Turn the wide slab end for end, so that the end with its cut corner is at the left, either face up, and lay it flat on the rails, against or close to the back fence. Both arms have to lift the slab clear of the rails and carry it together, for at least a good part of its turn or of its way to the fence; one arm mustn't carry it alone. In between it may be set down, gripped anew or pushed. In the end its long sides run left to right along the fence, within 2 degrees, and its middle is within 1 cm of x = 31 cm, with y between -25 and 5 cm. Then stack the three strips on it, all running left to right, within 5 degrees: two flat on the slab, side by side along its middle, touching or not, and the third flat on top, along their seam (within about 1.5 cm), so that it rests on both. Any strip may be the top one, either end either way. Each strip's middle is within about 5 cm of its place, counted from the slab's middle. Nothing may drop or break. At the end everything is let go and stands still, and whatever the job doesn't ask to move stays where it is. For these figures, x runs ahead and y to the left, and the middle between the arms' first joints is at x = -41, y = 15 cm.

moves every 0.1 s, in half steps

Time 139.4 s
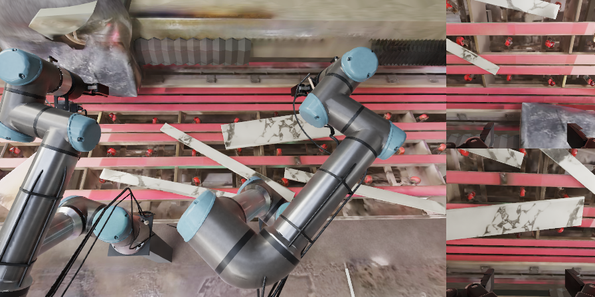C561 R579669397497588547400500495087 L399665391501586551400502499088

R510508505498498502460 L510508499498498500487
R519518509498498504460 L520518498498494500487
R548542524493494508460 L550544496494486500487
R573564538489492511490 L579566494490480499490
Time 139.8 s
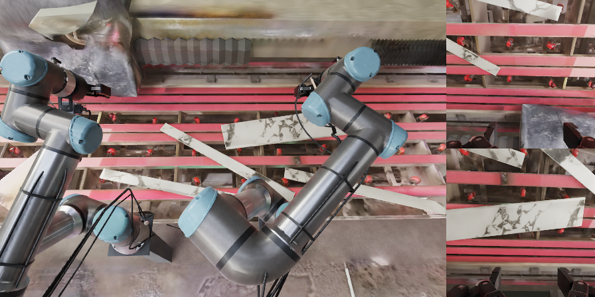C561 R581671398496589546400498494065 L401667391500587550400502497078

R606596554485488517472 L615598491484470499493
R633620568480486521486 L643622489480464498500
R653636578478484522500 L663640486478458498500
R666646583476482524500 L676652485476454498500
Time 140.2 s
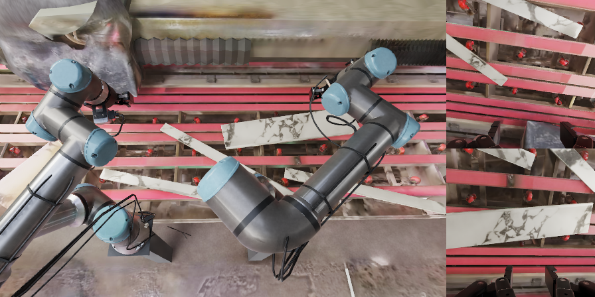C561 R596684405486591538401490489044 L417681390495590542402503482075

R672650585476482526500 L684658484476452496500
R674654585476482526500 L686660484476452496500
R676656587476484528500 L688662482476450494500
R676658587474484528500 L690662482477450492500
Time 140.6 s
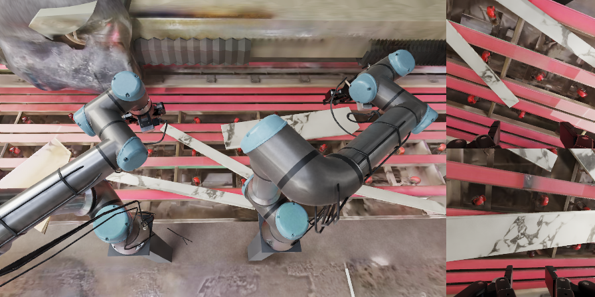C561 R617702416473593527404477483044 L439700389489594531407502462075

R676658586474486528500 L690664482477450490500
R676658586474486528500 L690664482477450488500
R676658586474486526500 L690664482477450488500
R676660587472486526500 L690664482479450486500
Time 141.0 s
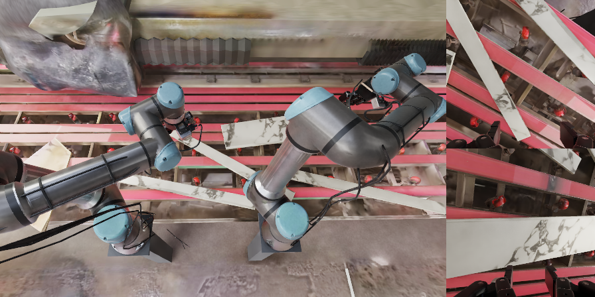C561 R638720427461591515409464481044 L462719387488597519417502444075

R676660587472488526500 L690664480479452486500
R676660587472488528500 L690664482479452484500
R676660586472490528500 L692664482481452483500
R674660585472490528500 L692662482481452483500
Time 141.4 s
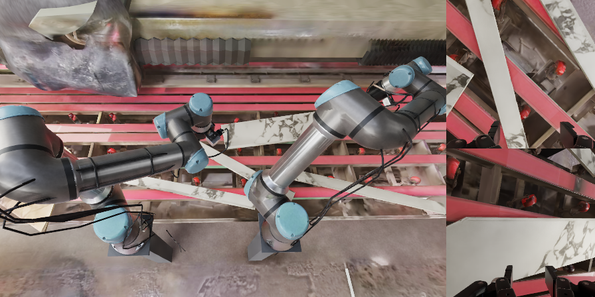C561 R660739438451587502414452482044 L485739385492599509431501428075

R661648578474492524500 L678650485483454483500
R645636569476492522500 L662636486485458483500
R612608553481494517500 L627608488489468487500
R583584538485496513500 L597582489491476489500
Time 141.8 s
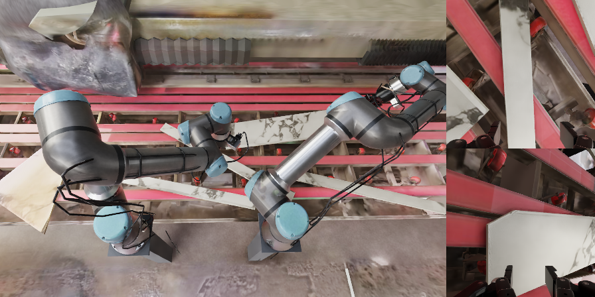C561 R678755447443582492420442484044 L504756384498600502445500417075

R550556522491498509500 L563552493494484494500
R529534512496498506500 L538532495496492496500
R514518505 L522516498
R508510503 L512508497
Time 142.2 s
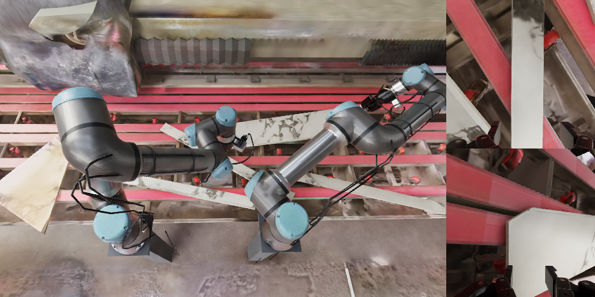C561 R682760449441580489422440485044 L510761383500600500449500414075

R504506500 L508504499
R502504500 L506502498
L504500498
hold
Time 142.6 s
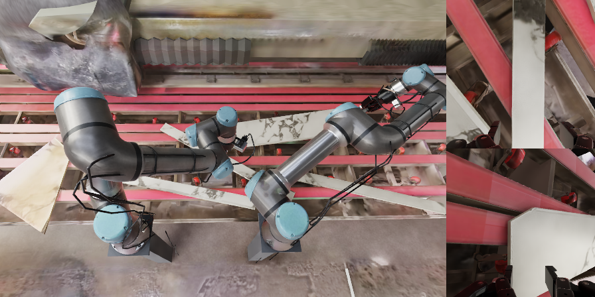C561 R683760449440580489422439485044 L510761383500600500449500414075

hold
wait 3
L498504500
L498510502
L498524502
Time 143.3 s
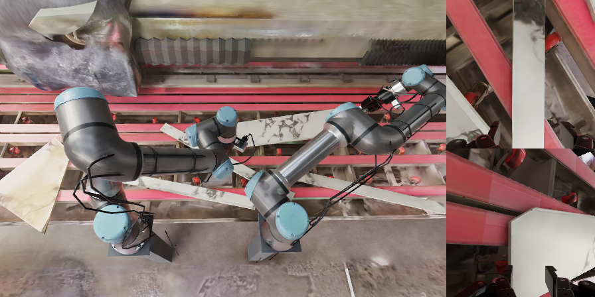C561 R683761449440579489422439485044 L511761383500600500449500414075

R500496500 L498540500
R500494500 L496550500
R500496500 L496556500
L496554500
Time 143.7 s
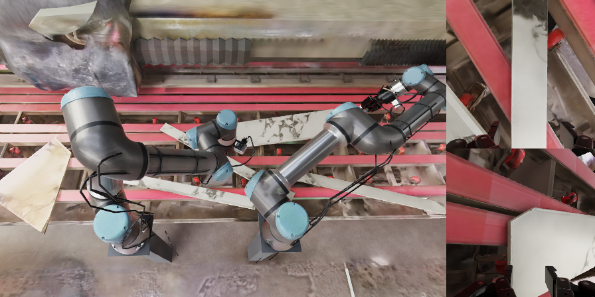C561 R683761449440580489422439485044 L511766383500600500449500414075

L498548500
L498536500
L498526502
L498518502
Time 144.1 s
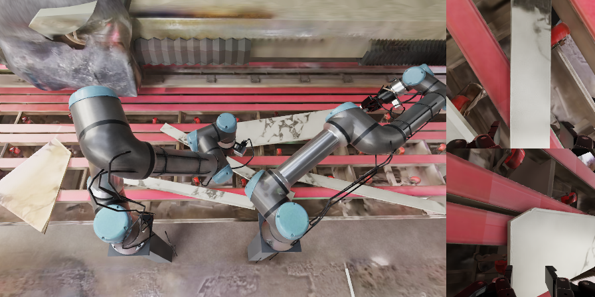C561 R683760449441580489422440485044 L511771383500600500449500414075

L498510500
L498506500
L496504500
L498504500
L498502500
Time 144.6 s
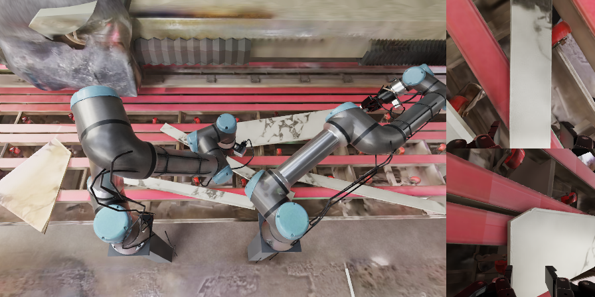C561 R683760449441580489422440485044 L511772383500600500449500414075

L498502502
hold
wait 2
L500500502500498500460
L500500502500498500460
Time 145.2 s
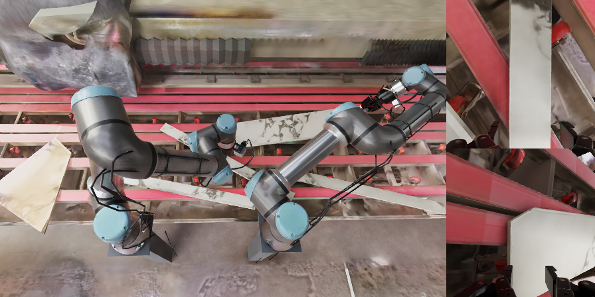C561 R683760449441580489422440485044 L511772383500600500449500414075

L500500502500498500460
L500498500
L500498500500500500460
L500498500500500500460
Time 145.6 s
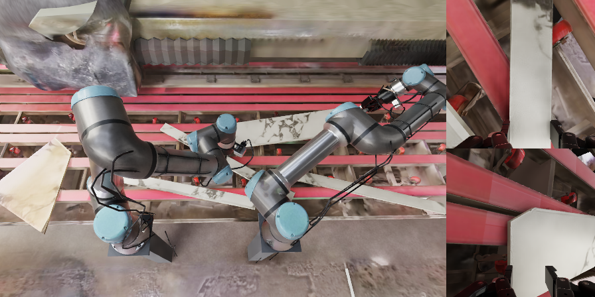C561 R683760449441580489422440485044 L510772383500600500449500414051

L500498500500500500460
L500498500500500500460
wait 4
L502492500
L502484500
L500466500
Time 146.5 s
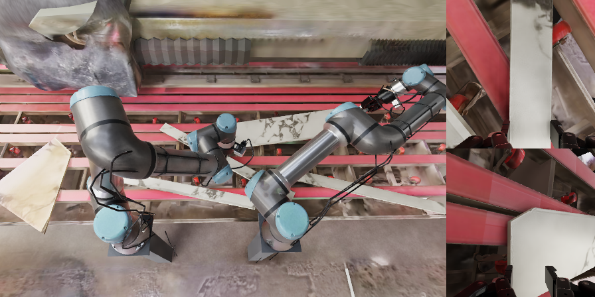C561 R683761449441580489422439485044 L510771383500600500449500414051

L500450500
L489444491500496500490
L479442480500490500490
L449452456500476500490
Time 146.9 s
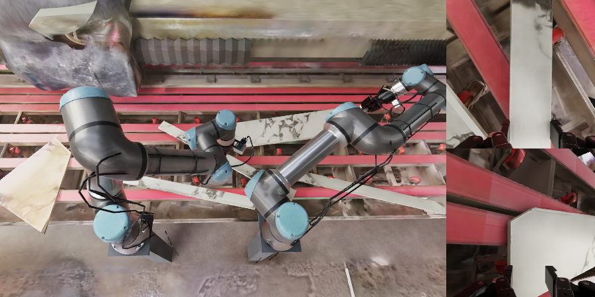C561 R683761449441580489422439485044 L509765382500600500451500413051

L423462432500464500490
L400478410500454500490
L383492397500448500490
L395510406500452500490
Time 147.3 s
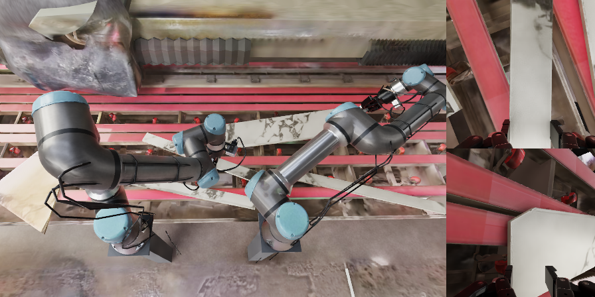C561 R683761449441580489422439485044 L498761373500600500467500406051

L410526419500460500490
L438540443500472500490
L463552463500482500490
L480554478500490500490
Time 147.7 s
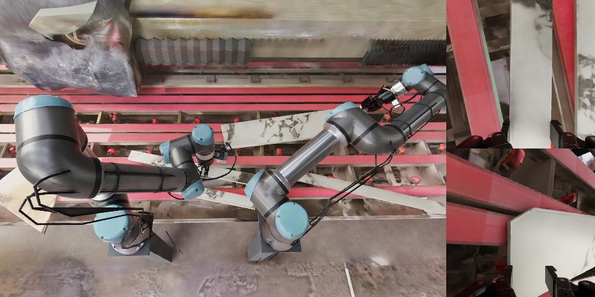C561 R683761449441580489422439485044 L490765366500600500481500402051

L491554487
L495544492
L498532494
L500520496
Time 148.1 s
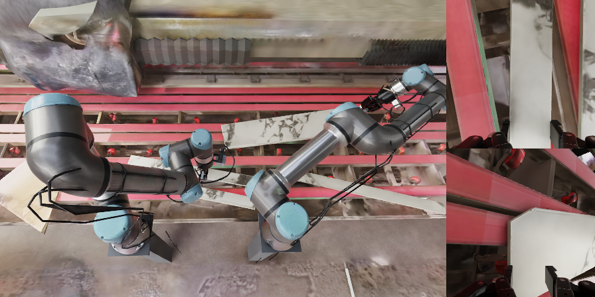C561 R683761449441580489422439485044 L489770365501600500482500402051

L500512496
L500508496
L500506496
L500504496
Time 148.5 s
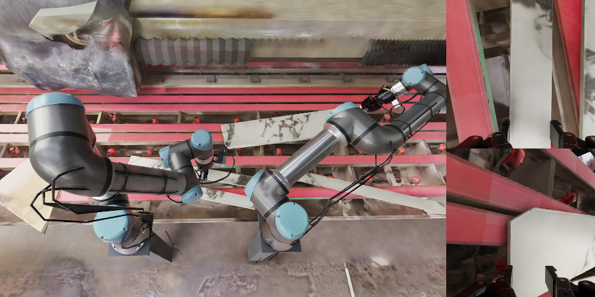C561 R683761449441580489422439485044 L489771365500600500482500402051

hold
hold
hold
hold
hold
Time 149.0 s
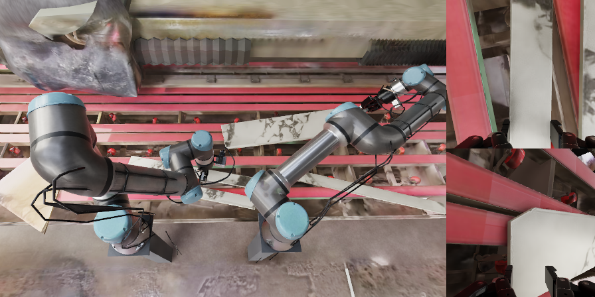C561 R683761449441580489422439485044 L489771364500600500482500402051

R500500498 L500500502500500500515
R498502498 L500500502500500500515
L500496502500500500515
L500494502500500500515
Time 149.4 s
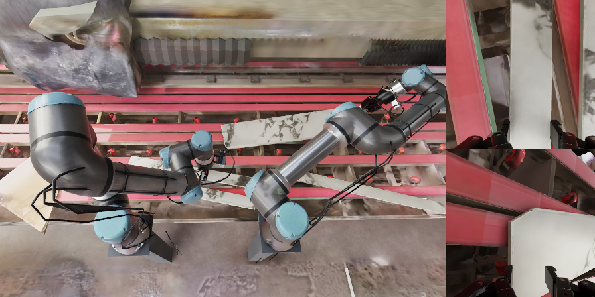C561 R682761449440579489422439485044 L489771364500600500482500402058

R500496498 L500476502500500500515
R500494498 L500458502
R500496498 L500438502
R500496500 L500422502502502500500
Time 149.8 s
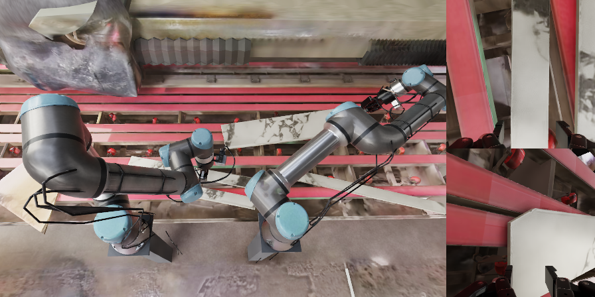C561 R682761449440580489422439485044 L489767364500600500482500402066

L507426517506512498500
L512436529512522497500
L528452554523544494500
L538464575531562490500
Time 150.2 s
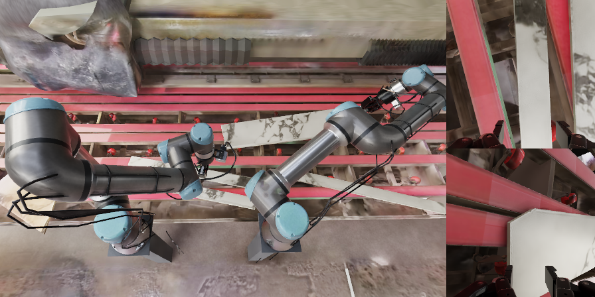C561 R682761448441580489422439485044 L490759368502600505473505404066

L553476598539580483500
L563482617544594475500
L566492629546602469500
L568500636547606463500
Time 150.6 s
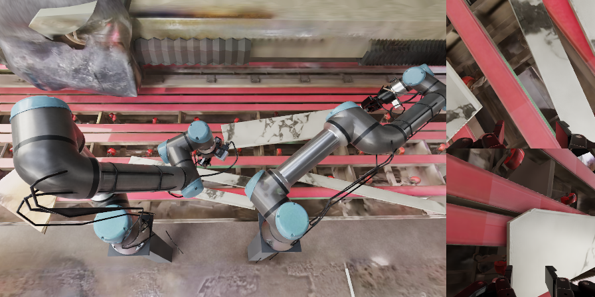C561 R683760449441580489422440485044 L498757381516597518442524422066

L568508636543608457500
R498504500 L568514636540608453500
R498504500 L561518623532598454500
L558520615525590456500
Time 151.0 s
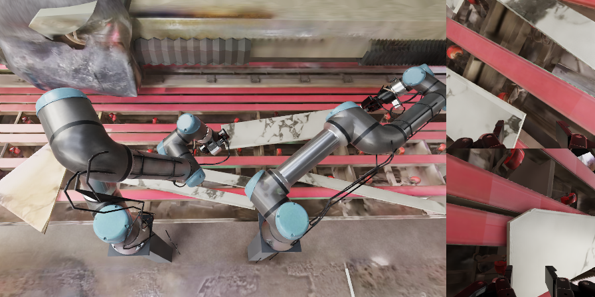C561 R683760449441580489422440485044 L507758396542588519421547459066

L543518590519570463500
L531516569514554471500
L517510545509534481500
L508506527505520488500
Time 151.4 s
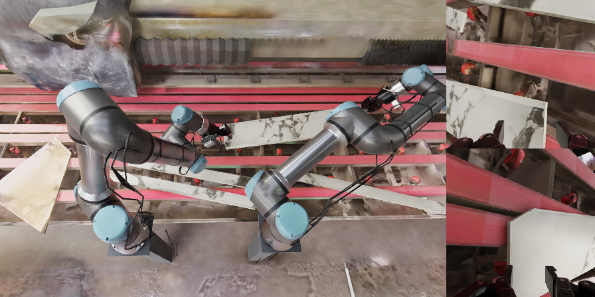C561 R682761449441580489422439485044 L512760405557581512421559482066

L503504516502510494500
L499502508
L500502506
L498502504
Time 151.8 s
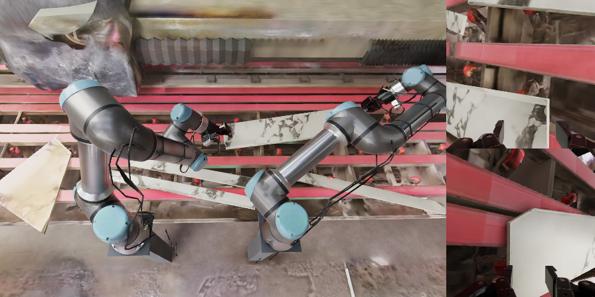C561 R682761449440580489422439485044 L512760406559580511422560486066

hold
hold
hold
hold
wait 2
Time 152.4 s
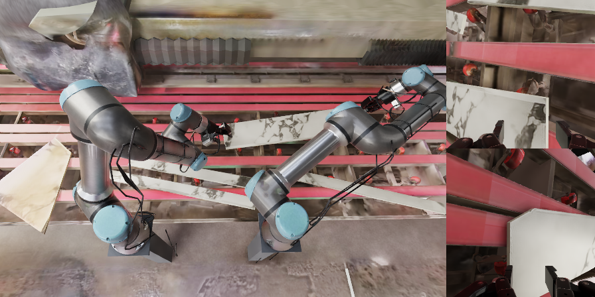C561 R682761449440580489422439485044 L512761406559580511422560485066

R502506500500502500500 L500506500500500500479
R500512500 L500514500500500500479
R500528500 L502528500500500500479
R500540498 L502540500
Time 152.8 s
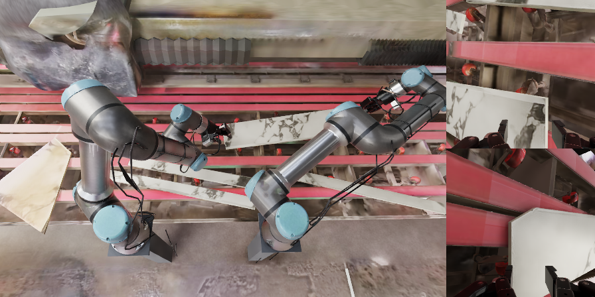C561 R682763449440579489422439486044 L512762407559580511422560486051

R496546498 L504548500500500500488
R494550498 L508554501
R488546497 L512550501
R484542497 L518546501
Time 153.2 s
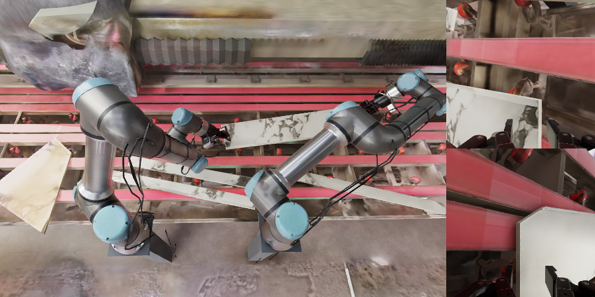C561 R681769448440579489422439486044 L512768407559580511422560485045

R484530497 L518534501
R486520497 L518524499
R490510499 L514514499
R494504500 L510508497
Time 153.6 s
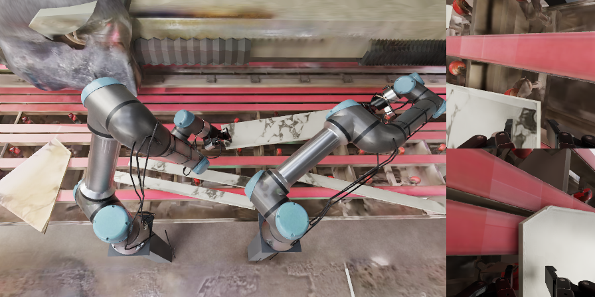C561 R680772448440579489422439486044 L514771407559580511422560485045

L508504497
L506502496
L504502496
L504500496
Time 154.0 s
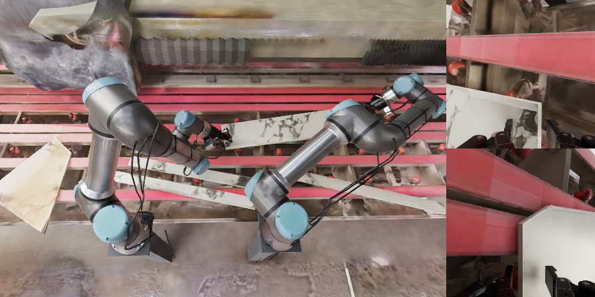C561 R680772448440579489422439486044 L514772407559580511422560485045

hold
hold
hold
hold
hold
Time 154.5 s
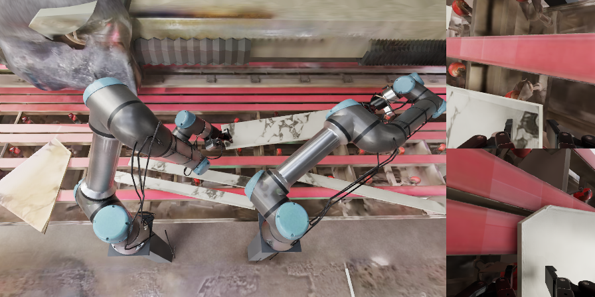C561 R679772448440580489422439486044 L515772407559580511422560486045

R500500500500500500460 L498500502500500500460
R500500500500500500460 L498500502500500500460
R500500500500500500460 L498500502500500500460
hold
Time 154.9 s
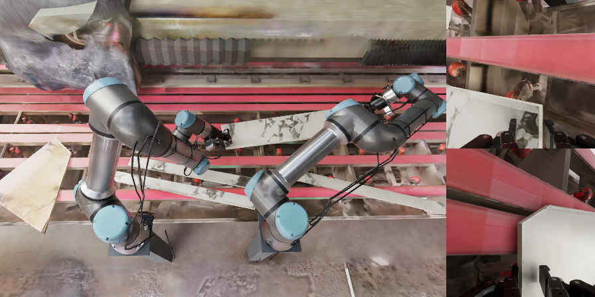C561 R680772448441580489422440486027 L515772407559580511421560485032

R500500500500500500470 L498500502500500500464
R498500498498500500475 L500496502500500500473
R498500498498500500475 L496496500500500500473
R498500498498500500475 L496496500500500500473
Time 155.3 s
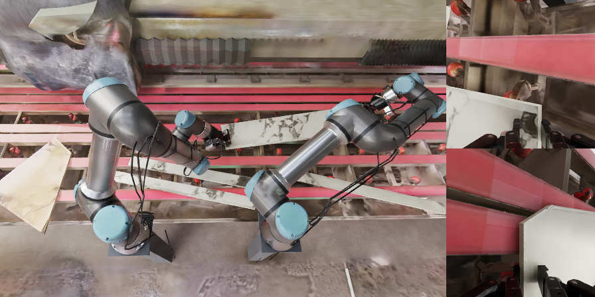C561 R680772448441580489421440486025 L514772407559580511421560485028

L498498500
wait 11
R498492500 L498490502
R498486500 L498482502
R500468502 L498462502
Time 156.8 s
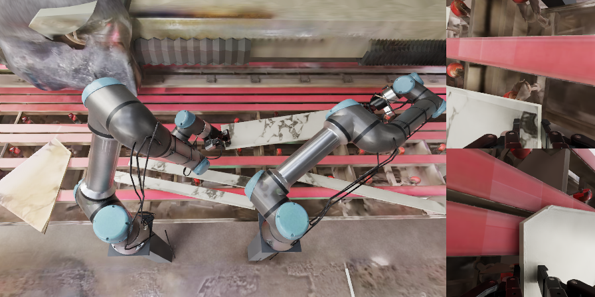C561 R679772448441580489422440486025 L514772406559580510421560485028

R500450502 L500444502
R500436502 L500432502
R498430502 L498428502
R484440501 L484438501
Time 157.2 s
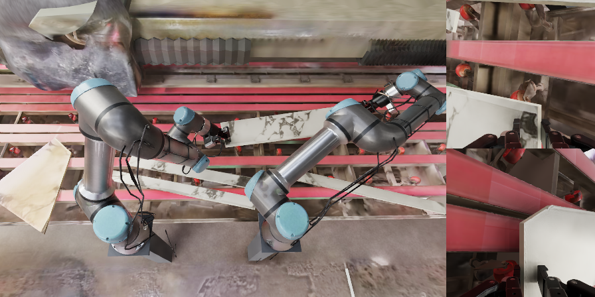C561 R679766448440579488422439486025 L514765406559580510421559485028

R470450502 L470450498
R442466500 L444466494502498498490
R420480500502498500490 L423480488
R390488498 L393488484
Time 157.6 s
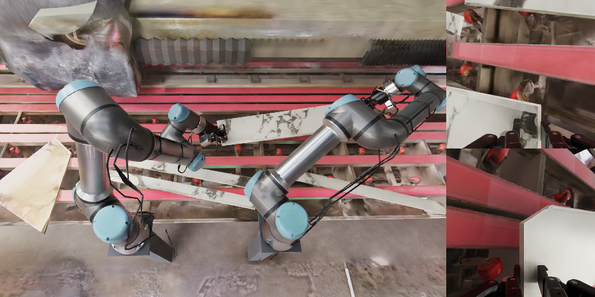C561 R673761448441580488422439486025 L508761405559580511421560485027

R366494498 L371492480500496498490
R346496496502496500490 L351494477
R334496495 L339494476500494498490
R326498495500496500490 L334494473
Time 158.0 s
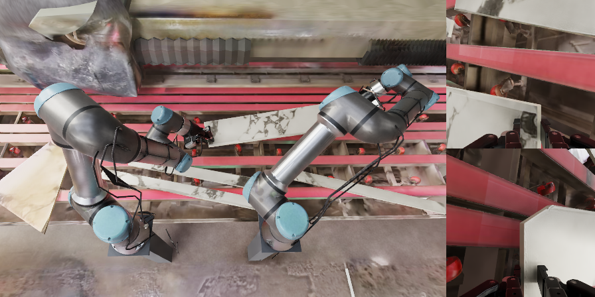C561 R656761448441580488422439485024 L491760403559580512421560484027

R322498493500496500490 L330494473
R320498492 L330496471502496500490
R318498492500496500490 L328496471502496500490
R328498493 L338496472
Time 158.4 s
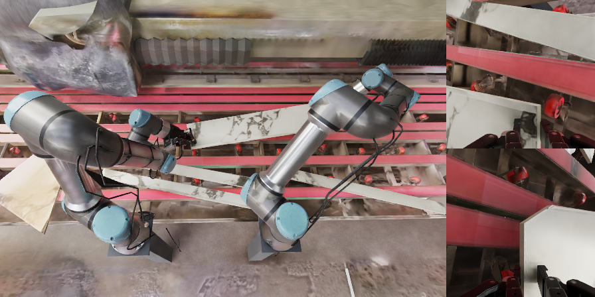C561 R634761447441580487422440484024 L470760399558580513422560483026

R338498494502496500490 L347496474500496500490
R362500496 L371498478
R384502497 L391500482
R414514498 L421512486500496498490
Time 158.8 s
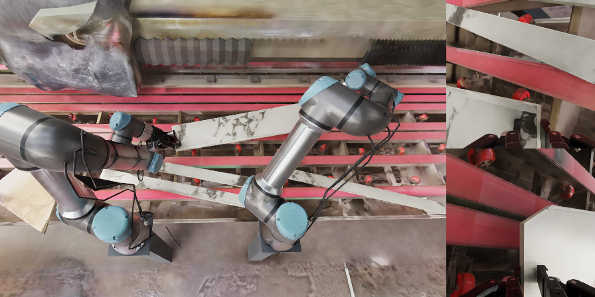C561 R617761446441580486422440482024 L454760397558581513422559481026

R438524499500498500490 L443522490
R460538499 L466536493
R476548500 L480548496
R488550501 L490548499
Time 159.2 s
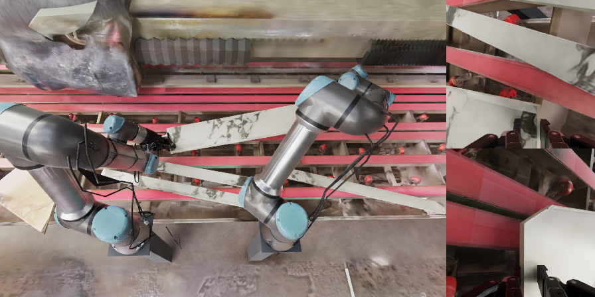C561 R612764446442580486422440482024 L448764395558580514422560480026

R494552500 L496548500
R496542500 L498536502
R498532500 L498526502
R498522500 L498514502
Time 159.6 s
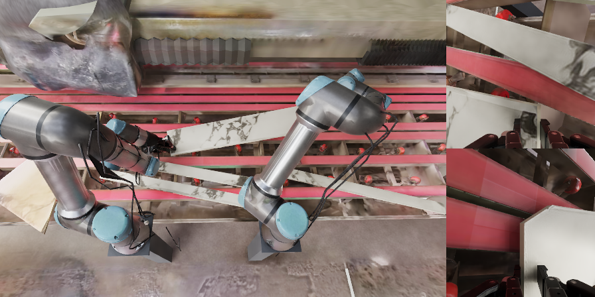C561 R611769446442580486422440482024 L448769395558580514422560480026

R498514500 L500508502
R498510500
R498506500
R498504500
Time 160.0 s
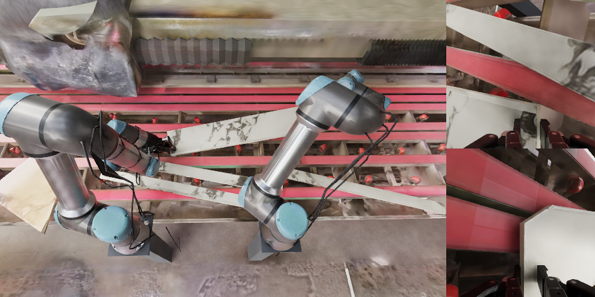C561 R611770446442580486422440482024 L448770395558580514422560480026

hold
hold
hold
R498500500500500500520 L500498500502500500519
R498500500500500500520 L500498500502500500519
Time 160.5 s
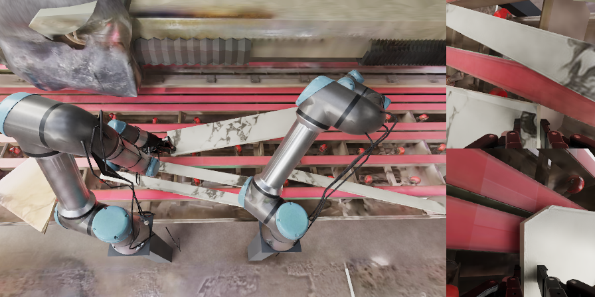C561 R611770446442580486422440482024 L448770395558580514422560480026

R498500500500500500520 L500498500502500500519
R500500500500500500520 L500498500500500500519
R500500500500500500513 L500498500500500500518
hold
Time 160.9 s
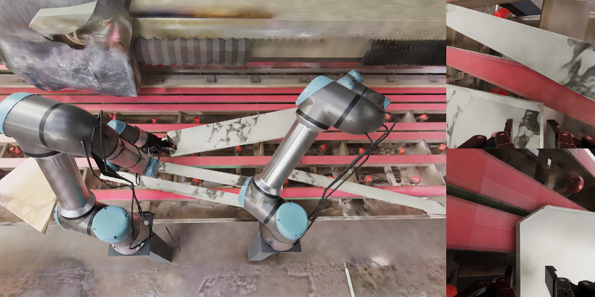C561 R611770446442580486422440482044 L448770396558580515422560481045

hold
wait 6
R508490501 L492490499
R516482503 L486480497
R520458504 L482458497
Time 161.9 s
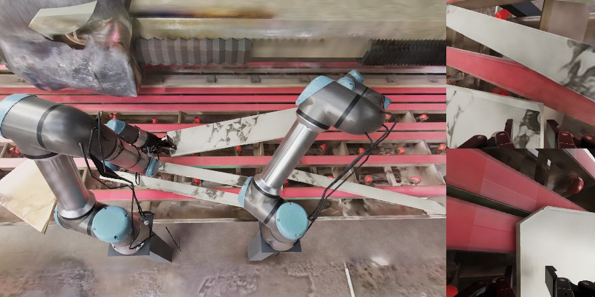C561 R611770446441580486422440482044 L447769395558580514422560481045

R522438506 L478438496
R506432500500506500500 L496434504500508500500
R488432493502512500500 L515436511500514500500
R451442478502530500500 L552446532500532500500
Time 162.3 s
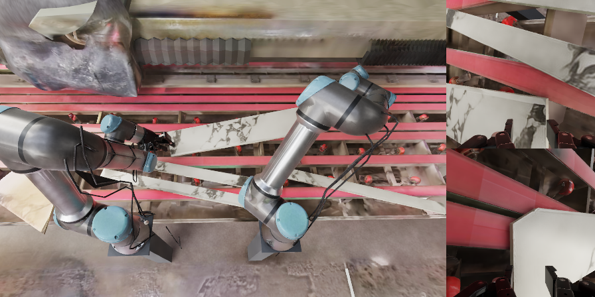C561 R612763446441580487422440483044 L447762396558580513422560483045

R418450464502546500500 L585454549500548500500
R378458445500568498500 L629460570500568500500
R347462430500584498500 L660464586500584500500
R324468418500596498500 L683472596500596502500
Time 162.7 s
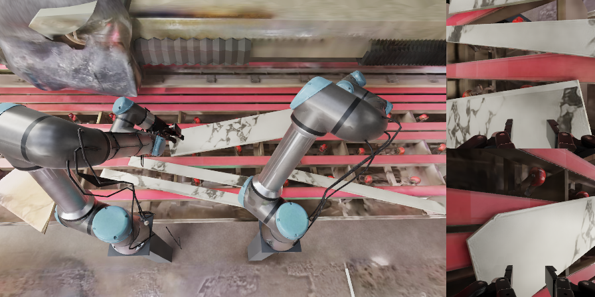C561 R600757440441580502420441504044 L460756404559580498420559503045

R308472409500604498500 L697476603500604502500
R299482405500608498500 L703486606500608502500
R293488402500612500500 L704492608500608502500
R291498400502612500500 L704502608500610500500
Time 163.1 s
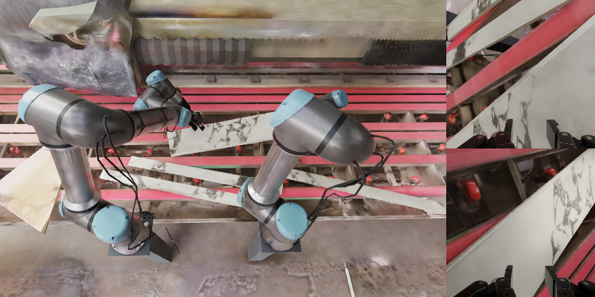C561 R577755430449582527428442539044 L484754417552581473428558537045

R291504400502612500500 L704510608500610500500
R293514398502612500500 L702520608500610500500
R295520398502612500500 L702528608500608500500
R311524403502604500500 L685534596500600500500
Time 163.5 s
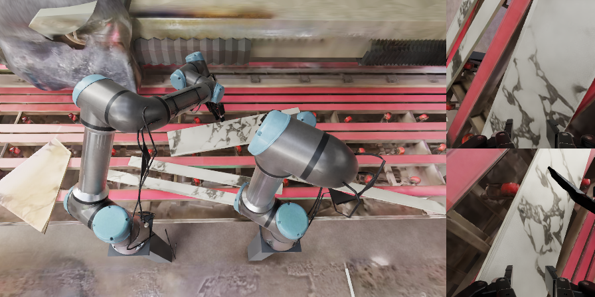C561 R553757419466583545450444566044 L508756432534581453452558566045

R324526409502598500500 L666536587500590500500
R355520425504582502500 L629532566500572500500
R384518437504566502500 L597528547500554500500
R421510458504546502500 L562520529500534500500
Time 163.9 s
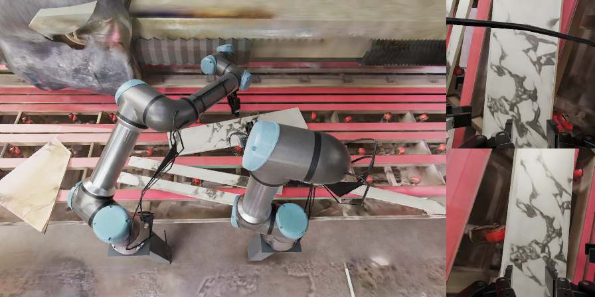C561 R536760410484583554475444579044 L525759441518582445475558578045

R454506474504528502500 L535514515500520500500
R475502486502514502500 L520510505500512500500
R486502493502506500500 L510508501500506500500
R492500495 L506506498
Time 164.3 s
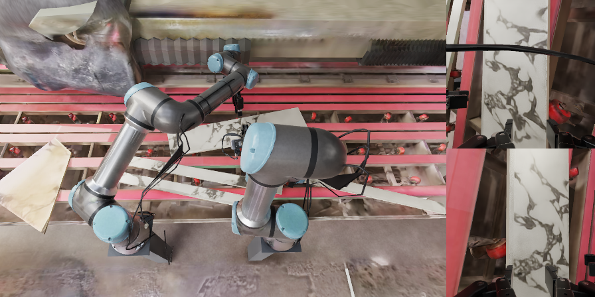C561 R532761408488582556482443580044 L528760443515582444480558579045

R496500498 L502506498
L502504498
hold
hold
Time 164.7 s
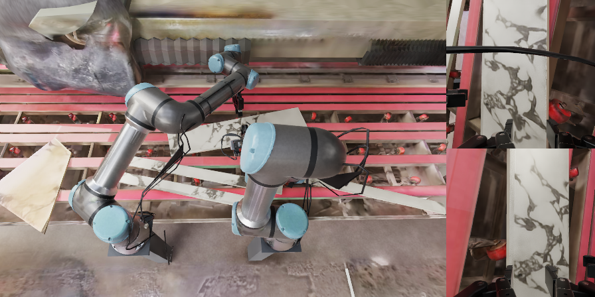C561 R531761408488582556482442580044 L529761442514582444481558579045

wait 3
R500508500500500502505 L500508498500500502505
R500516502500500502505 L500516498500500502505
R498530502500500502505 L500532496500500502505
R498542502500500500505 L500544496500500500505
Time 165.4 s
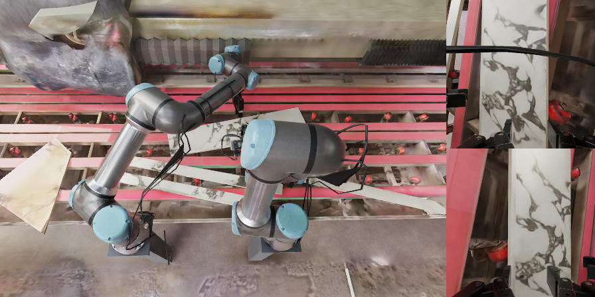C561 R531763408488582556482442580049 L529762442514582444480558579048

R498550506 L500552494
R497554508 L503556490
R497550512 L503552486
R497546518 L505546482
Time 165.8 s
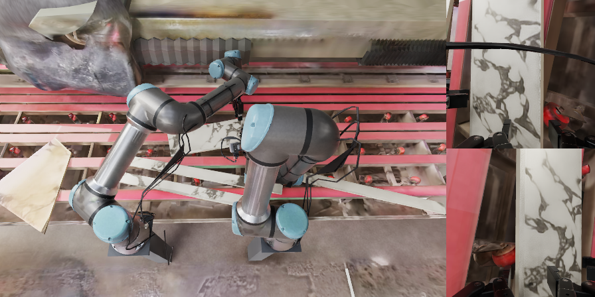C561 R531769408488582556482443580049 L529769441514582444481558579050

R497532518 L505534484
R497522516 L503524486
R497514510 L503514490
R497506508 L502506494
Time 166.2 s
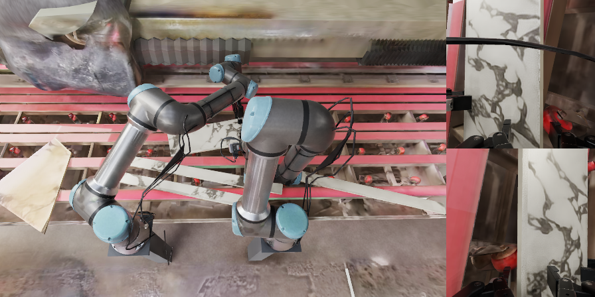C561 R531772410488582556482443580049 L529773439514582444481558579050

R498504504
hold
hold
hold
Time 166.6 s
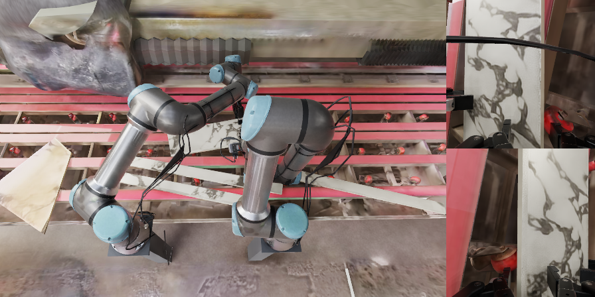C561 R530772410488582556482443580049 L530773439514582444481558579050

hold
hold
hold
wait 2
R500500500500500500460 L500502500500500502460
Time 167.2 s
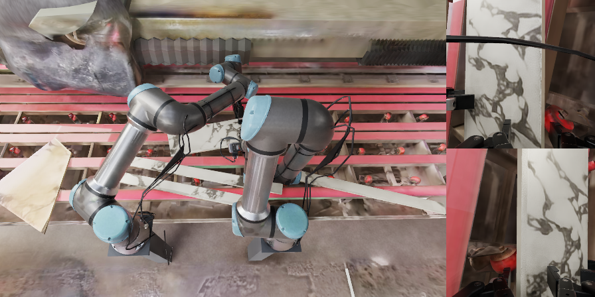C561 R530772411488582556482442580049 L530772439514582444481558579050

R500500500500500500460 L500502500500500502460
R500500500500500500460 L500502500500500500460
hold
R500500500500500500465 L498504500500500500460
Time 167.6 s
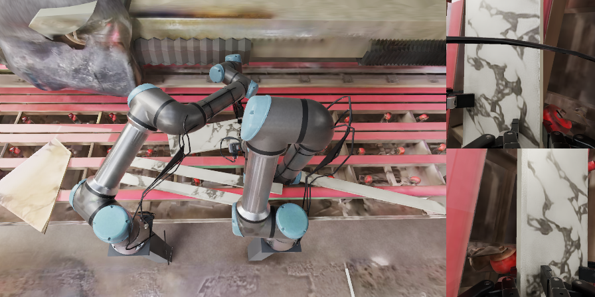C561 R530772411488582556482442580033 L530772440514582445480557580031

R502494494500500500467 L498500502498498500470
R502494494500500500467 L495500508498498500470
R502494494500500500467 L495500508498498500470
R502496496500500500468 L496500506
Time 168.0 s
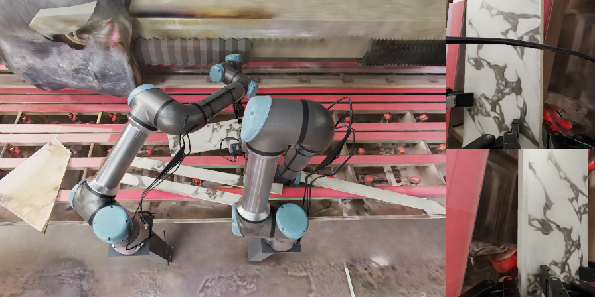C561 R531772410488582556482443580030 L530772440513582444480558579030

R500496498500500500470 L496500506
R500498500500500500470 L496500506
R500498500500500500471 L496500506
L496500504
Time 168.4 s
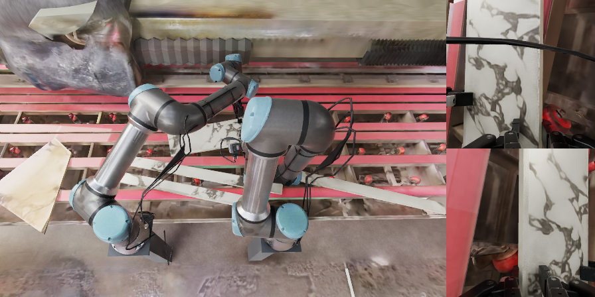C561 R531772410488582556482443580028 L530772440514582444480558579029

L496500504
L496502504
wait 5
R500492502 L500492498
R500486502 L500482498
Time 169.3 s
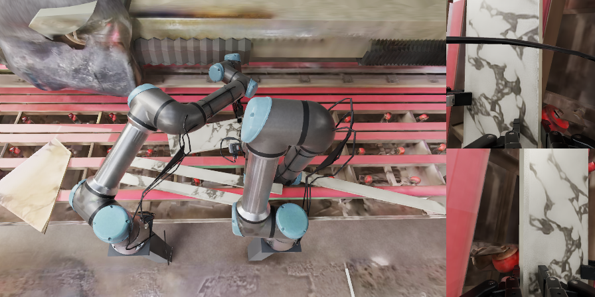C561 R531772410488582556482443580026 L529772441514581444480558579028

R500468502 L500462498
R500450504 L500440496
R500438504 L502426496
R500432502 L502420494
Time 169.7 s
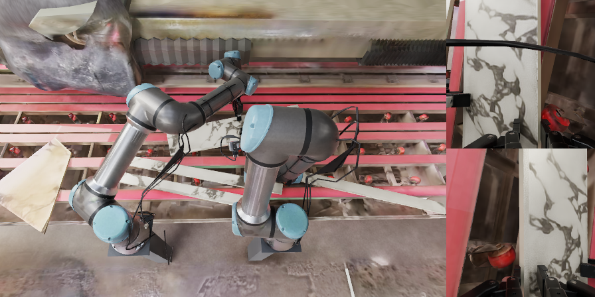C561 R531767410488582556482443580024 L528767441514582444479558579027

R502442498500492500490 L497432490500492500490
R502454496500486500490 L491444487500486500490
R505470492500474500490 L481462481500474498490
R505482490500464500490 L472474476500464498490
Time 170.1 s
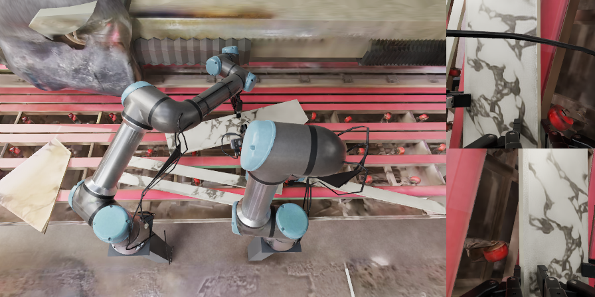C561 R531761409485582555478443579024 L527761440517582445475557578027

R507490486500450502490 L460482467500450498490
R507494484502440502490 L451488462500440500490
R507496486502432502490 L445490456500432500490
R509498489502426502490 L441490451498426498490
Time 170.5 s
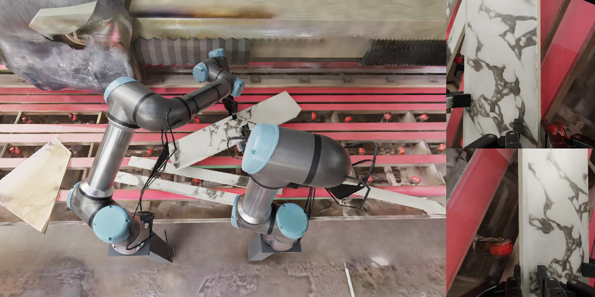C561 R532761408473582550460443572024 L520761437529582451457557570027

R507498492502424502490 L442490449498424498490
R506496498502422502490 L444490448500422498490
R506496502502420502490 L448490448500422498490
R506496506502420502490 L450490446500422498490
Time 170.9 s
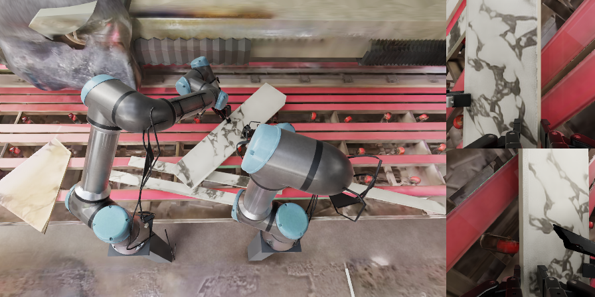C561 R533761407458582538439443555024 L513761431543582463437557553027

R505496512500420502490 L454490446500422498490
R503494516500420502490 L458490445500422496490
R502496520500420502490 L462490445500420498490
R500496524500420504490 L466490445500420498490
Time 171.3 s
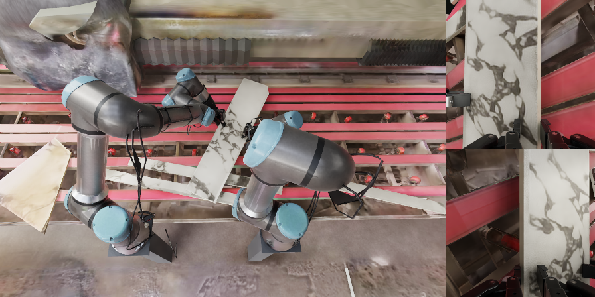C561 R534760409448583522424444532023 L507761426553582479423557529027

R498498526500420504490 L472490446500420498490
R498498528500420502477 L480490446500422498490
R496498532500420502477 L486490447500422496490
R493500534498420502478 L490490449502422496490
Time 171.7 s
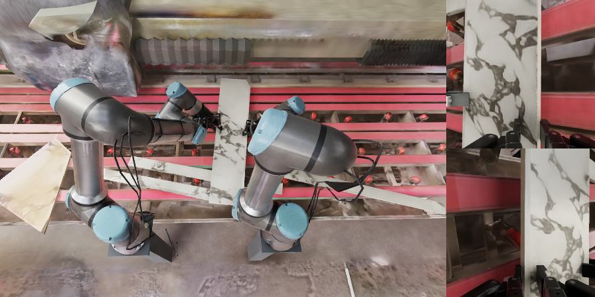C561 R535760413443582504418443505022 L503761420556583498417556502026

R491500537498420502490 L496490452502422496490
R489500539498420502490 L501490454502422498490
R487500541498420502490 L507490456502422498490
R485500541498420502490 L511490459502422498490
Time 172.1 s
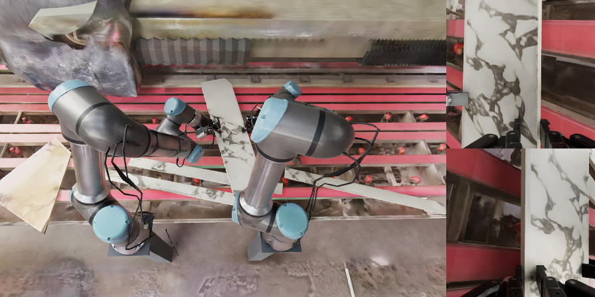C561 R534760418445582485421443478022 L502761414553583517421556475026

R483500543498420502490 L517490461502422496490
R483500545498420502490 L523490466502422496490
R481502545498420502490 L528490470502422496490
R480502547498420502490 L534490472502420496490
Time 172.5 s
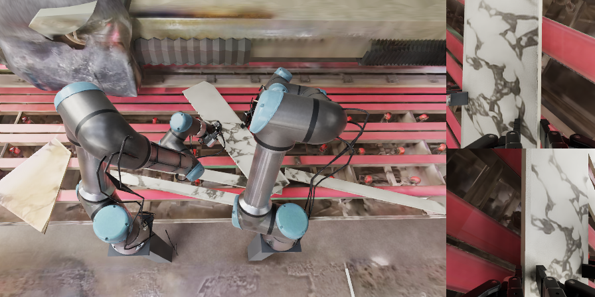C561 R533760425453583468432444453021 L503761410545583534433556451026

R478502547496420502490 L540490479502420496490
R476502546496420502490 L543488483502420496490
R477502544496420502490 L549488488502422496490
R477502544496420500490 L553488492502422498490
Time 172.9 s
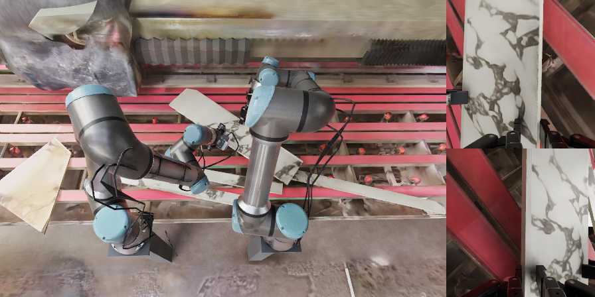C561 R531760431466583455451443433021 L507761408531583547454556431026

R477500540496424500490 L554488498504426498490
R479500539496428500490 L556488502504430498490
R482502531496438500490 L552488506504440498490
R484502525496448500490 L548490508504448498490
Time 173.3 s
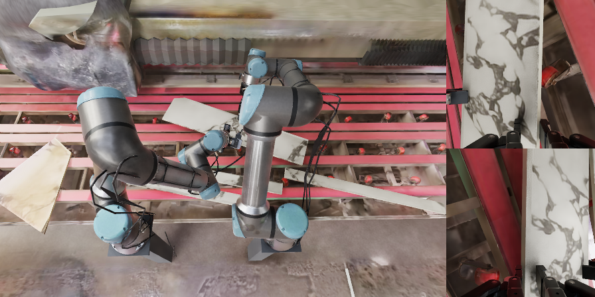C561 R529760437481583447473444422021 L513760408516583554475556421025

R487510515496460502490 L538496507504462498490
R489516507496472502490 L530504506502472498490
R492528501496482502490 L522514506502484496490
R492536495496490500490 L516524503502490496490
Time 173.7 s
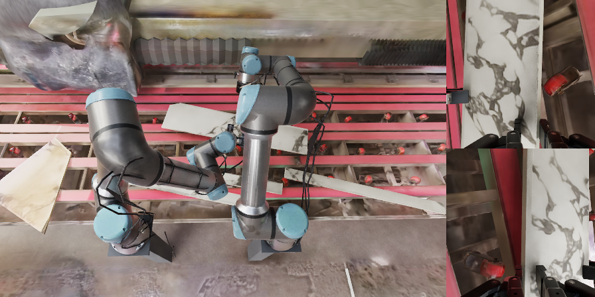C561 R528761440488583445484444419021 L516762409508583556486556419025

R495534492496494500490 L512522503
R495528492 L510518503
R495520490 L508510501
R495514488 L508502501
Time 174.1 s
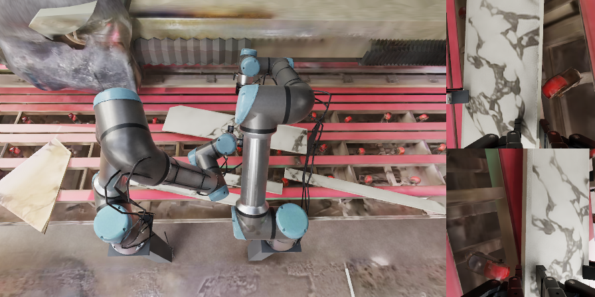C561 R528764440490583445485444419021 L516765409508582556488557419025

R495510488 L508498501
R495508488 L506496500
R495506488 L506494500
R495504488 L506494500
R495504488 L506492500
R495504488 L508492501
R495506492 L508496501
R494510496496496500490 L510500503502498498490
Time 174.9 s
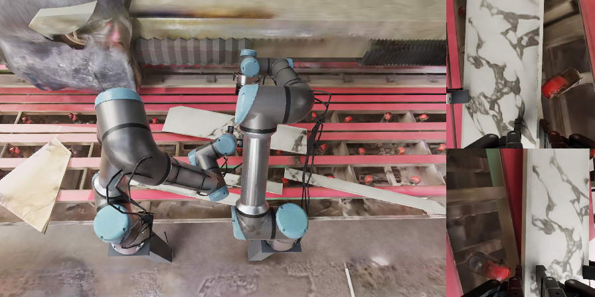C561 R528765440490583445485444419021 L516766409508582556488557419025

R494516498 L510510503
R496522498 L510516503
R496526498 L510520501
R496528496 L508522499
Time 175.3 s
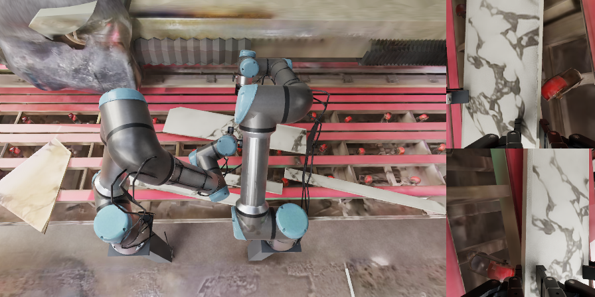C561 R528767441491583444486444419021 L517768409507582556489557419025

R496524494 L508518499
R496520494 L508514499
R497516492 L506508498
R497512492 L506504496
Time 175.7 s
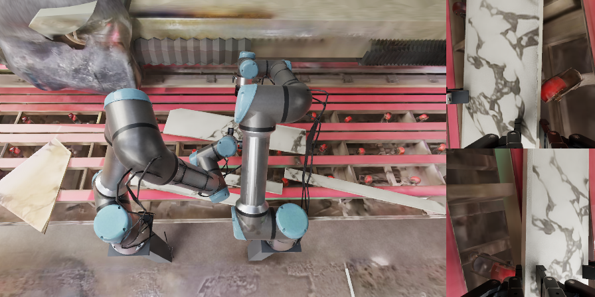C561 R528769441491583444486444419021 L517770410507582557489557419025

R497508492 L506500496
R497506492 L506498496
R497504492 L506498496
R497504492 L506496496
R497504492 L506496496
R497502492 L506496496
R497502492496500502528 L506496496500500500525
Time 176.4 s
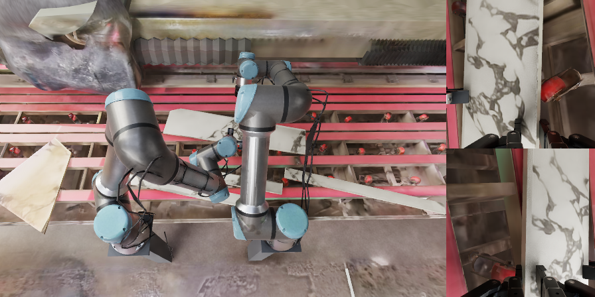C561 R528770441491583444486444419021 L517770410507582557489557419025

R497502492496500502528 L506496496500500500525
R497502492496500502528 L506496496500500500525
R497502492498500500528 L508496497502500498525
R496502494498500500519 L508494499502500498525
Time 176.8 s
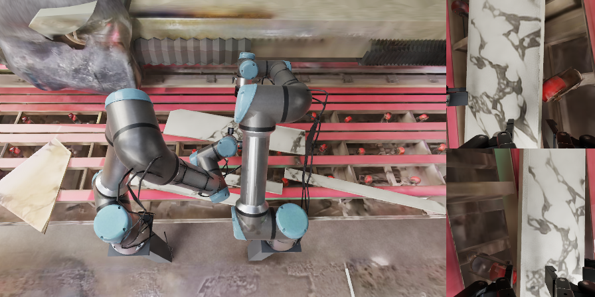C561 R528770441490582444487443419046 L517770410507582557489557419046

R498502496498500500505 L508496497500500498508
R498502494 L506498496
R498502494 L504498496
R498502496 L504498496
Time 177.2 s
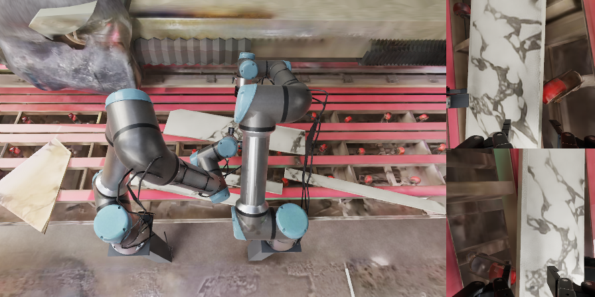C561 R527770440490582443487442419048 L517770409507582557490557419050

R498502496 L502500498
R500502498
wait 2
R501492508
R503482516
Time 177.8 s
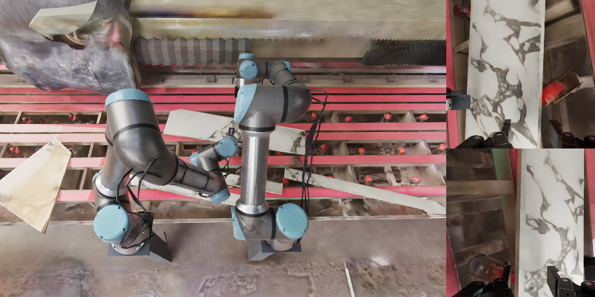C561 R527770440490581443487442420048 L518770409508582557490557419050

R502460520 L496490494
R504438524 L495480486
R515434515502506500500 L495456482
R526432506502512500500 L496436480
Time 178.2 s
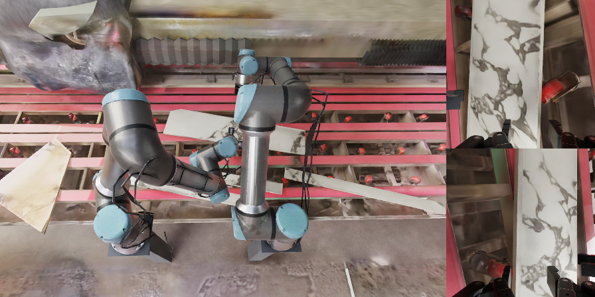C561 R528765442490581442486441420048 L518768408507582557490557419050

R555438488502528500500 L481432491502510500500
R582446472500544500500 L466434503502520500500
R620454449500564500500 L430444525502542500500
R651458435498582500500 L396452546502560500500
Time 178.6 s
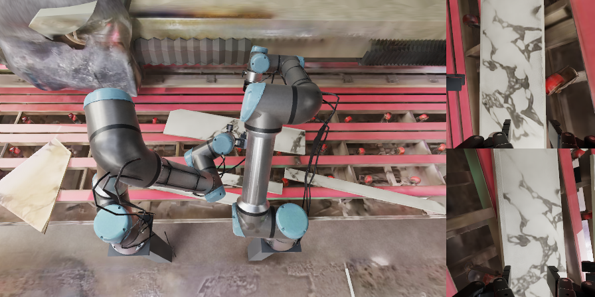C561 R537759439481581445473441424048 L514760408512582556483557420050

R674464423498596502500 L355458567502584498500
R689470416498604502500 L323462581504602498500
R697480413498608502500 L303468589504614496500
R701486411498610502500 L288472594506622496500
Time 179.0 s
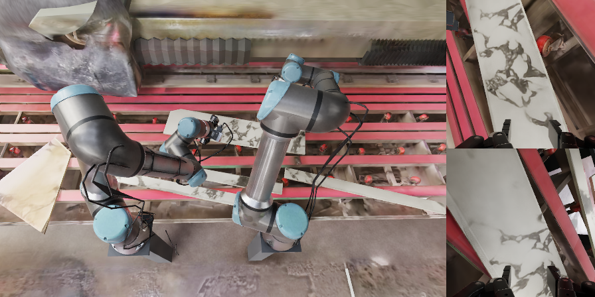C561 R559755429459580456445440442048 L496756417532583547454556431050

R703496409500612502500 L278482598506628494500
R705504409500612502500 L268490601507632492500
R703514409500612502500 L259502604507636490500
R703522411500610502500 L249512607505640490500
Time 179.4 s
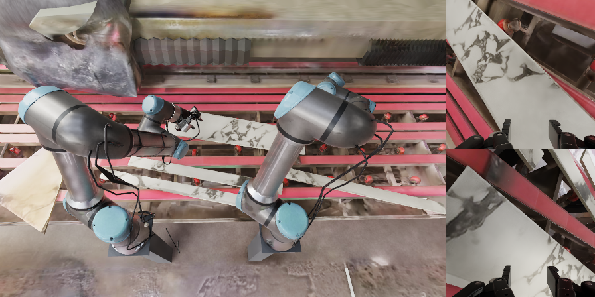C561 R583756418443579479425439473048 L474756427549583528428556459050

R685526420500600502500 L255520604503636488500
R668528426500590502500 L262526600503630486500
R631524444500570502500 L291524586501612486500
R599518457502554502500 L318520573501596486500
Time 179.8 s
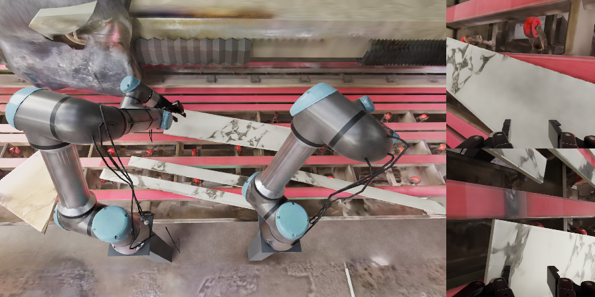C561 R604760409438579502421438503048 L454759436556582505418557491050

R564512473502534500500 L360514554501572486500
R539506483502520500500 L399508536501548488500
R523502492500510498500 L438504519501528492500
R512498495 L467502510500514496500
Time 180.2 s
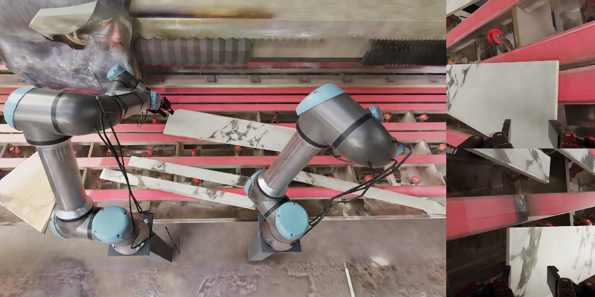C561 R609761407438578509423438512048 L440760441560580491421560511050

R508498499 L484502505500506498500
R506496498 L490502501
R504496500 L494502502
R504498500 L496502500
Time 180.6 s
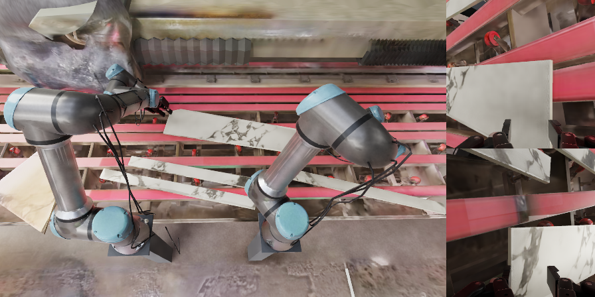C561 R610761407439579509422438512048 L439760442560579490422561513050

hold
hold
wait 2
R498506504500500500495 L498508504500498502495
R496512506500500498495 L495516508500498502495
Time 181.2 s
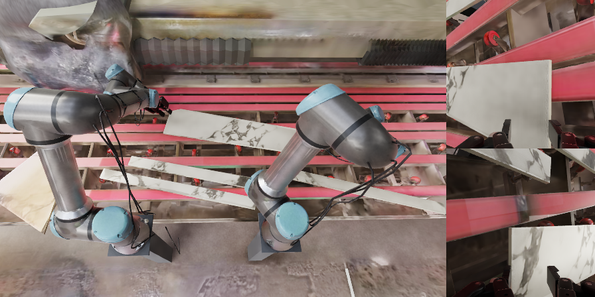C561 R610761407439579509422439512048 L439761442560579490422561513050

R496528506500500498495 L495530510500498502495
R492540505 L497542510
R488552503 L502548506
R486556503 L506552504
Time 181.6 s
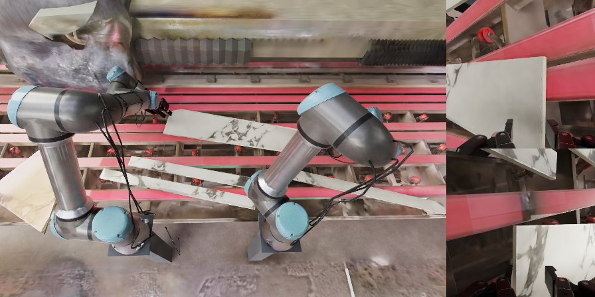C561 R610764407440580509421440512043 L438765443560580490421560512044

R480554502 L512550501
R476550502 L518546497
R478538502 L518534497
R480528500 L518524497
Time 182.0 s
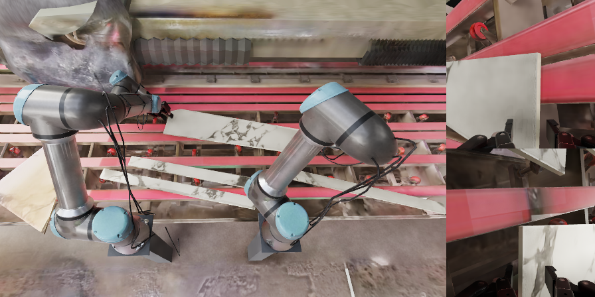C561 R608770408440580509421440512043 L439770443560580491421560512044

R486518501 L514514497
R490512499 L510508497
R492508499 L508504499
R494504500 L506502498
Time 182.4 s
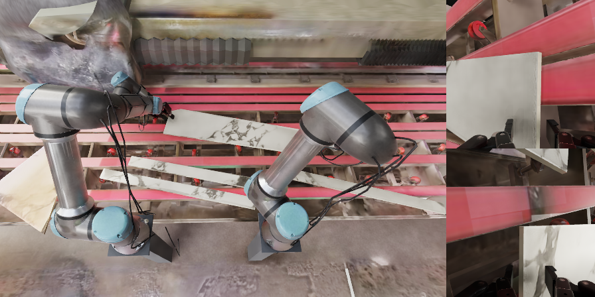C561 R608771408440580509421440512043 L440772443560580491421560512044

R494504500 L506502498
R494502500 L506502498
R496502498 L504500498
hold
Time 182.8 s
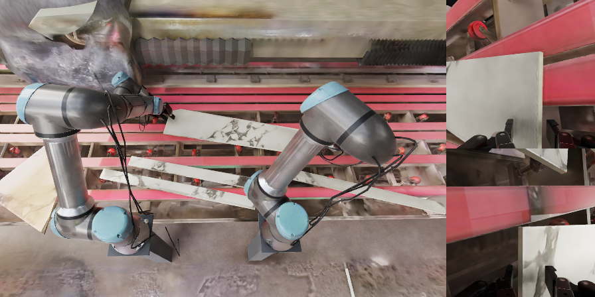C561 R607772408440579509421439512043 L441772443560580490421560512044

hold
hold
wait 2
R500500500500500500460 L498500502500500500460
R502500500500500500460 L498500502500500500460
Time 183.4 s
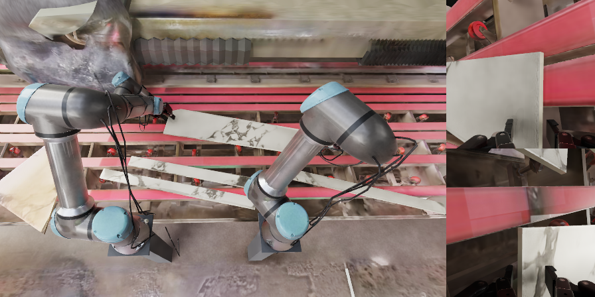C561 R607772408440579509422439512043 L441772442559580490421560512044

R502500500500500500460 L498500502500500500460
hold
R502500500500500500471 L500500502502500500465
R500498502500500500474 L502498502502500500473
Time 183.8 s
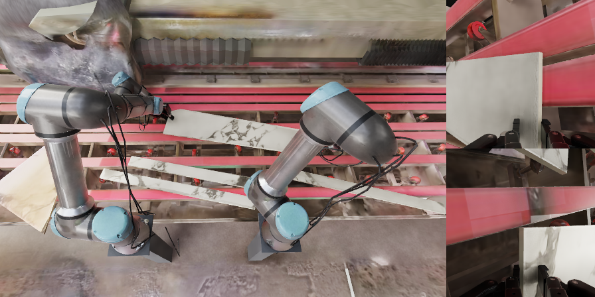C561 R607772408440579509422439513026 L441772442559580490421560512028

R500498502500500500474 L502498502502500500473
R500498502500500500474 L502498500500500500473
hold
hold
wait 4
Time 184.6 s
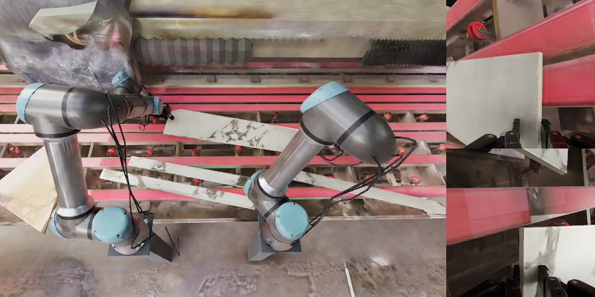C561 R607772408440579509422439513026 L441772442559580490421560512028

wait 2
R498492502 L500492502
R498486500 L502484502
R498466500 L502466502
R498448500 L502448502
R500438502 L504438502
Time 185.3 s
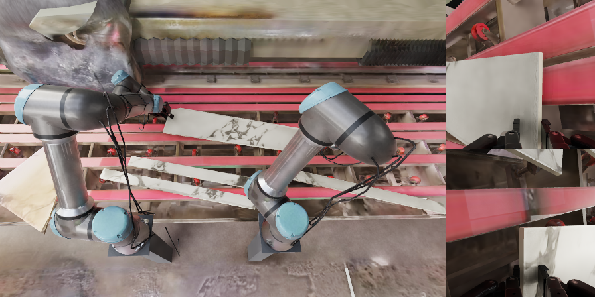C561 R607769408440579509422439513026 L441769442559580490421560512028

R502432504 L506432502
R517444515 L520444505502498498490
R532456524502498500490 L533456509
R557472546502494500490 L555472516502494498490
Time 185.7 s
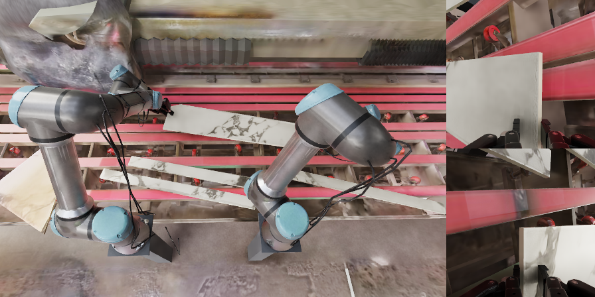C561 R609762409440579509421439512026 L442762443559580491421560511028

R577482564502492500490 L574482524500492498490
R597492592500490500490 L593490539500490500490
R614498615500488500490 L607494550500488500490
R616500639500486500490 L609498564500488500490
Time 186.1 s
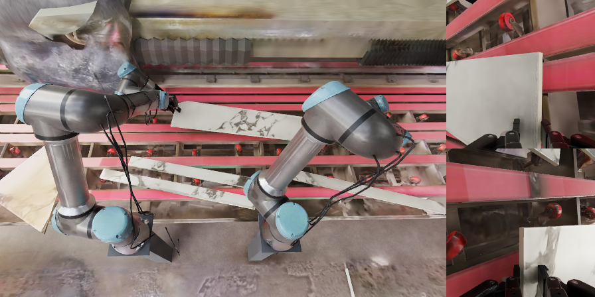C561 R620760420440580507421439509026 L452760447559580493420560508028

R615502655500486502490 L609500574500486500490
R605504672500484502490 L600502588500486500490
R596504684500484500490 L591502597502486500490
R582504695500484500490 L578502608502486500490
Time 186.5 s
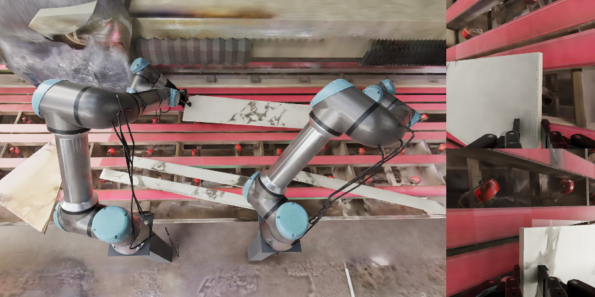C561 R634760440439579503421439504026 L464760457560580497420560504028

R569504702500484500490 L567502617502486498490
R552502694500486500490 L551502618500486498490
R536502685500488500490 L539502615500488498490
R522504656500490500490 L527504598500490500490
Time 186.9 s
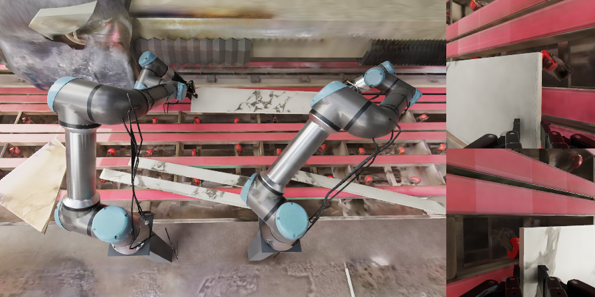C561 R641760463439579499421439500026 L471760471560580500420560499027

R512506631500492500490 L518506584500492500490
R505518593 L511518561
R501530562 L507530541
R497540536 L504540524
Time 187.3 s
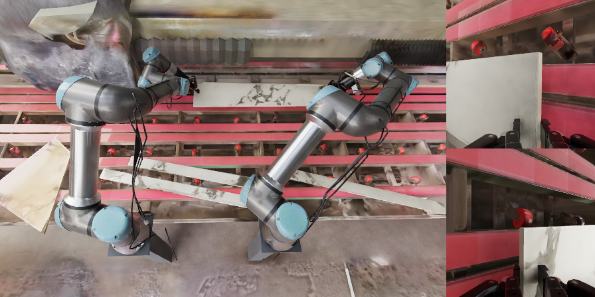C561 R643762476440580498420440498026 L473762479560580502420560497027

R496546520 L501546514
R495538512 L499538508
R495530508 L498530506
R494520506 L498518504
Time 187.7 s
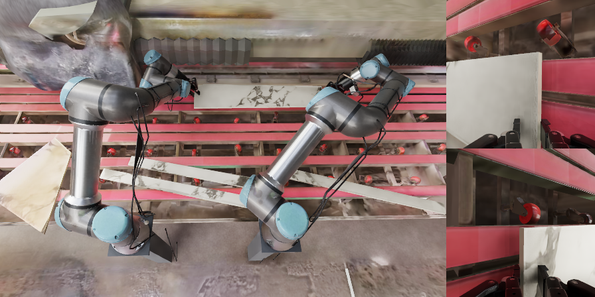C561 R643767478440580498420440497026 L473766480560580502420560497027

R494512504 L498512504
R494506502 L498506502
R494504502 L498504502
R494504502
R494504500
R494502500
R494502500
R494502500
R494502500
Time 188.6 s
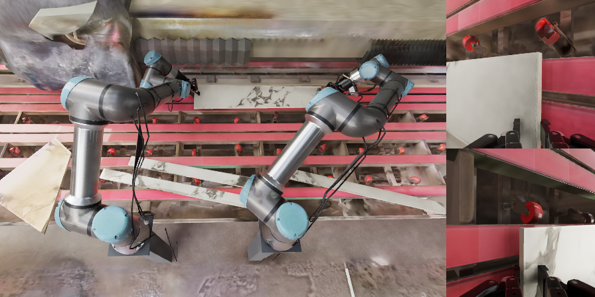C561 R643767478440580498420440497026 L473767480560580502420560497027

R494502500500500502518 L500502502500500500518
R496502502500500502518 L500502502500500500518
R496502502500500502518 L500502502500500500518
R496502500500500502518 L500502502500500500518
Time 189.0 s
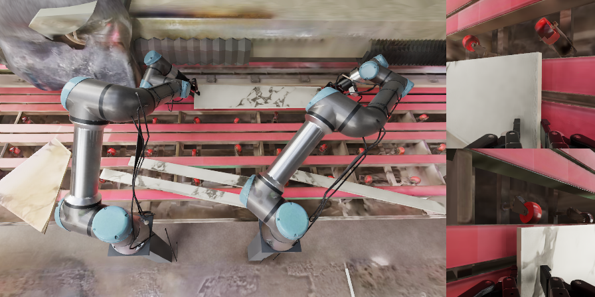C561 R643767478439579498421439497038 L473767480560580502420560497035

R498502500500500500512 L500502502500500498518
L498504500
L498504500
L496506500
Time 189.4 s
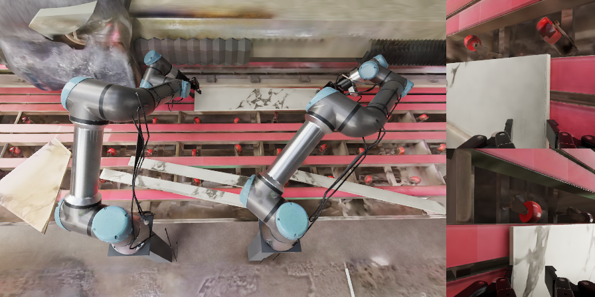C561 R643768478439579498421439497043 L474767480560580502420560497045

L496506500
L496504500
L496502500
L496500500
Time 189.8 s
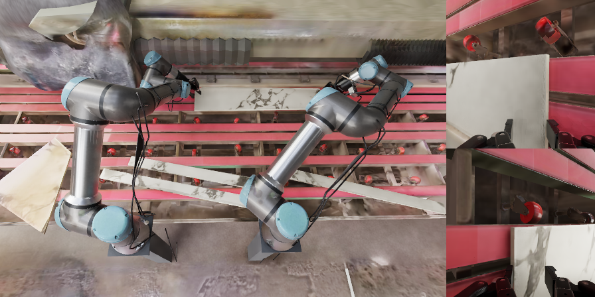C561 R643768478439579498421439497043 L473767480560580502420560497045

hold
R510486501 L490490501
R518478501 L482478501
R522458502 L480458498
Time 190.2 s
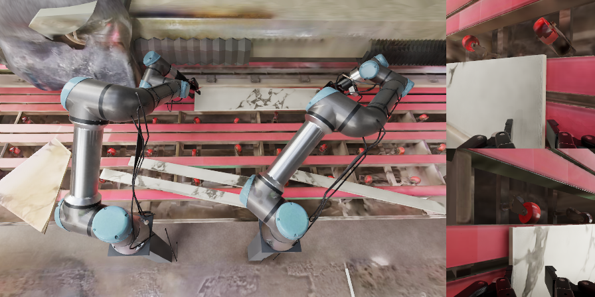C561 R643766478439579498421439497043 L472767480560580502420560497045

R522444500 L482438499
R520450479500494498500 L490436479500492504500
R517456459500488496500 L499442460499486508500
R520462417501476488500 L510450419495472514500
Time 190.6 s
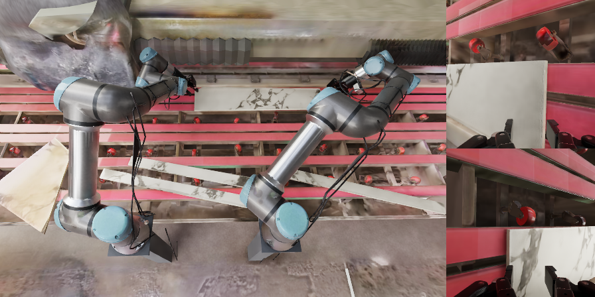C561 R645760476440580496420440496043 L470761478559581503420559494045

R525464380503464482500 L523458381493460519500
R530472336504452476500 L534464338488448523500
R535476302506444472500 L537466306486436527500
R539480280508438471500 L539472282482430529500
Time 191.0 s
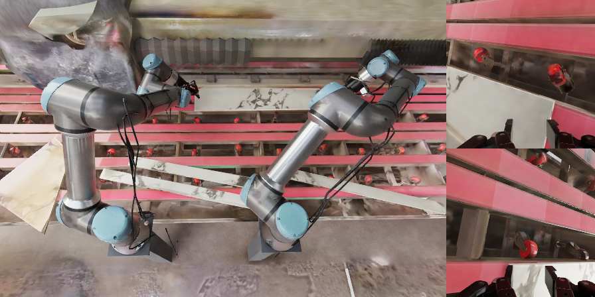C561 R649756458449585488417447480043 L473756461550586510417550475045

R540482268510434471500 L539476270480426531500
R540488262512434469500 L540482264478424528500
R540492258514432471500 L540488260474424528500
R538496258518432471500 L540494260472424524500
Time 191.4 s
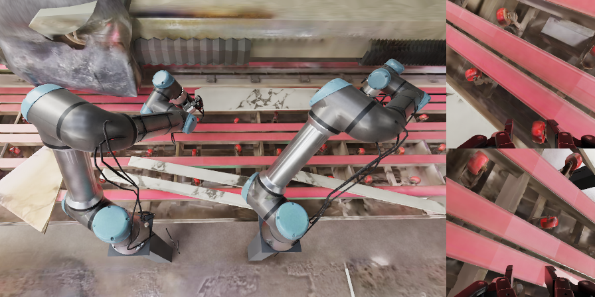C561 R654754430465591481420460455043 L478754432534593514425536445045

R538500258520432471500 L538500258470424522500
R538506258522432474500 L538508258468424520500
R538510258522432476500 L538514258467424518500
R538516258524432478500 L538520258465426513500
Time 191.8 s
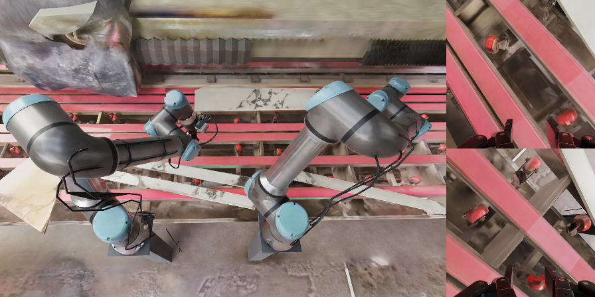C561 R659754401481596482433473430043 L482755403522597510444521420045

R538520258526432478500 L538524258465426511500
R536524260528432480500 L535528278467434508500
R536528262529432482500 L533528298469440506500
R533530282527438484500 L526524342476452502500
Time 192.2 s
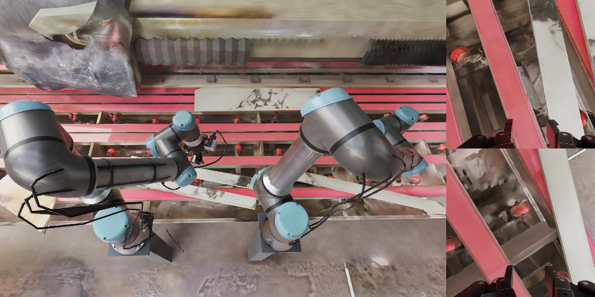C561 R664757372493599490454488412043 L487758376517599502469507405045

R529530304525442488500 L521520379482464501500
R522526347519456491500 L514512421488478501500
R517520385515466493500 L510506453494488500500
R510514427510478497500 L508502475496494500500
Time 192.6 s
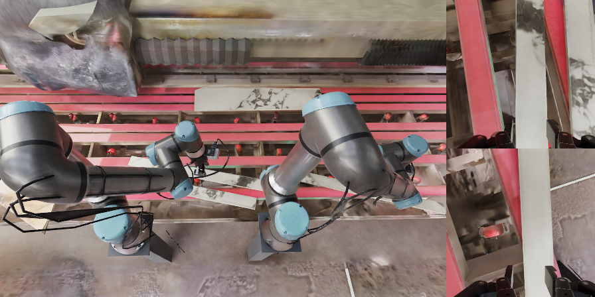C561 R667760352499600498473497404043 L488760365516599498481501402045

R505508456506486498500 L505500486
R504506478504494498500 L505498492
R503502490 L504498494
R502502496 L504498496
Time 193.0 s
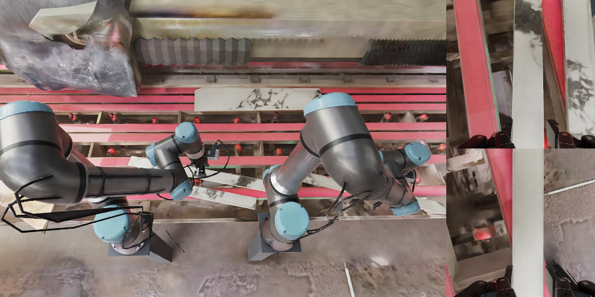C561 R667761348499600500476499403043 L488760364516599497482500402045

L504498498
hold
hold
hold
hold
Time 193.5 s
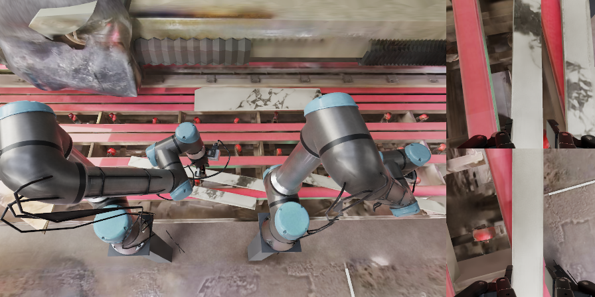C561 R668761348500600500476500403043 L489760364517599497482500402045

R500506500500500500530 L500506502500500500530
R500512500500498500530 L500512502500500500530
R498526500500498500530 L500526502500500500530
R498540500500498502530 L500540502500500500530
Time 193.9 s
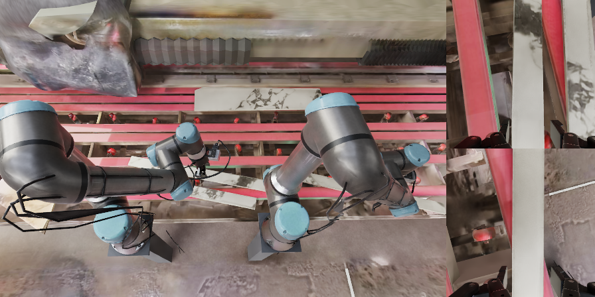C561 R668762348500600500477500403065 L489761364517599497482500402062

R498550500500500502516 L498550500500500500520
R498556500 L498556500500500500505
R500554500 L498554500
R500548500 L496550500
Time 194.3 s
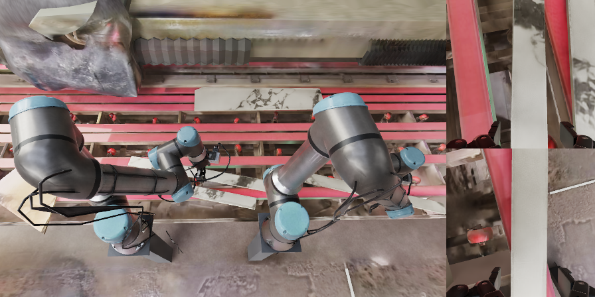C561 R668768348499600500477500403074 L490767364517599497482500402075

R500536500 L496538500
R498526500 L496528500
R498516500 L496518500
R498510500 L498510500
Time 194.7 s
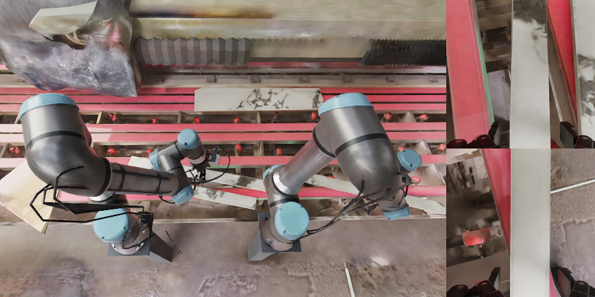C561 R668771348499600500477500403074 L489771364517599497482501402075

R500506500 L498506500
L498504500
L498502500
hold
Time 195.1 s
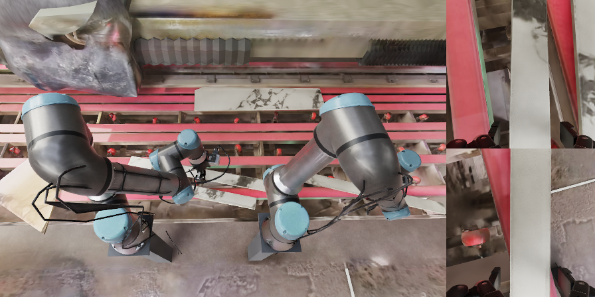C561 R668772348499600500477500403074 L489771364517599497482500402075

hold
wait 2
L498500500500500500460
L498500500500500500460
L500500500500500500460
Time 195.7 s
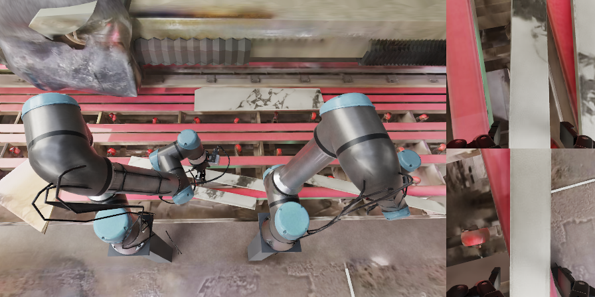C561 R668772348499600500477500403074 L489772364517599497482500402070

hold
L500500502500500500460
L500500500500500500460
L500500500500500500460
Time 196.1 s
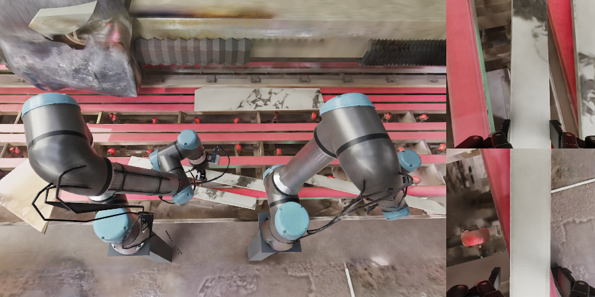C561 R668772348499600500477500403074 L489772364517599497482500402051

L500500500500500500460
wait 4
L500490500
L500482500
L500456500
L504432502
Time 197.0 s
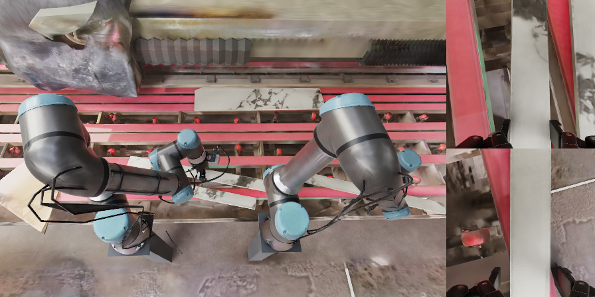C561 R668772348499600500477500403074 L489770364516599497482500402051

L507420509
L511416513
L527428538500498500490
L541442563500496500490
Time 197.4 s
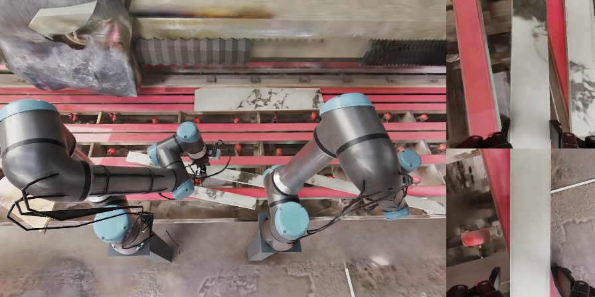C561 R668772348499600500477500403074 L490760366516599497482500402051

L568456603500494500490
L590466637500492500490
L610474665500490500490
L623478684500490500490
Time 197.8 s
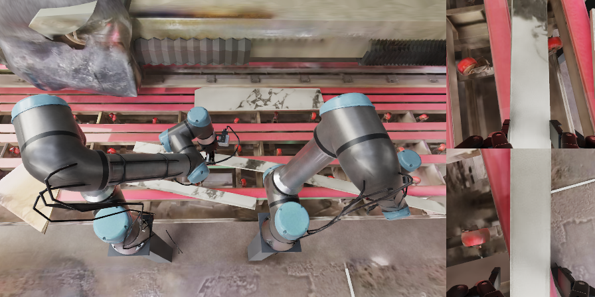C561 R668772348499600500477500403074 L500756380516599497485500401051

L630484696500488500490
L631490702500488498490
L633496705500488498490
L633500705500488498490
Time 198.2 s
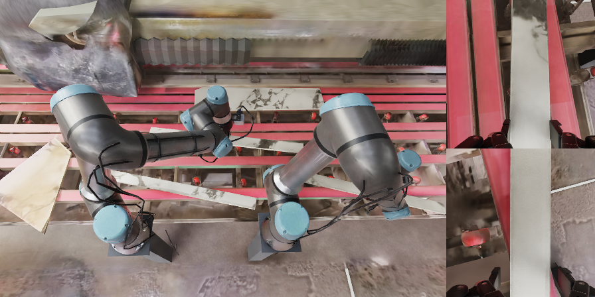C561 R668772348499600500477500403074 L516754404516599498490500401051

L633504705500490500490
L633508705500490500490
L633514705500490500490
L633518705500488500490
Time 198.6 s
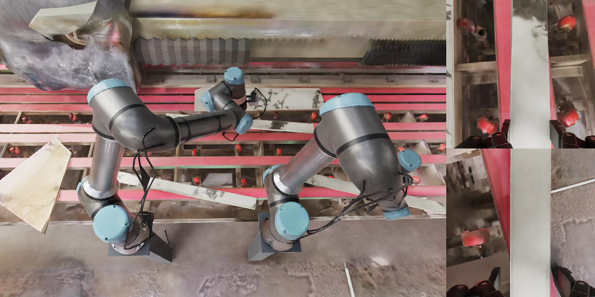C561 R668772348499600500477500403074 L532755429516599499494500400051

L633524705502488500490
L633528705502488500490
L624532690502490500490
L615532677500490500490
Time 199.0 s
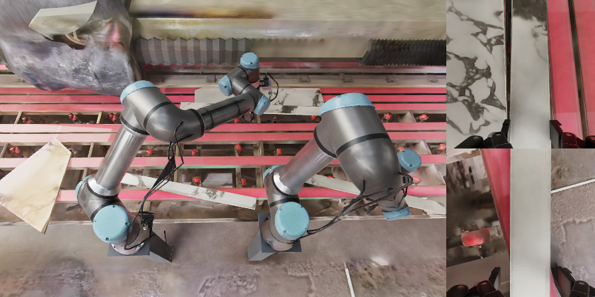C561 R668772348499600500477500403074 L548758453516599500499500400051

L591534643500492500490
L572536612500494500490
L547542574
L529546544
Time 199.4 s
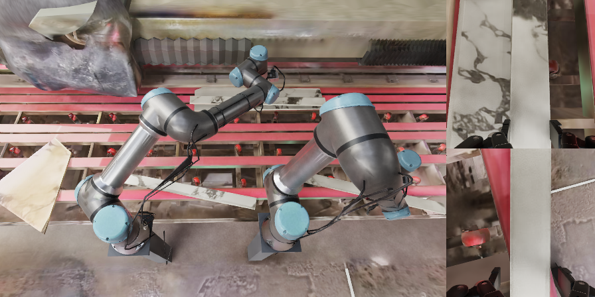C561 R668772348499600500477500403074 L558762468516599500501500400051

L514546523
L507544513
L504534506
L504524504
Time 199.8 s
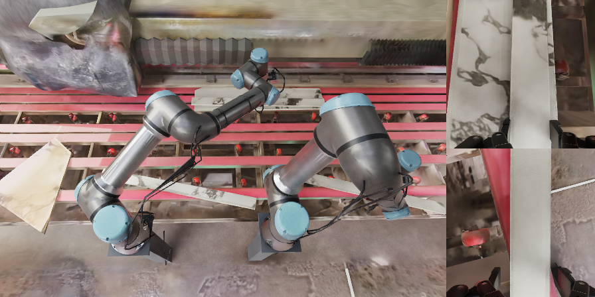C561 R668772348499600500477500403074 L559768470516599500502500400051

L502514504
L502510502
L502506502
L502504502
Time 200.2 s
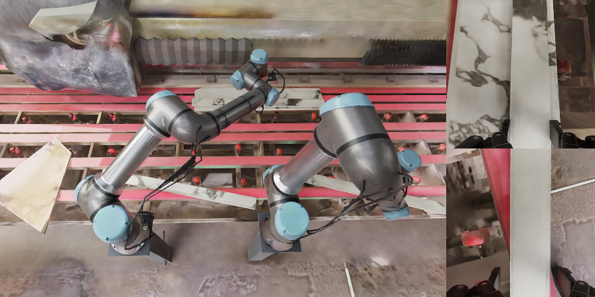C561 R668772348499600500477500403074 L559769470516599500502500400051

hold
hold
hold
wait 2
R498500500500500500460 L500498500500500500516
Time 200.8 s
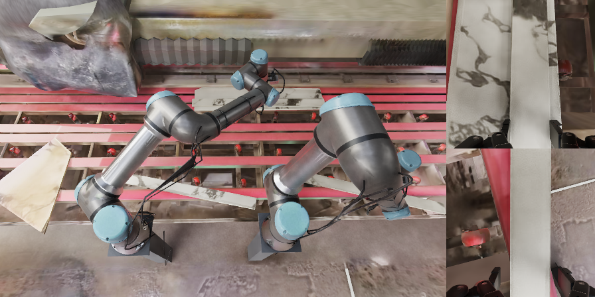C561 R668772348499600500477500403074 L559769470516599500502500400051

R498500500500500500460 L500498500500500500516
R498500500500500500460 L500498500500500500516
L500500500500500500516
R500498500500500498460 L500500498500500500516
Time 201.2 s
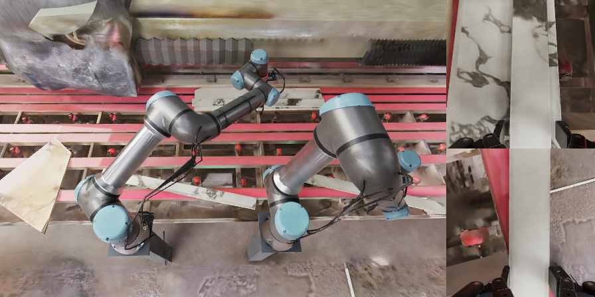C561 R667772348499600500477500403051 L559769470516599500502500400066

R502498500500500498460 L498500498
R502498500500500498460
R502498500500500500460
hold
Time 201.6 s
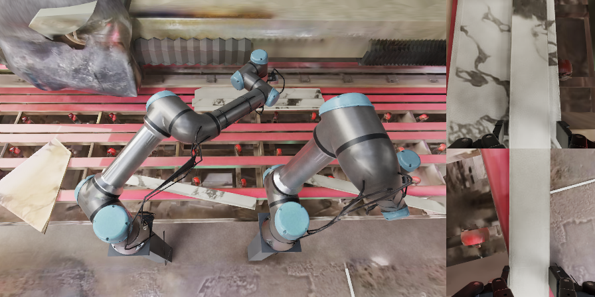C561 R667772348499600500477500403051 L559769470516599500502500400067

hold
hold
hold
hold
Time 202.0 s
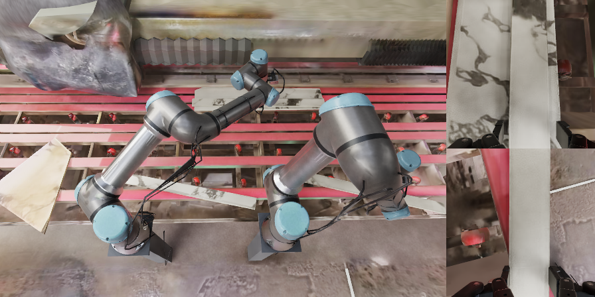C561 R668772348499600500477500403051 L559769470516599500502500400067

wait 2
R500492500 L500498500
R500484500 L500498500
R500460500 L500478500
R500438500 L500460500
R496424504 L500438500
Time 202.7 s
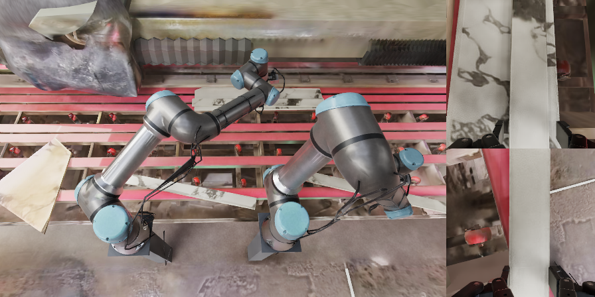C561 R668768348499600500477500403051 L559767470516599500502500400067

R493418510 L498420498
R474432532500498498490 L485426481
R458446553 L473436464
R427460591500494500490 L445454430500502500500
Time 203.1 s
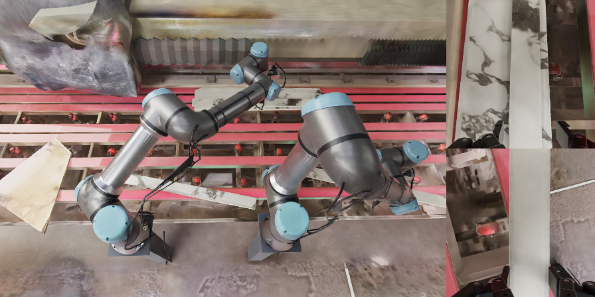C561 R665759351499600500477500403051 L557758468516599500502500400067

R405470619500494500490 L421468402500504500500
R381476647500492500490 L396476368500508500500
R365482664500490500490 L380482342500510500500
R354486676500490500490 L367486325500510500500
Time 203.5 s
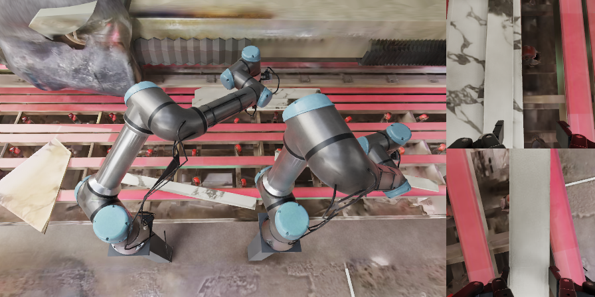C561 R653756368499600500480500402051 L546754455516599500500500400067

R350488681500490500490 L357490317500510500500
R348490683500490500490 L354492310500510500500
R348490685500490500490 L352494310500510500500
R346496685500490500490 L352498308500510500500
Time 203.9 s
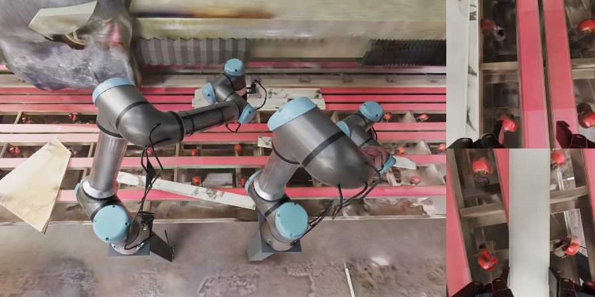C561 R635755390500600500485500401051 L528753433516599500496500400067

R346498685500490500490 L352500310500510498500
R345500687500490502490 L352504310500510498500
R345502687500490502490 L352506310500510500500
R345506687500490502490 L352510310500510500500
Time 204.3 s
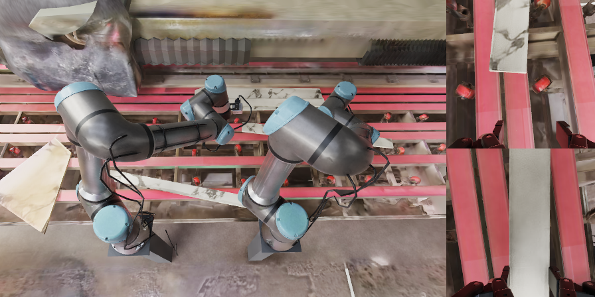C561 R617754412499600500489500401051 L510753411517599499493501400067

R345508687500490500490 L350512310500510500500
R346512685500490500490 L350516312500510500500
R346514685500490500490 L350518312500510500500
R346516685500490500490 L350522312500510500500
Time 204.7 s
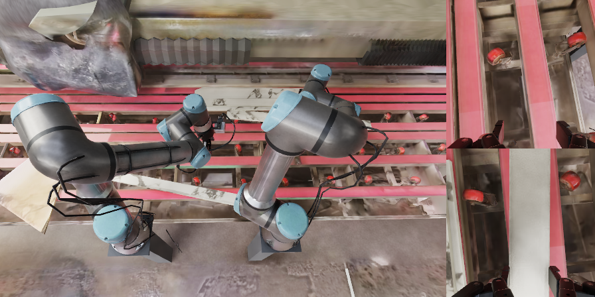C561 R599755435499600500493500400051 L492754388517599499489501401067

R346518685498490500490 L350526312500510500500
R346522685498490500490 L352528314500510500500
R346524685498490500490 L351530316500510500500
R346526685500492500490 L364530333500510500500
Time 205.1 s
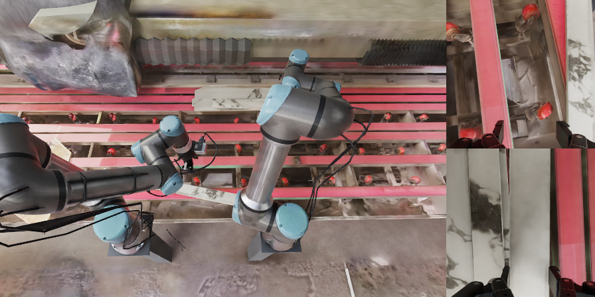C561 R581757458499600500497500400051 L474756366517599498485501401067

R348528683500492500490 L377530348498508500500
R361528666500492500490 L403528382498506500500
R372528651500492500490 L427524410
R401524617500494500490 L452518442
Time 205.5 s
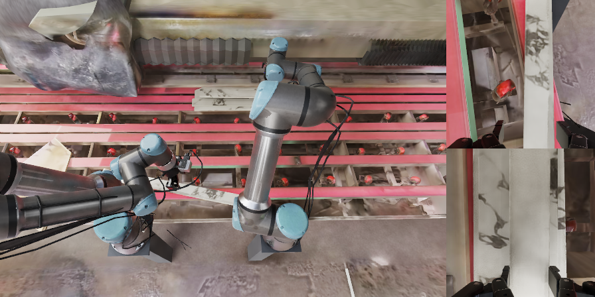C561 R564760479499600500501500400051 L462759350517598497482500402067

R423520588 L472512466
R450514556 L485508483
R470510532 L493504491
R485506517 L496502496
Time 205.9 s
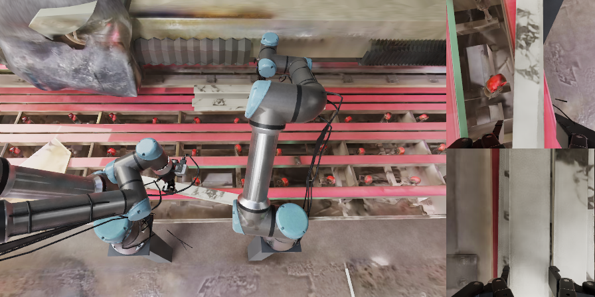C561 R557761487499600500502500400051 L459760347518598497482500402067

R491506507 L498502496
R496504502
R498504500
hold
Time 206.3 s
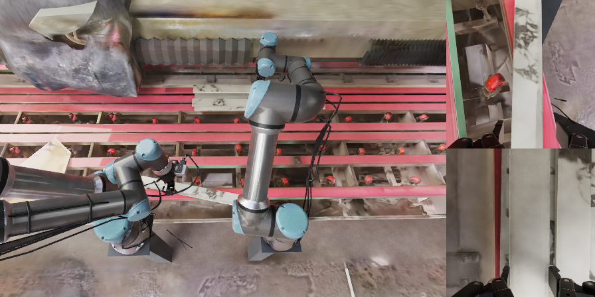C561 R556762488499600500502500400051 L459760347517598497482500402067

hold
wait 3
R500506500 L500506502500502500508
R500510500 L502512502500502500508
R500524500 L502526502500502500508
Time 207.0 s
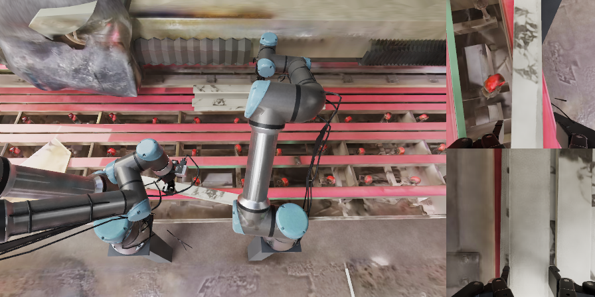C561 R556762488499600500502500400051 L459761347517598497481500402069

R500536500 L500538502500500500508
R500542500 L500548502
R500544500 L500554502
R500536498 L498552502
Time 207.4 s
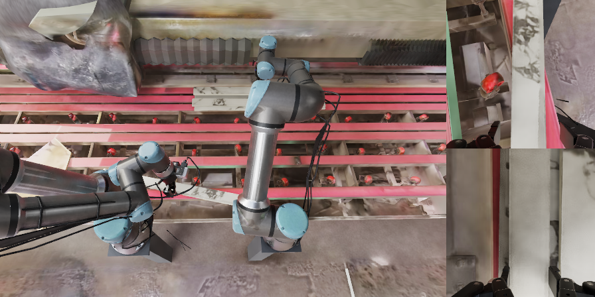C561 R556767488499600500502500400051 L459766347517599497481500402075

R500526498 L498548500
R500518498 L498536500
R500510498 L498524500
R500506498 L498514500
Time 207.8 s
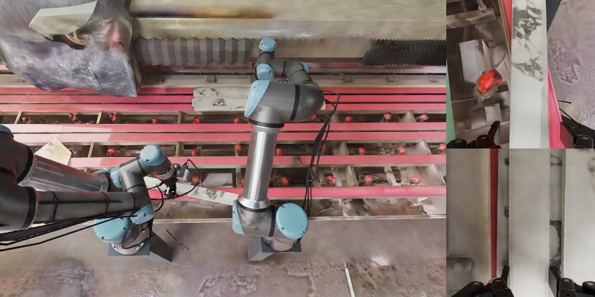C561 R556769488499600500502500400051 L459771347517599497481500402075

L500508502
L500504502
hold
hold
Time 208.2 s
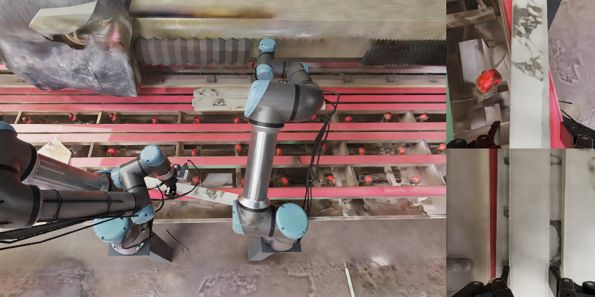C561 R556769488499600500502500400051 L459772347517598497481500402075

hold
hold
hold
R500500502500498500514 L500498498500500500460
R500500502500498500507 L500498498500500500460
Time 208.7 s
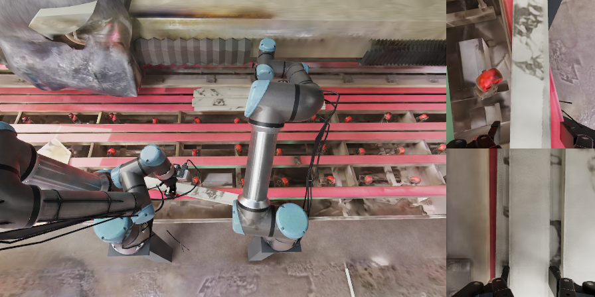C561 R556770487499600500502500400051 L459772347517598497481500402075

R500500502500498500507 L500498498500500500460
R500498502500500500507
L500500500500502500460
L502500500502502500460
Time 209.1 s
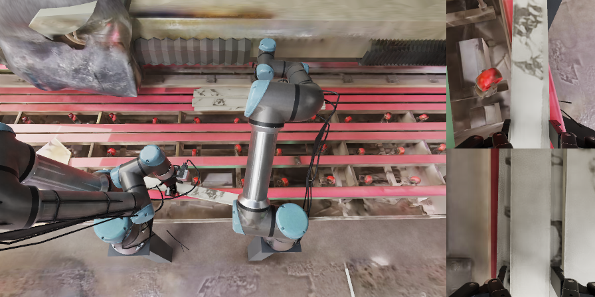C561 R556769488499600500503500400057 L459771347517599497482500402050

L502500500502502500460
L502500500502502500460
hold
hold
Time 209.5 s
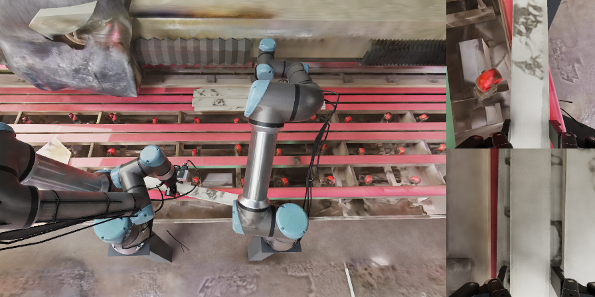C561 R556769488499600500502500400057 L459771347517599497481501402050

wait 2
L500492500
L500482500
R500498498 L500460500
L502436500
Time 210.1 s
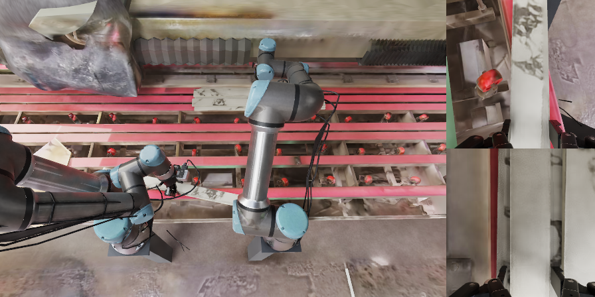C561 R556769488499600500502500400057 L459769347517599497480501402050

R500480498 L504424504
R500462500 L507418509
R502436498 L524428532498498500490
R502414500 L538442553498496500490
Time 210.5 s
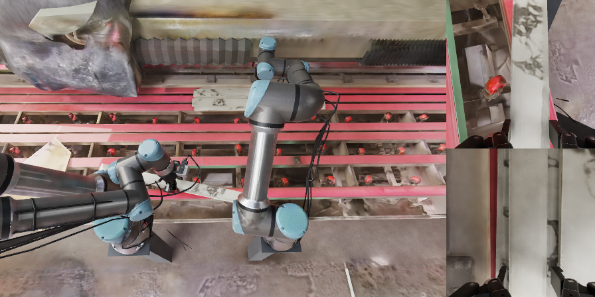C561 R556766487499600499502499400057 L461761348517599497480501402050

R517414489 L565454593498494500490
R532420478 L589466623500492500490
R564426453 L611472653500492500490
R592430429 L627476672500490500490
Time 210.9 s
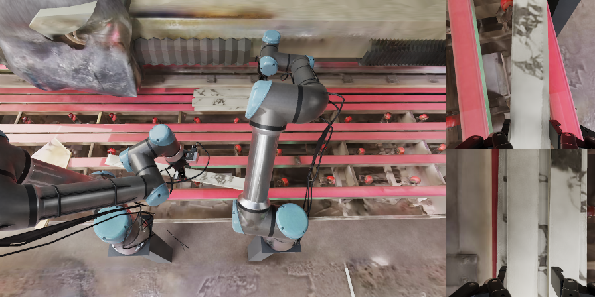C561 R560757485499600499502499400057 L471755361517599497483500401050

R622428403 L634482685500490500490
R643424384 L638484691500490500490
R658420374 L640488693500490500490
R667416366 L640490695500490500490
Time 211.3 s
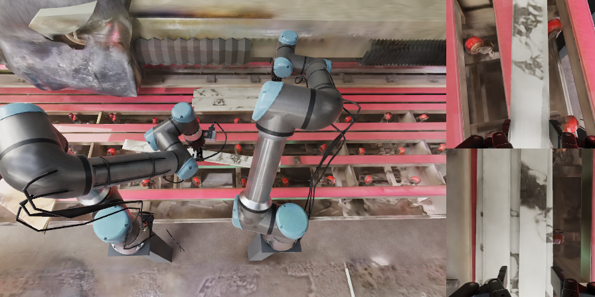C561 R576748472499600499502499400057 L488753383517599498487500401050

R671416362 L640494695500490500490
R673416359 L640498695500490500490
R673416359 L640500695500490500490
R673416357 L638504695500490500490
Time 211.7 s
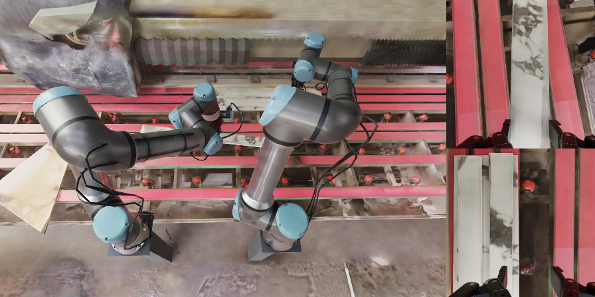C561 R596738456499600499502500400057 L505752406517599499490501400050

R671416356 L638506695498490500490
R671416356 L638508695498490500490
R671416358 L638512695498490500490
R669418358 L638514695500490500490
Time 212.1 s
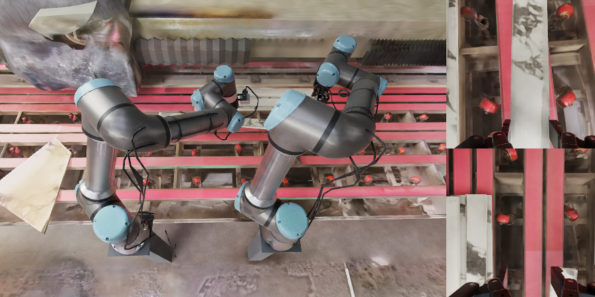C561 R617728439499600500502500400057 L523753429517599499494500400050

R654424371 L636518693500490500490
R639432382 L636520693500490500490
R609446408 L634524693500490500490
R582458428 L634526693500490500490
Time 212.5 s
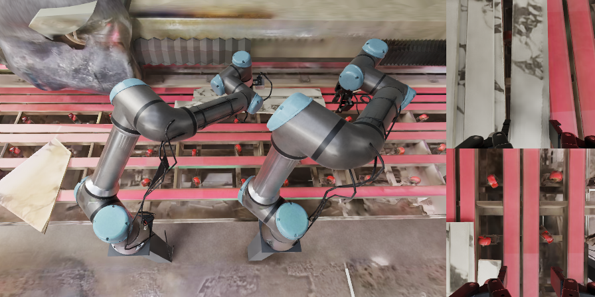C561 R634720425499600500502500400057 L541755452517599500497500400050

R554472454 L621528678500490500490
R534480472 L610528665500492500490
R519488485 L584530631500492500490
R511492493 L562532603500494500490
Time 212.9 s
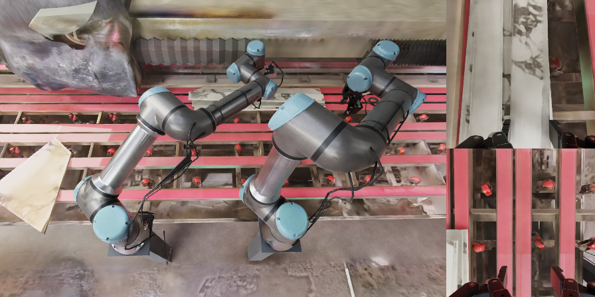C561 R639718421499600499502499400057 L556758471517599501500500400050

R506494496 L535540567
R504494498 L515544541
R502496500 L502546524
L497544516
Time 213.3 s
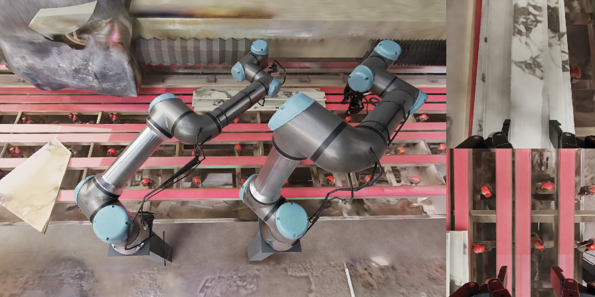C561 R640718420499600500502500400057 L560763477517599501501500400050

L493534512
L493524510
L491516507
L491510507
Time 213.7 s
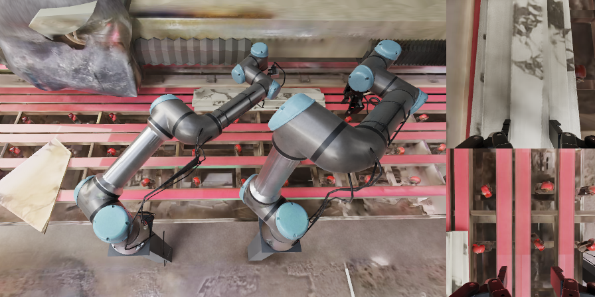C561 R640717420499600500502500400057 L560766477517599501501501400050

L491508507
L491504507
L491502507
L491500507
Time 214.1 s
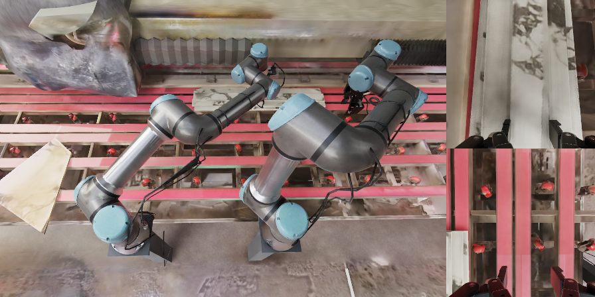C561 R639717420499600500502500400057 L560767478517599501502500400050

L494500506
L496500504
hold
hold
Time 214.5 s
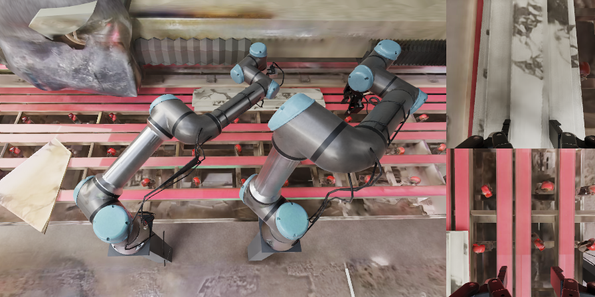C561 R639717420499600500502500400057 L559767479517599501502500400050

hold
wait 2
L502500498500500500516
L502500498500500500516
L502498498500500500516
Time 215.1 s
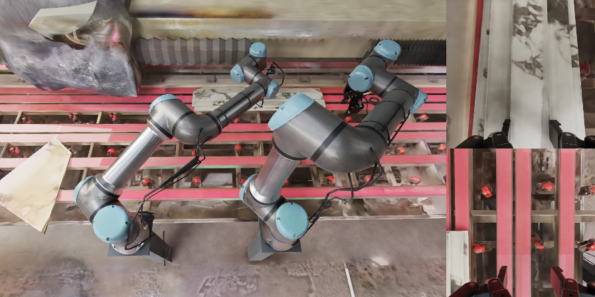C561 R639717420499600500502500400057 L559767479517599501502500400050

L502496498500500500516
L502478498500500500516
L500460498
L500436496
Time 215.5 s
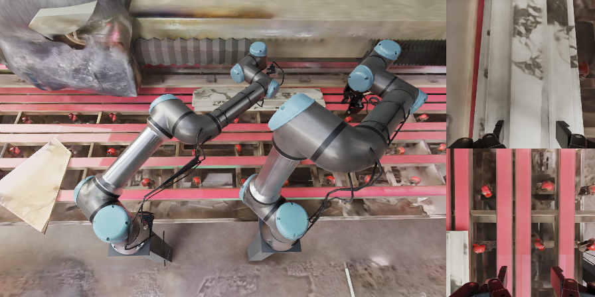C561 R639717420499600500502500400057 L559765479517599501503500400066

L500416496
L495406484
L490404471
L480390444
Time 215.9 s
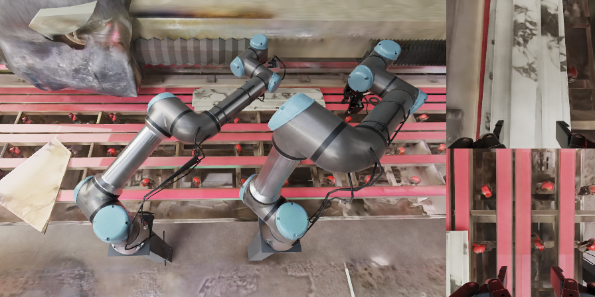C561 R639717420499600500502500400057 L558755477517599501503500400066

L474380422
L469376409
L465376405
L470398418
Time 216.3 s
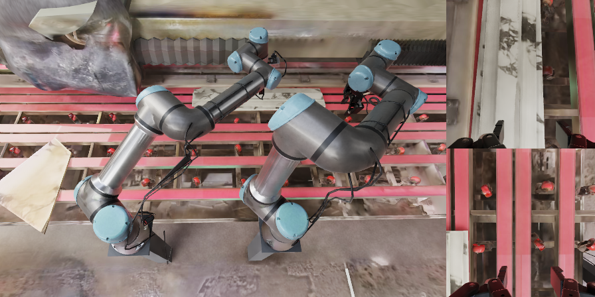C561 R639717420499600500502500400057 L554740468517599501503500400066

L477418432
L485446455
L492468471
L497482484
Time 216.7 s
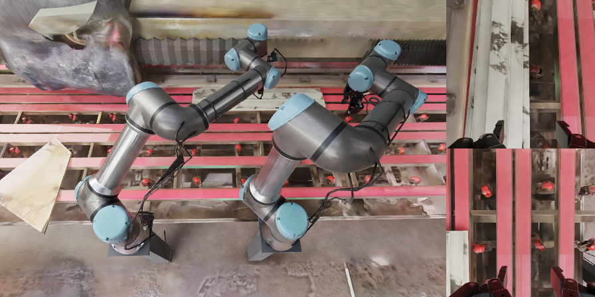C561 R639717420499600500502500400057 L552733462517599501503500400066

L499492490
L500496494
L502498496
L502498496
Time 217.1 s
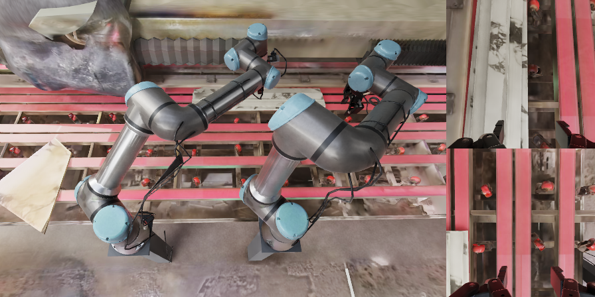C561 R639717420499600500502500400057 L552732461517599501503500400066

hold
hold
hold
hold
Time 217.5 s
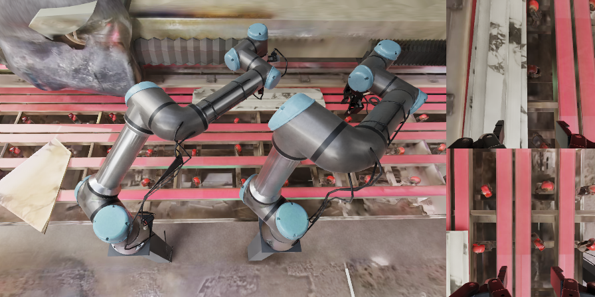C561 R639717420499600500502500400057 L552732461517599501502500400066

hold
hold
hold
hold
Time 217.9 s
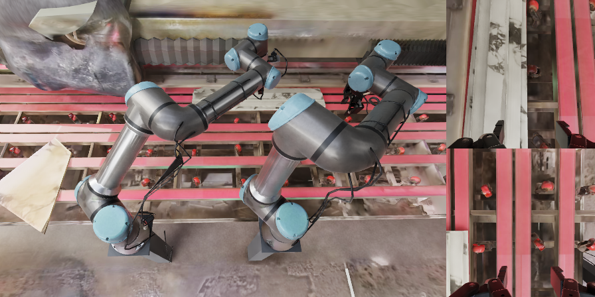C561 R639717420499600500502500400057 L552732461517599501502500400066

hold
hold
hold
hold
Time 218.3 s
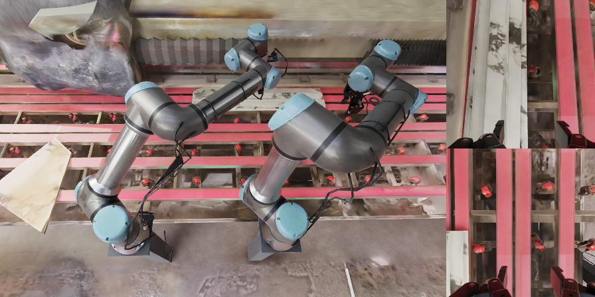C561 R639717420499600500502500400057 L552732461517599501502500400066

hold
hold
hold
hold
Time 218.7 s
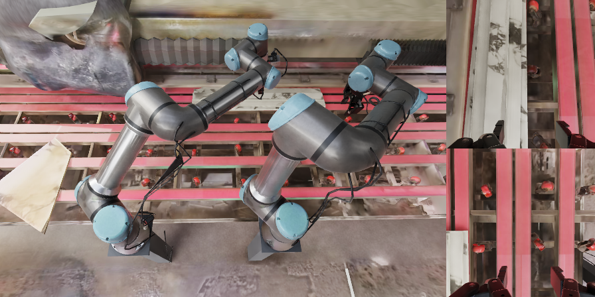C561 R639717420499600500502500400057 L552732461517599501502500400066

done
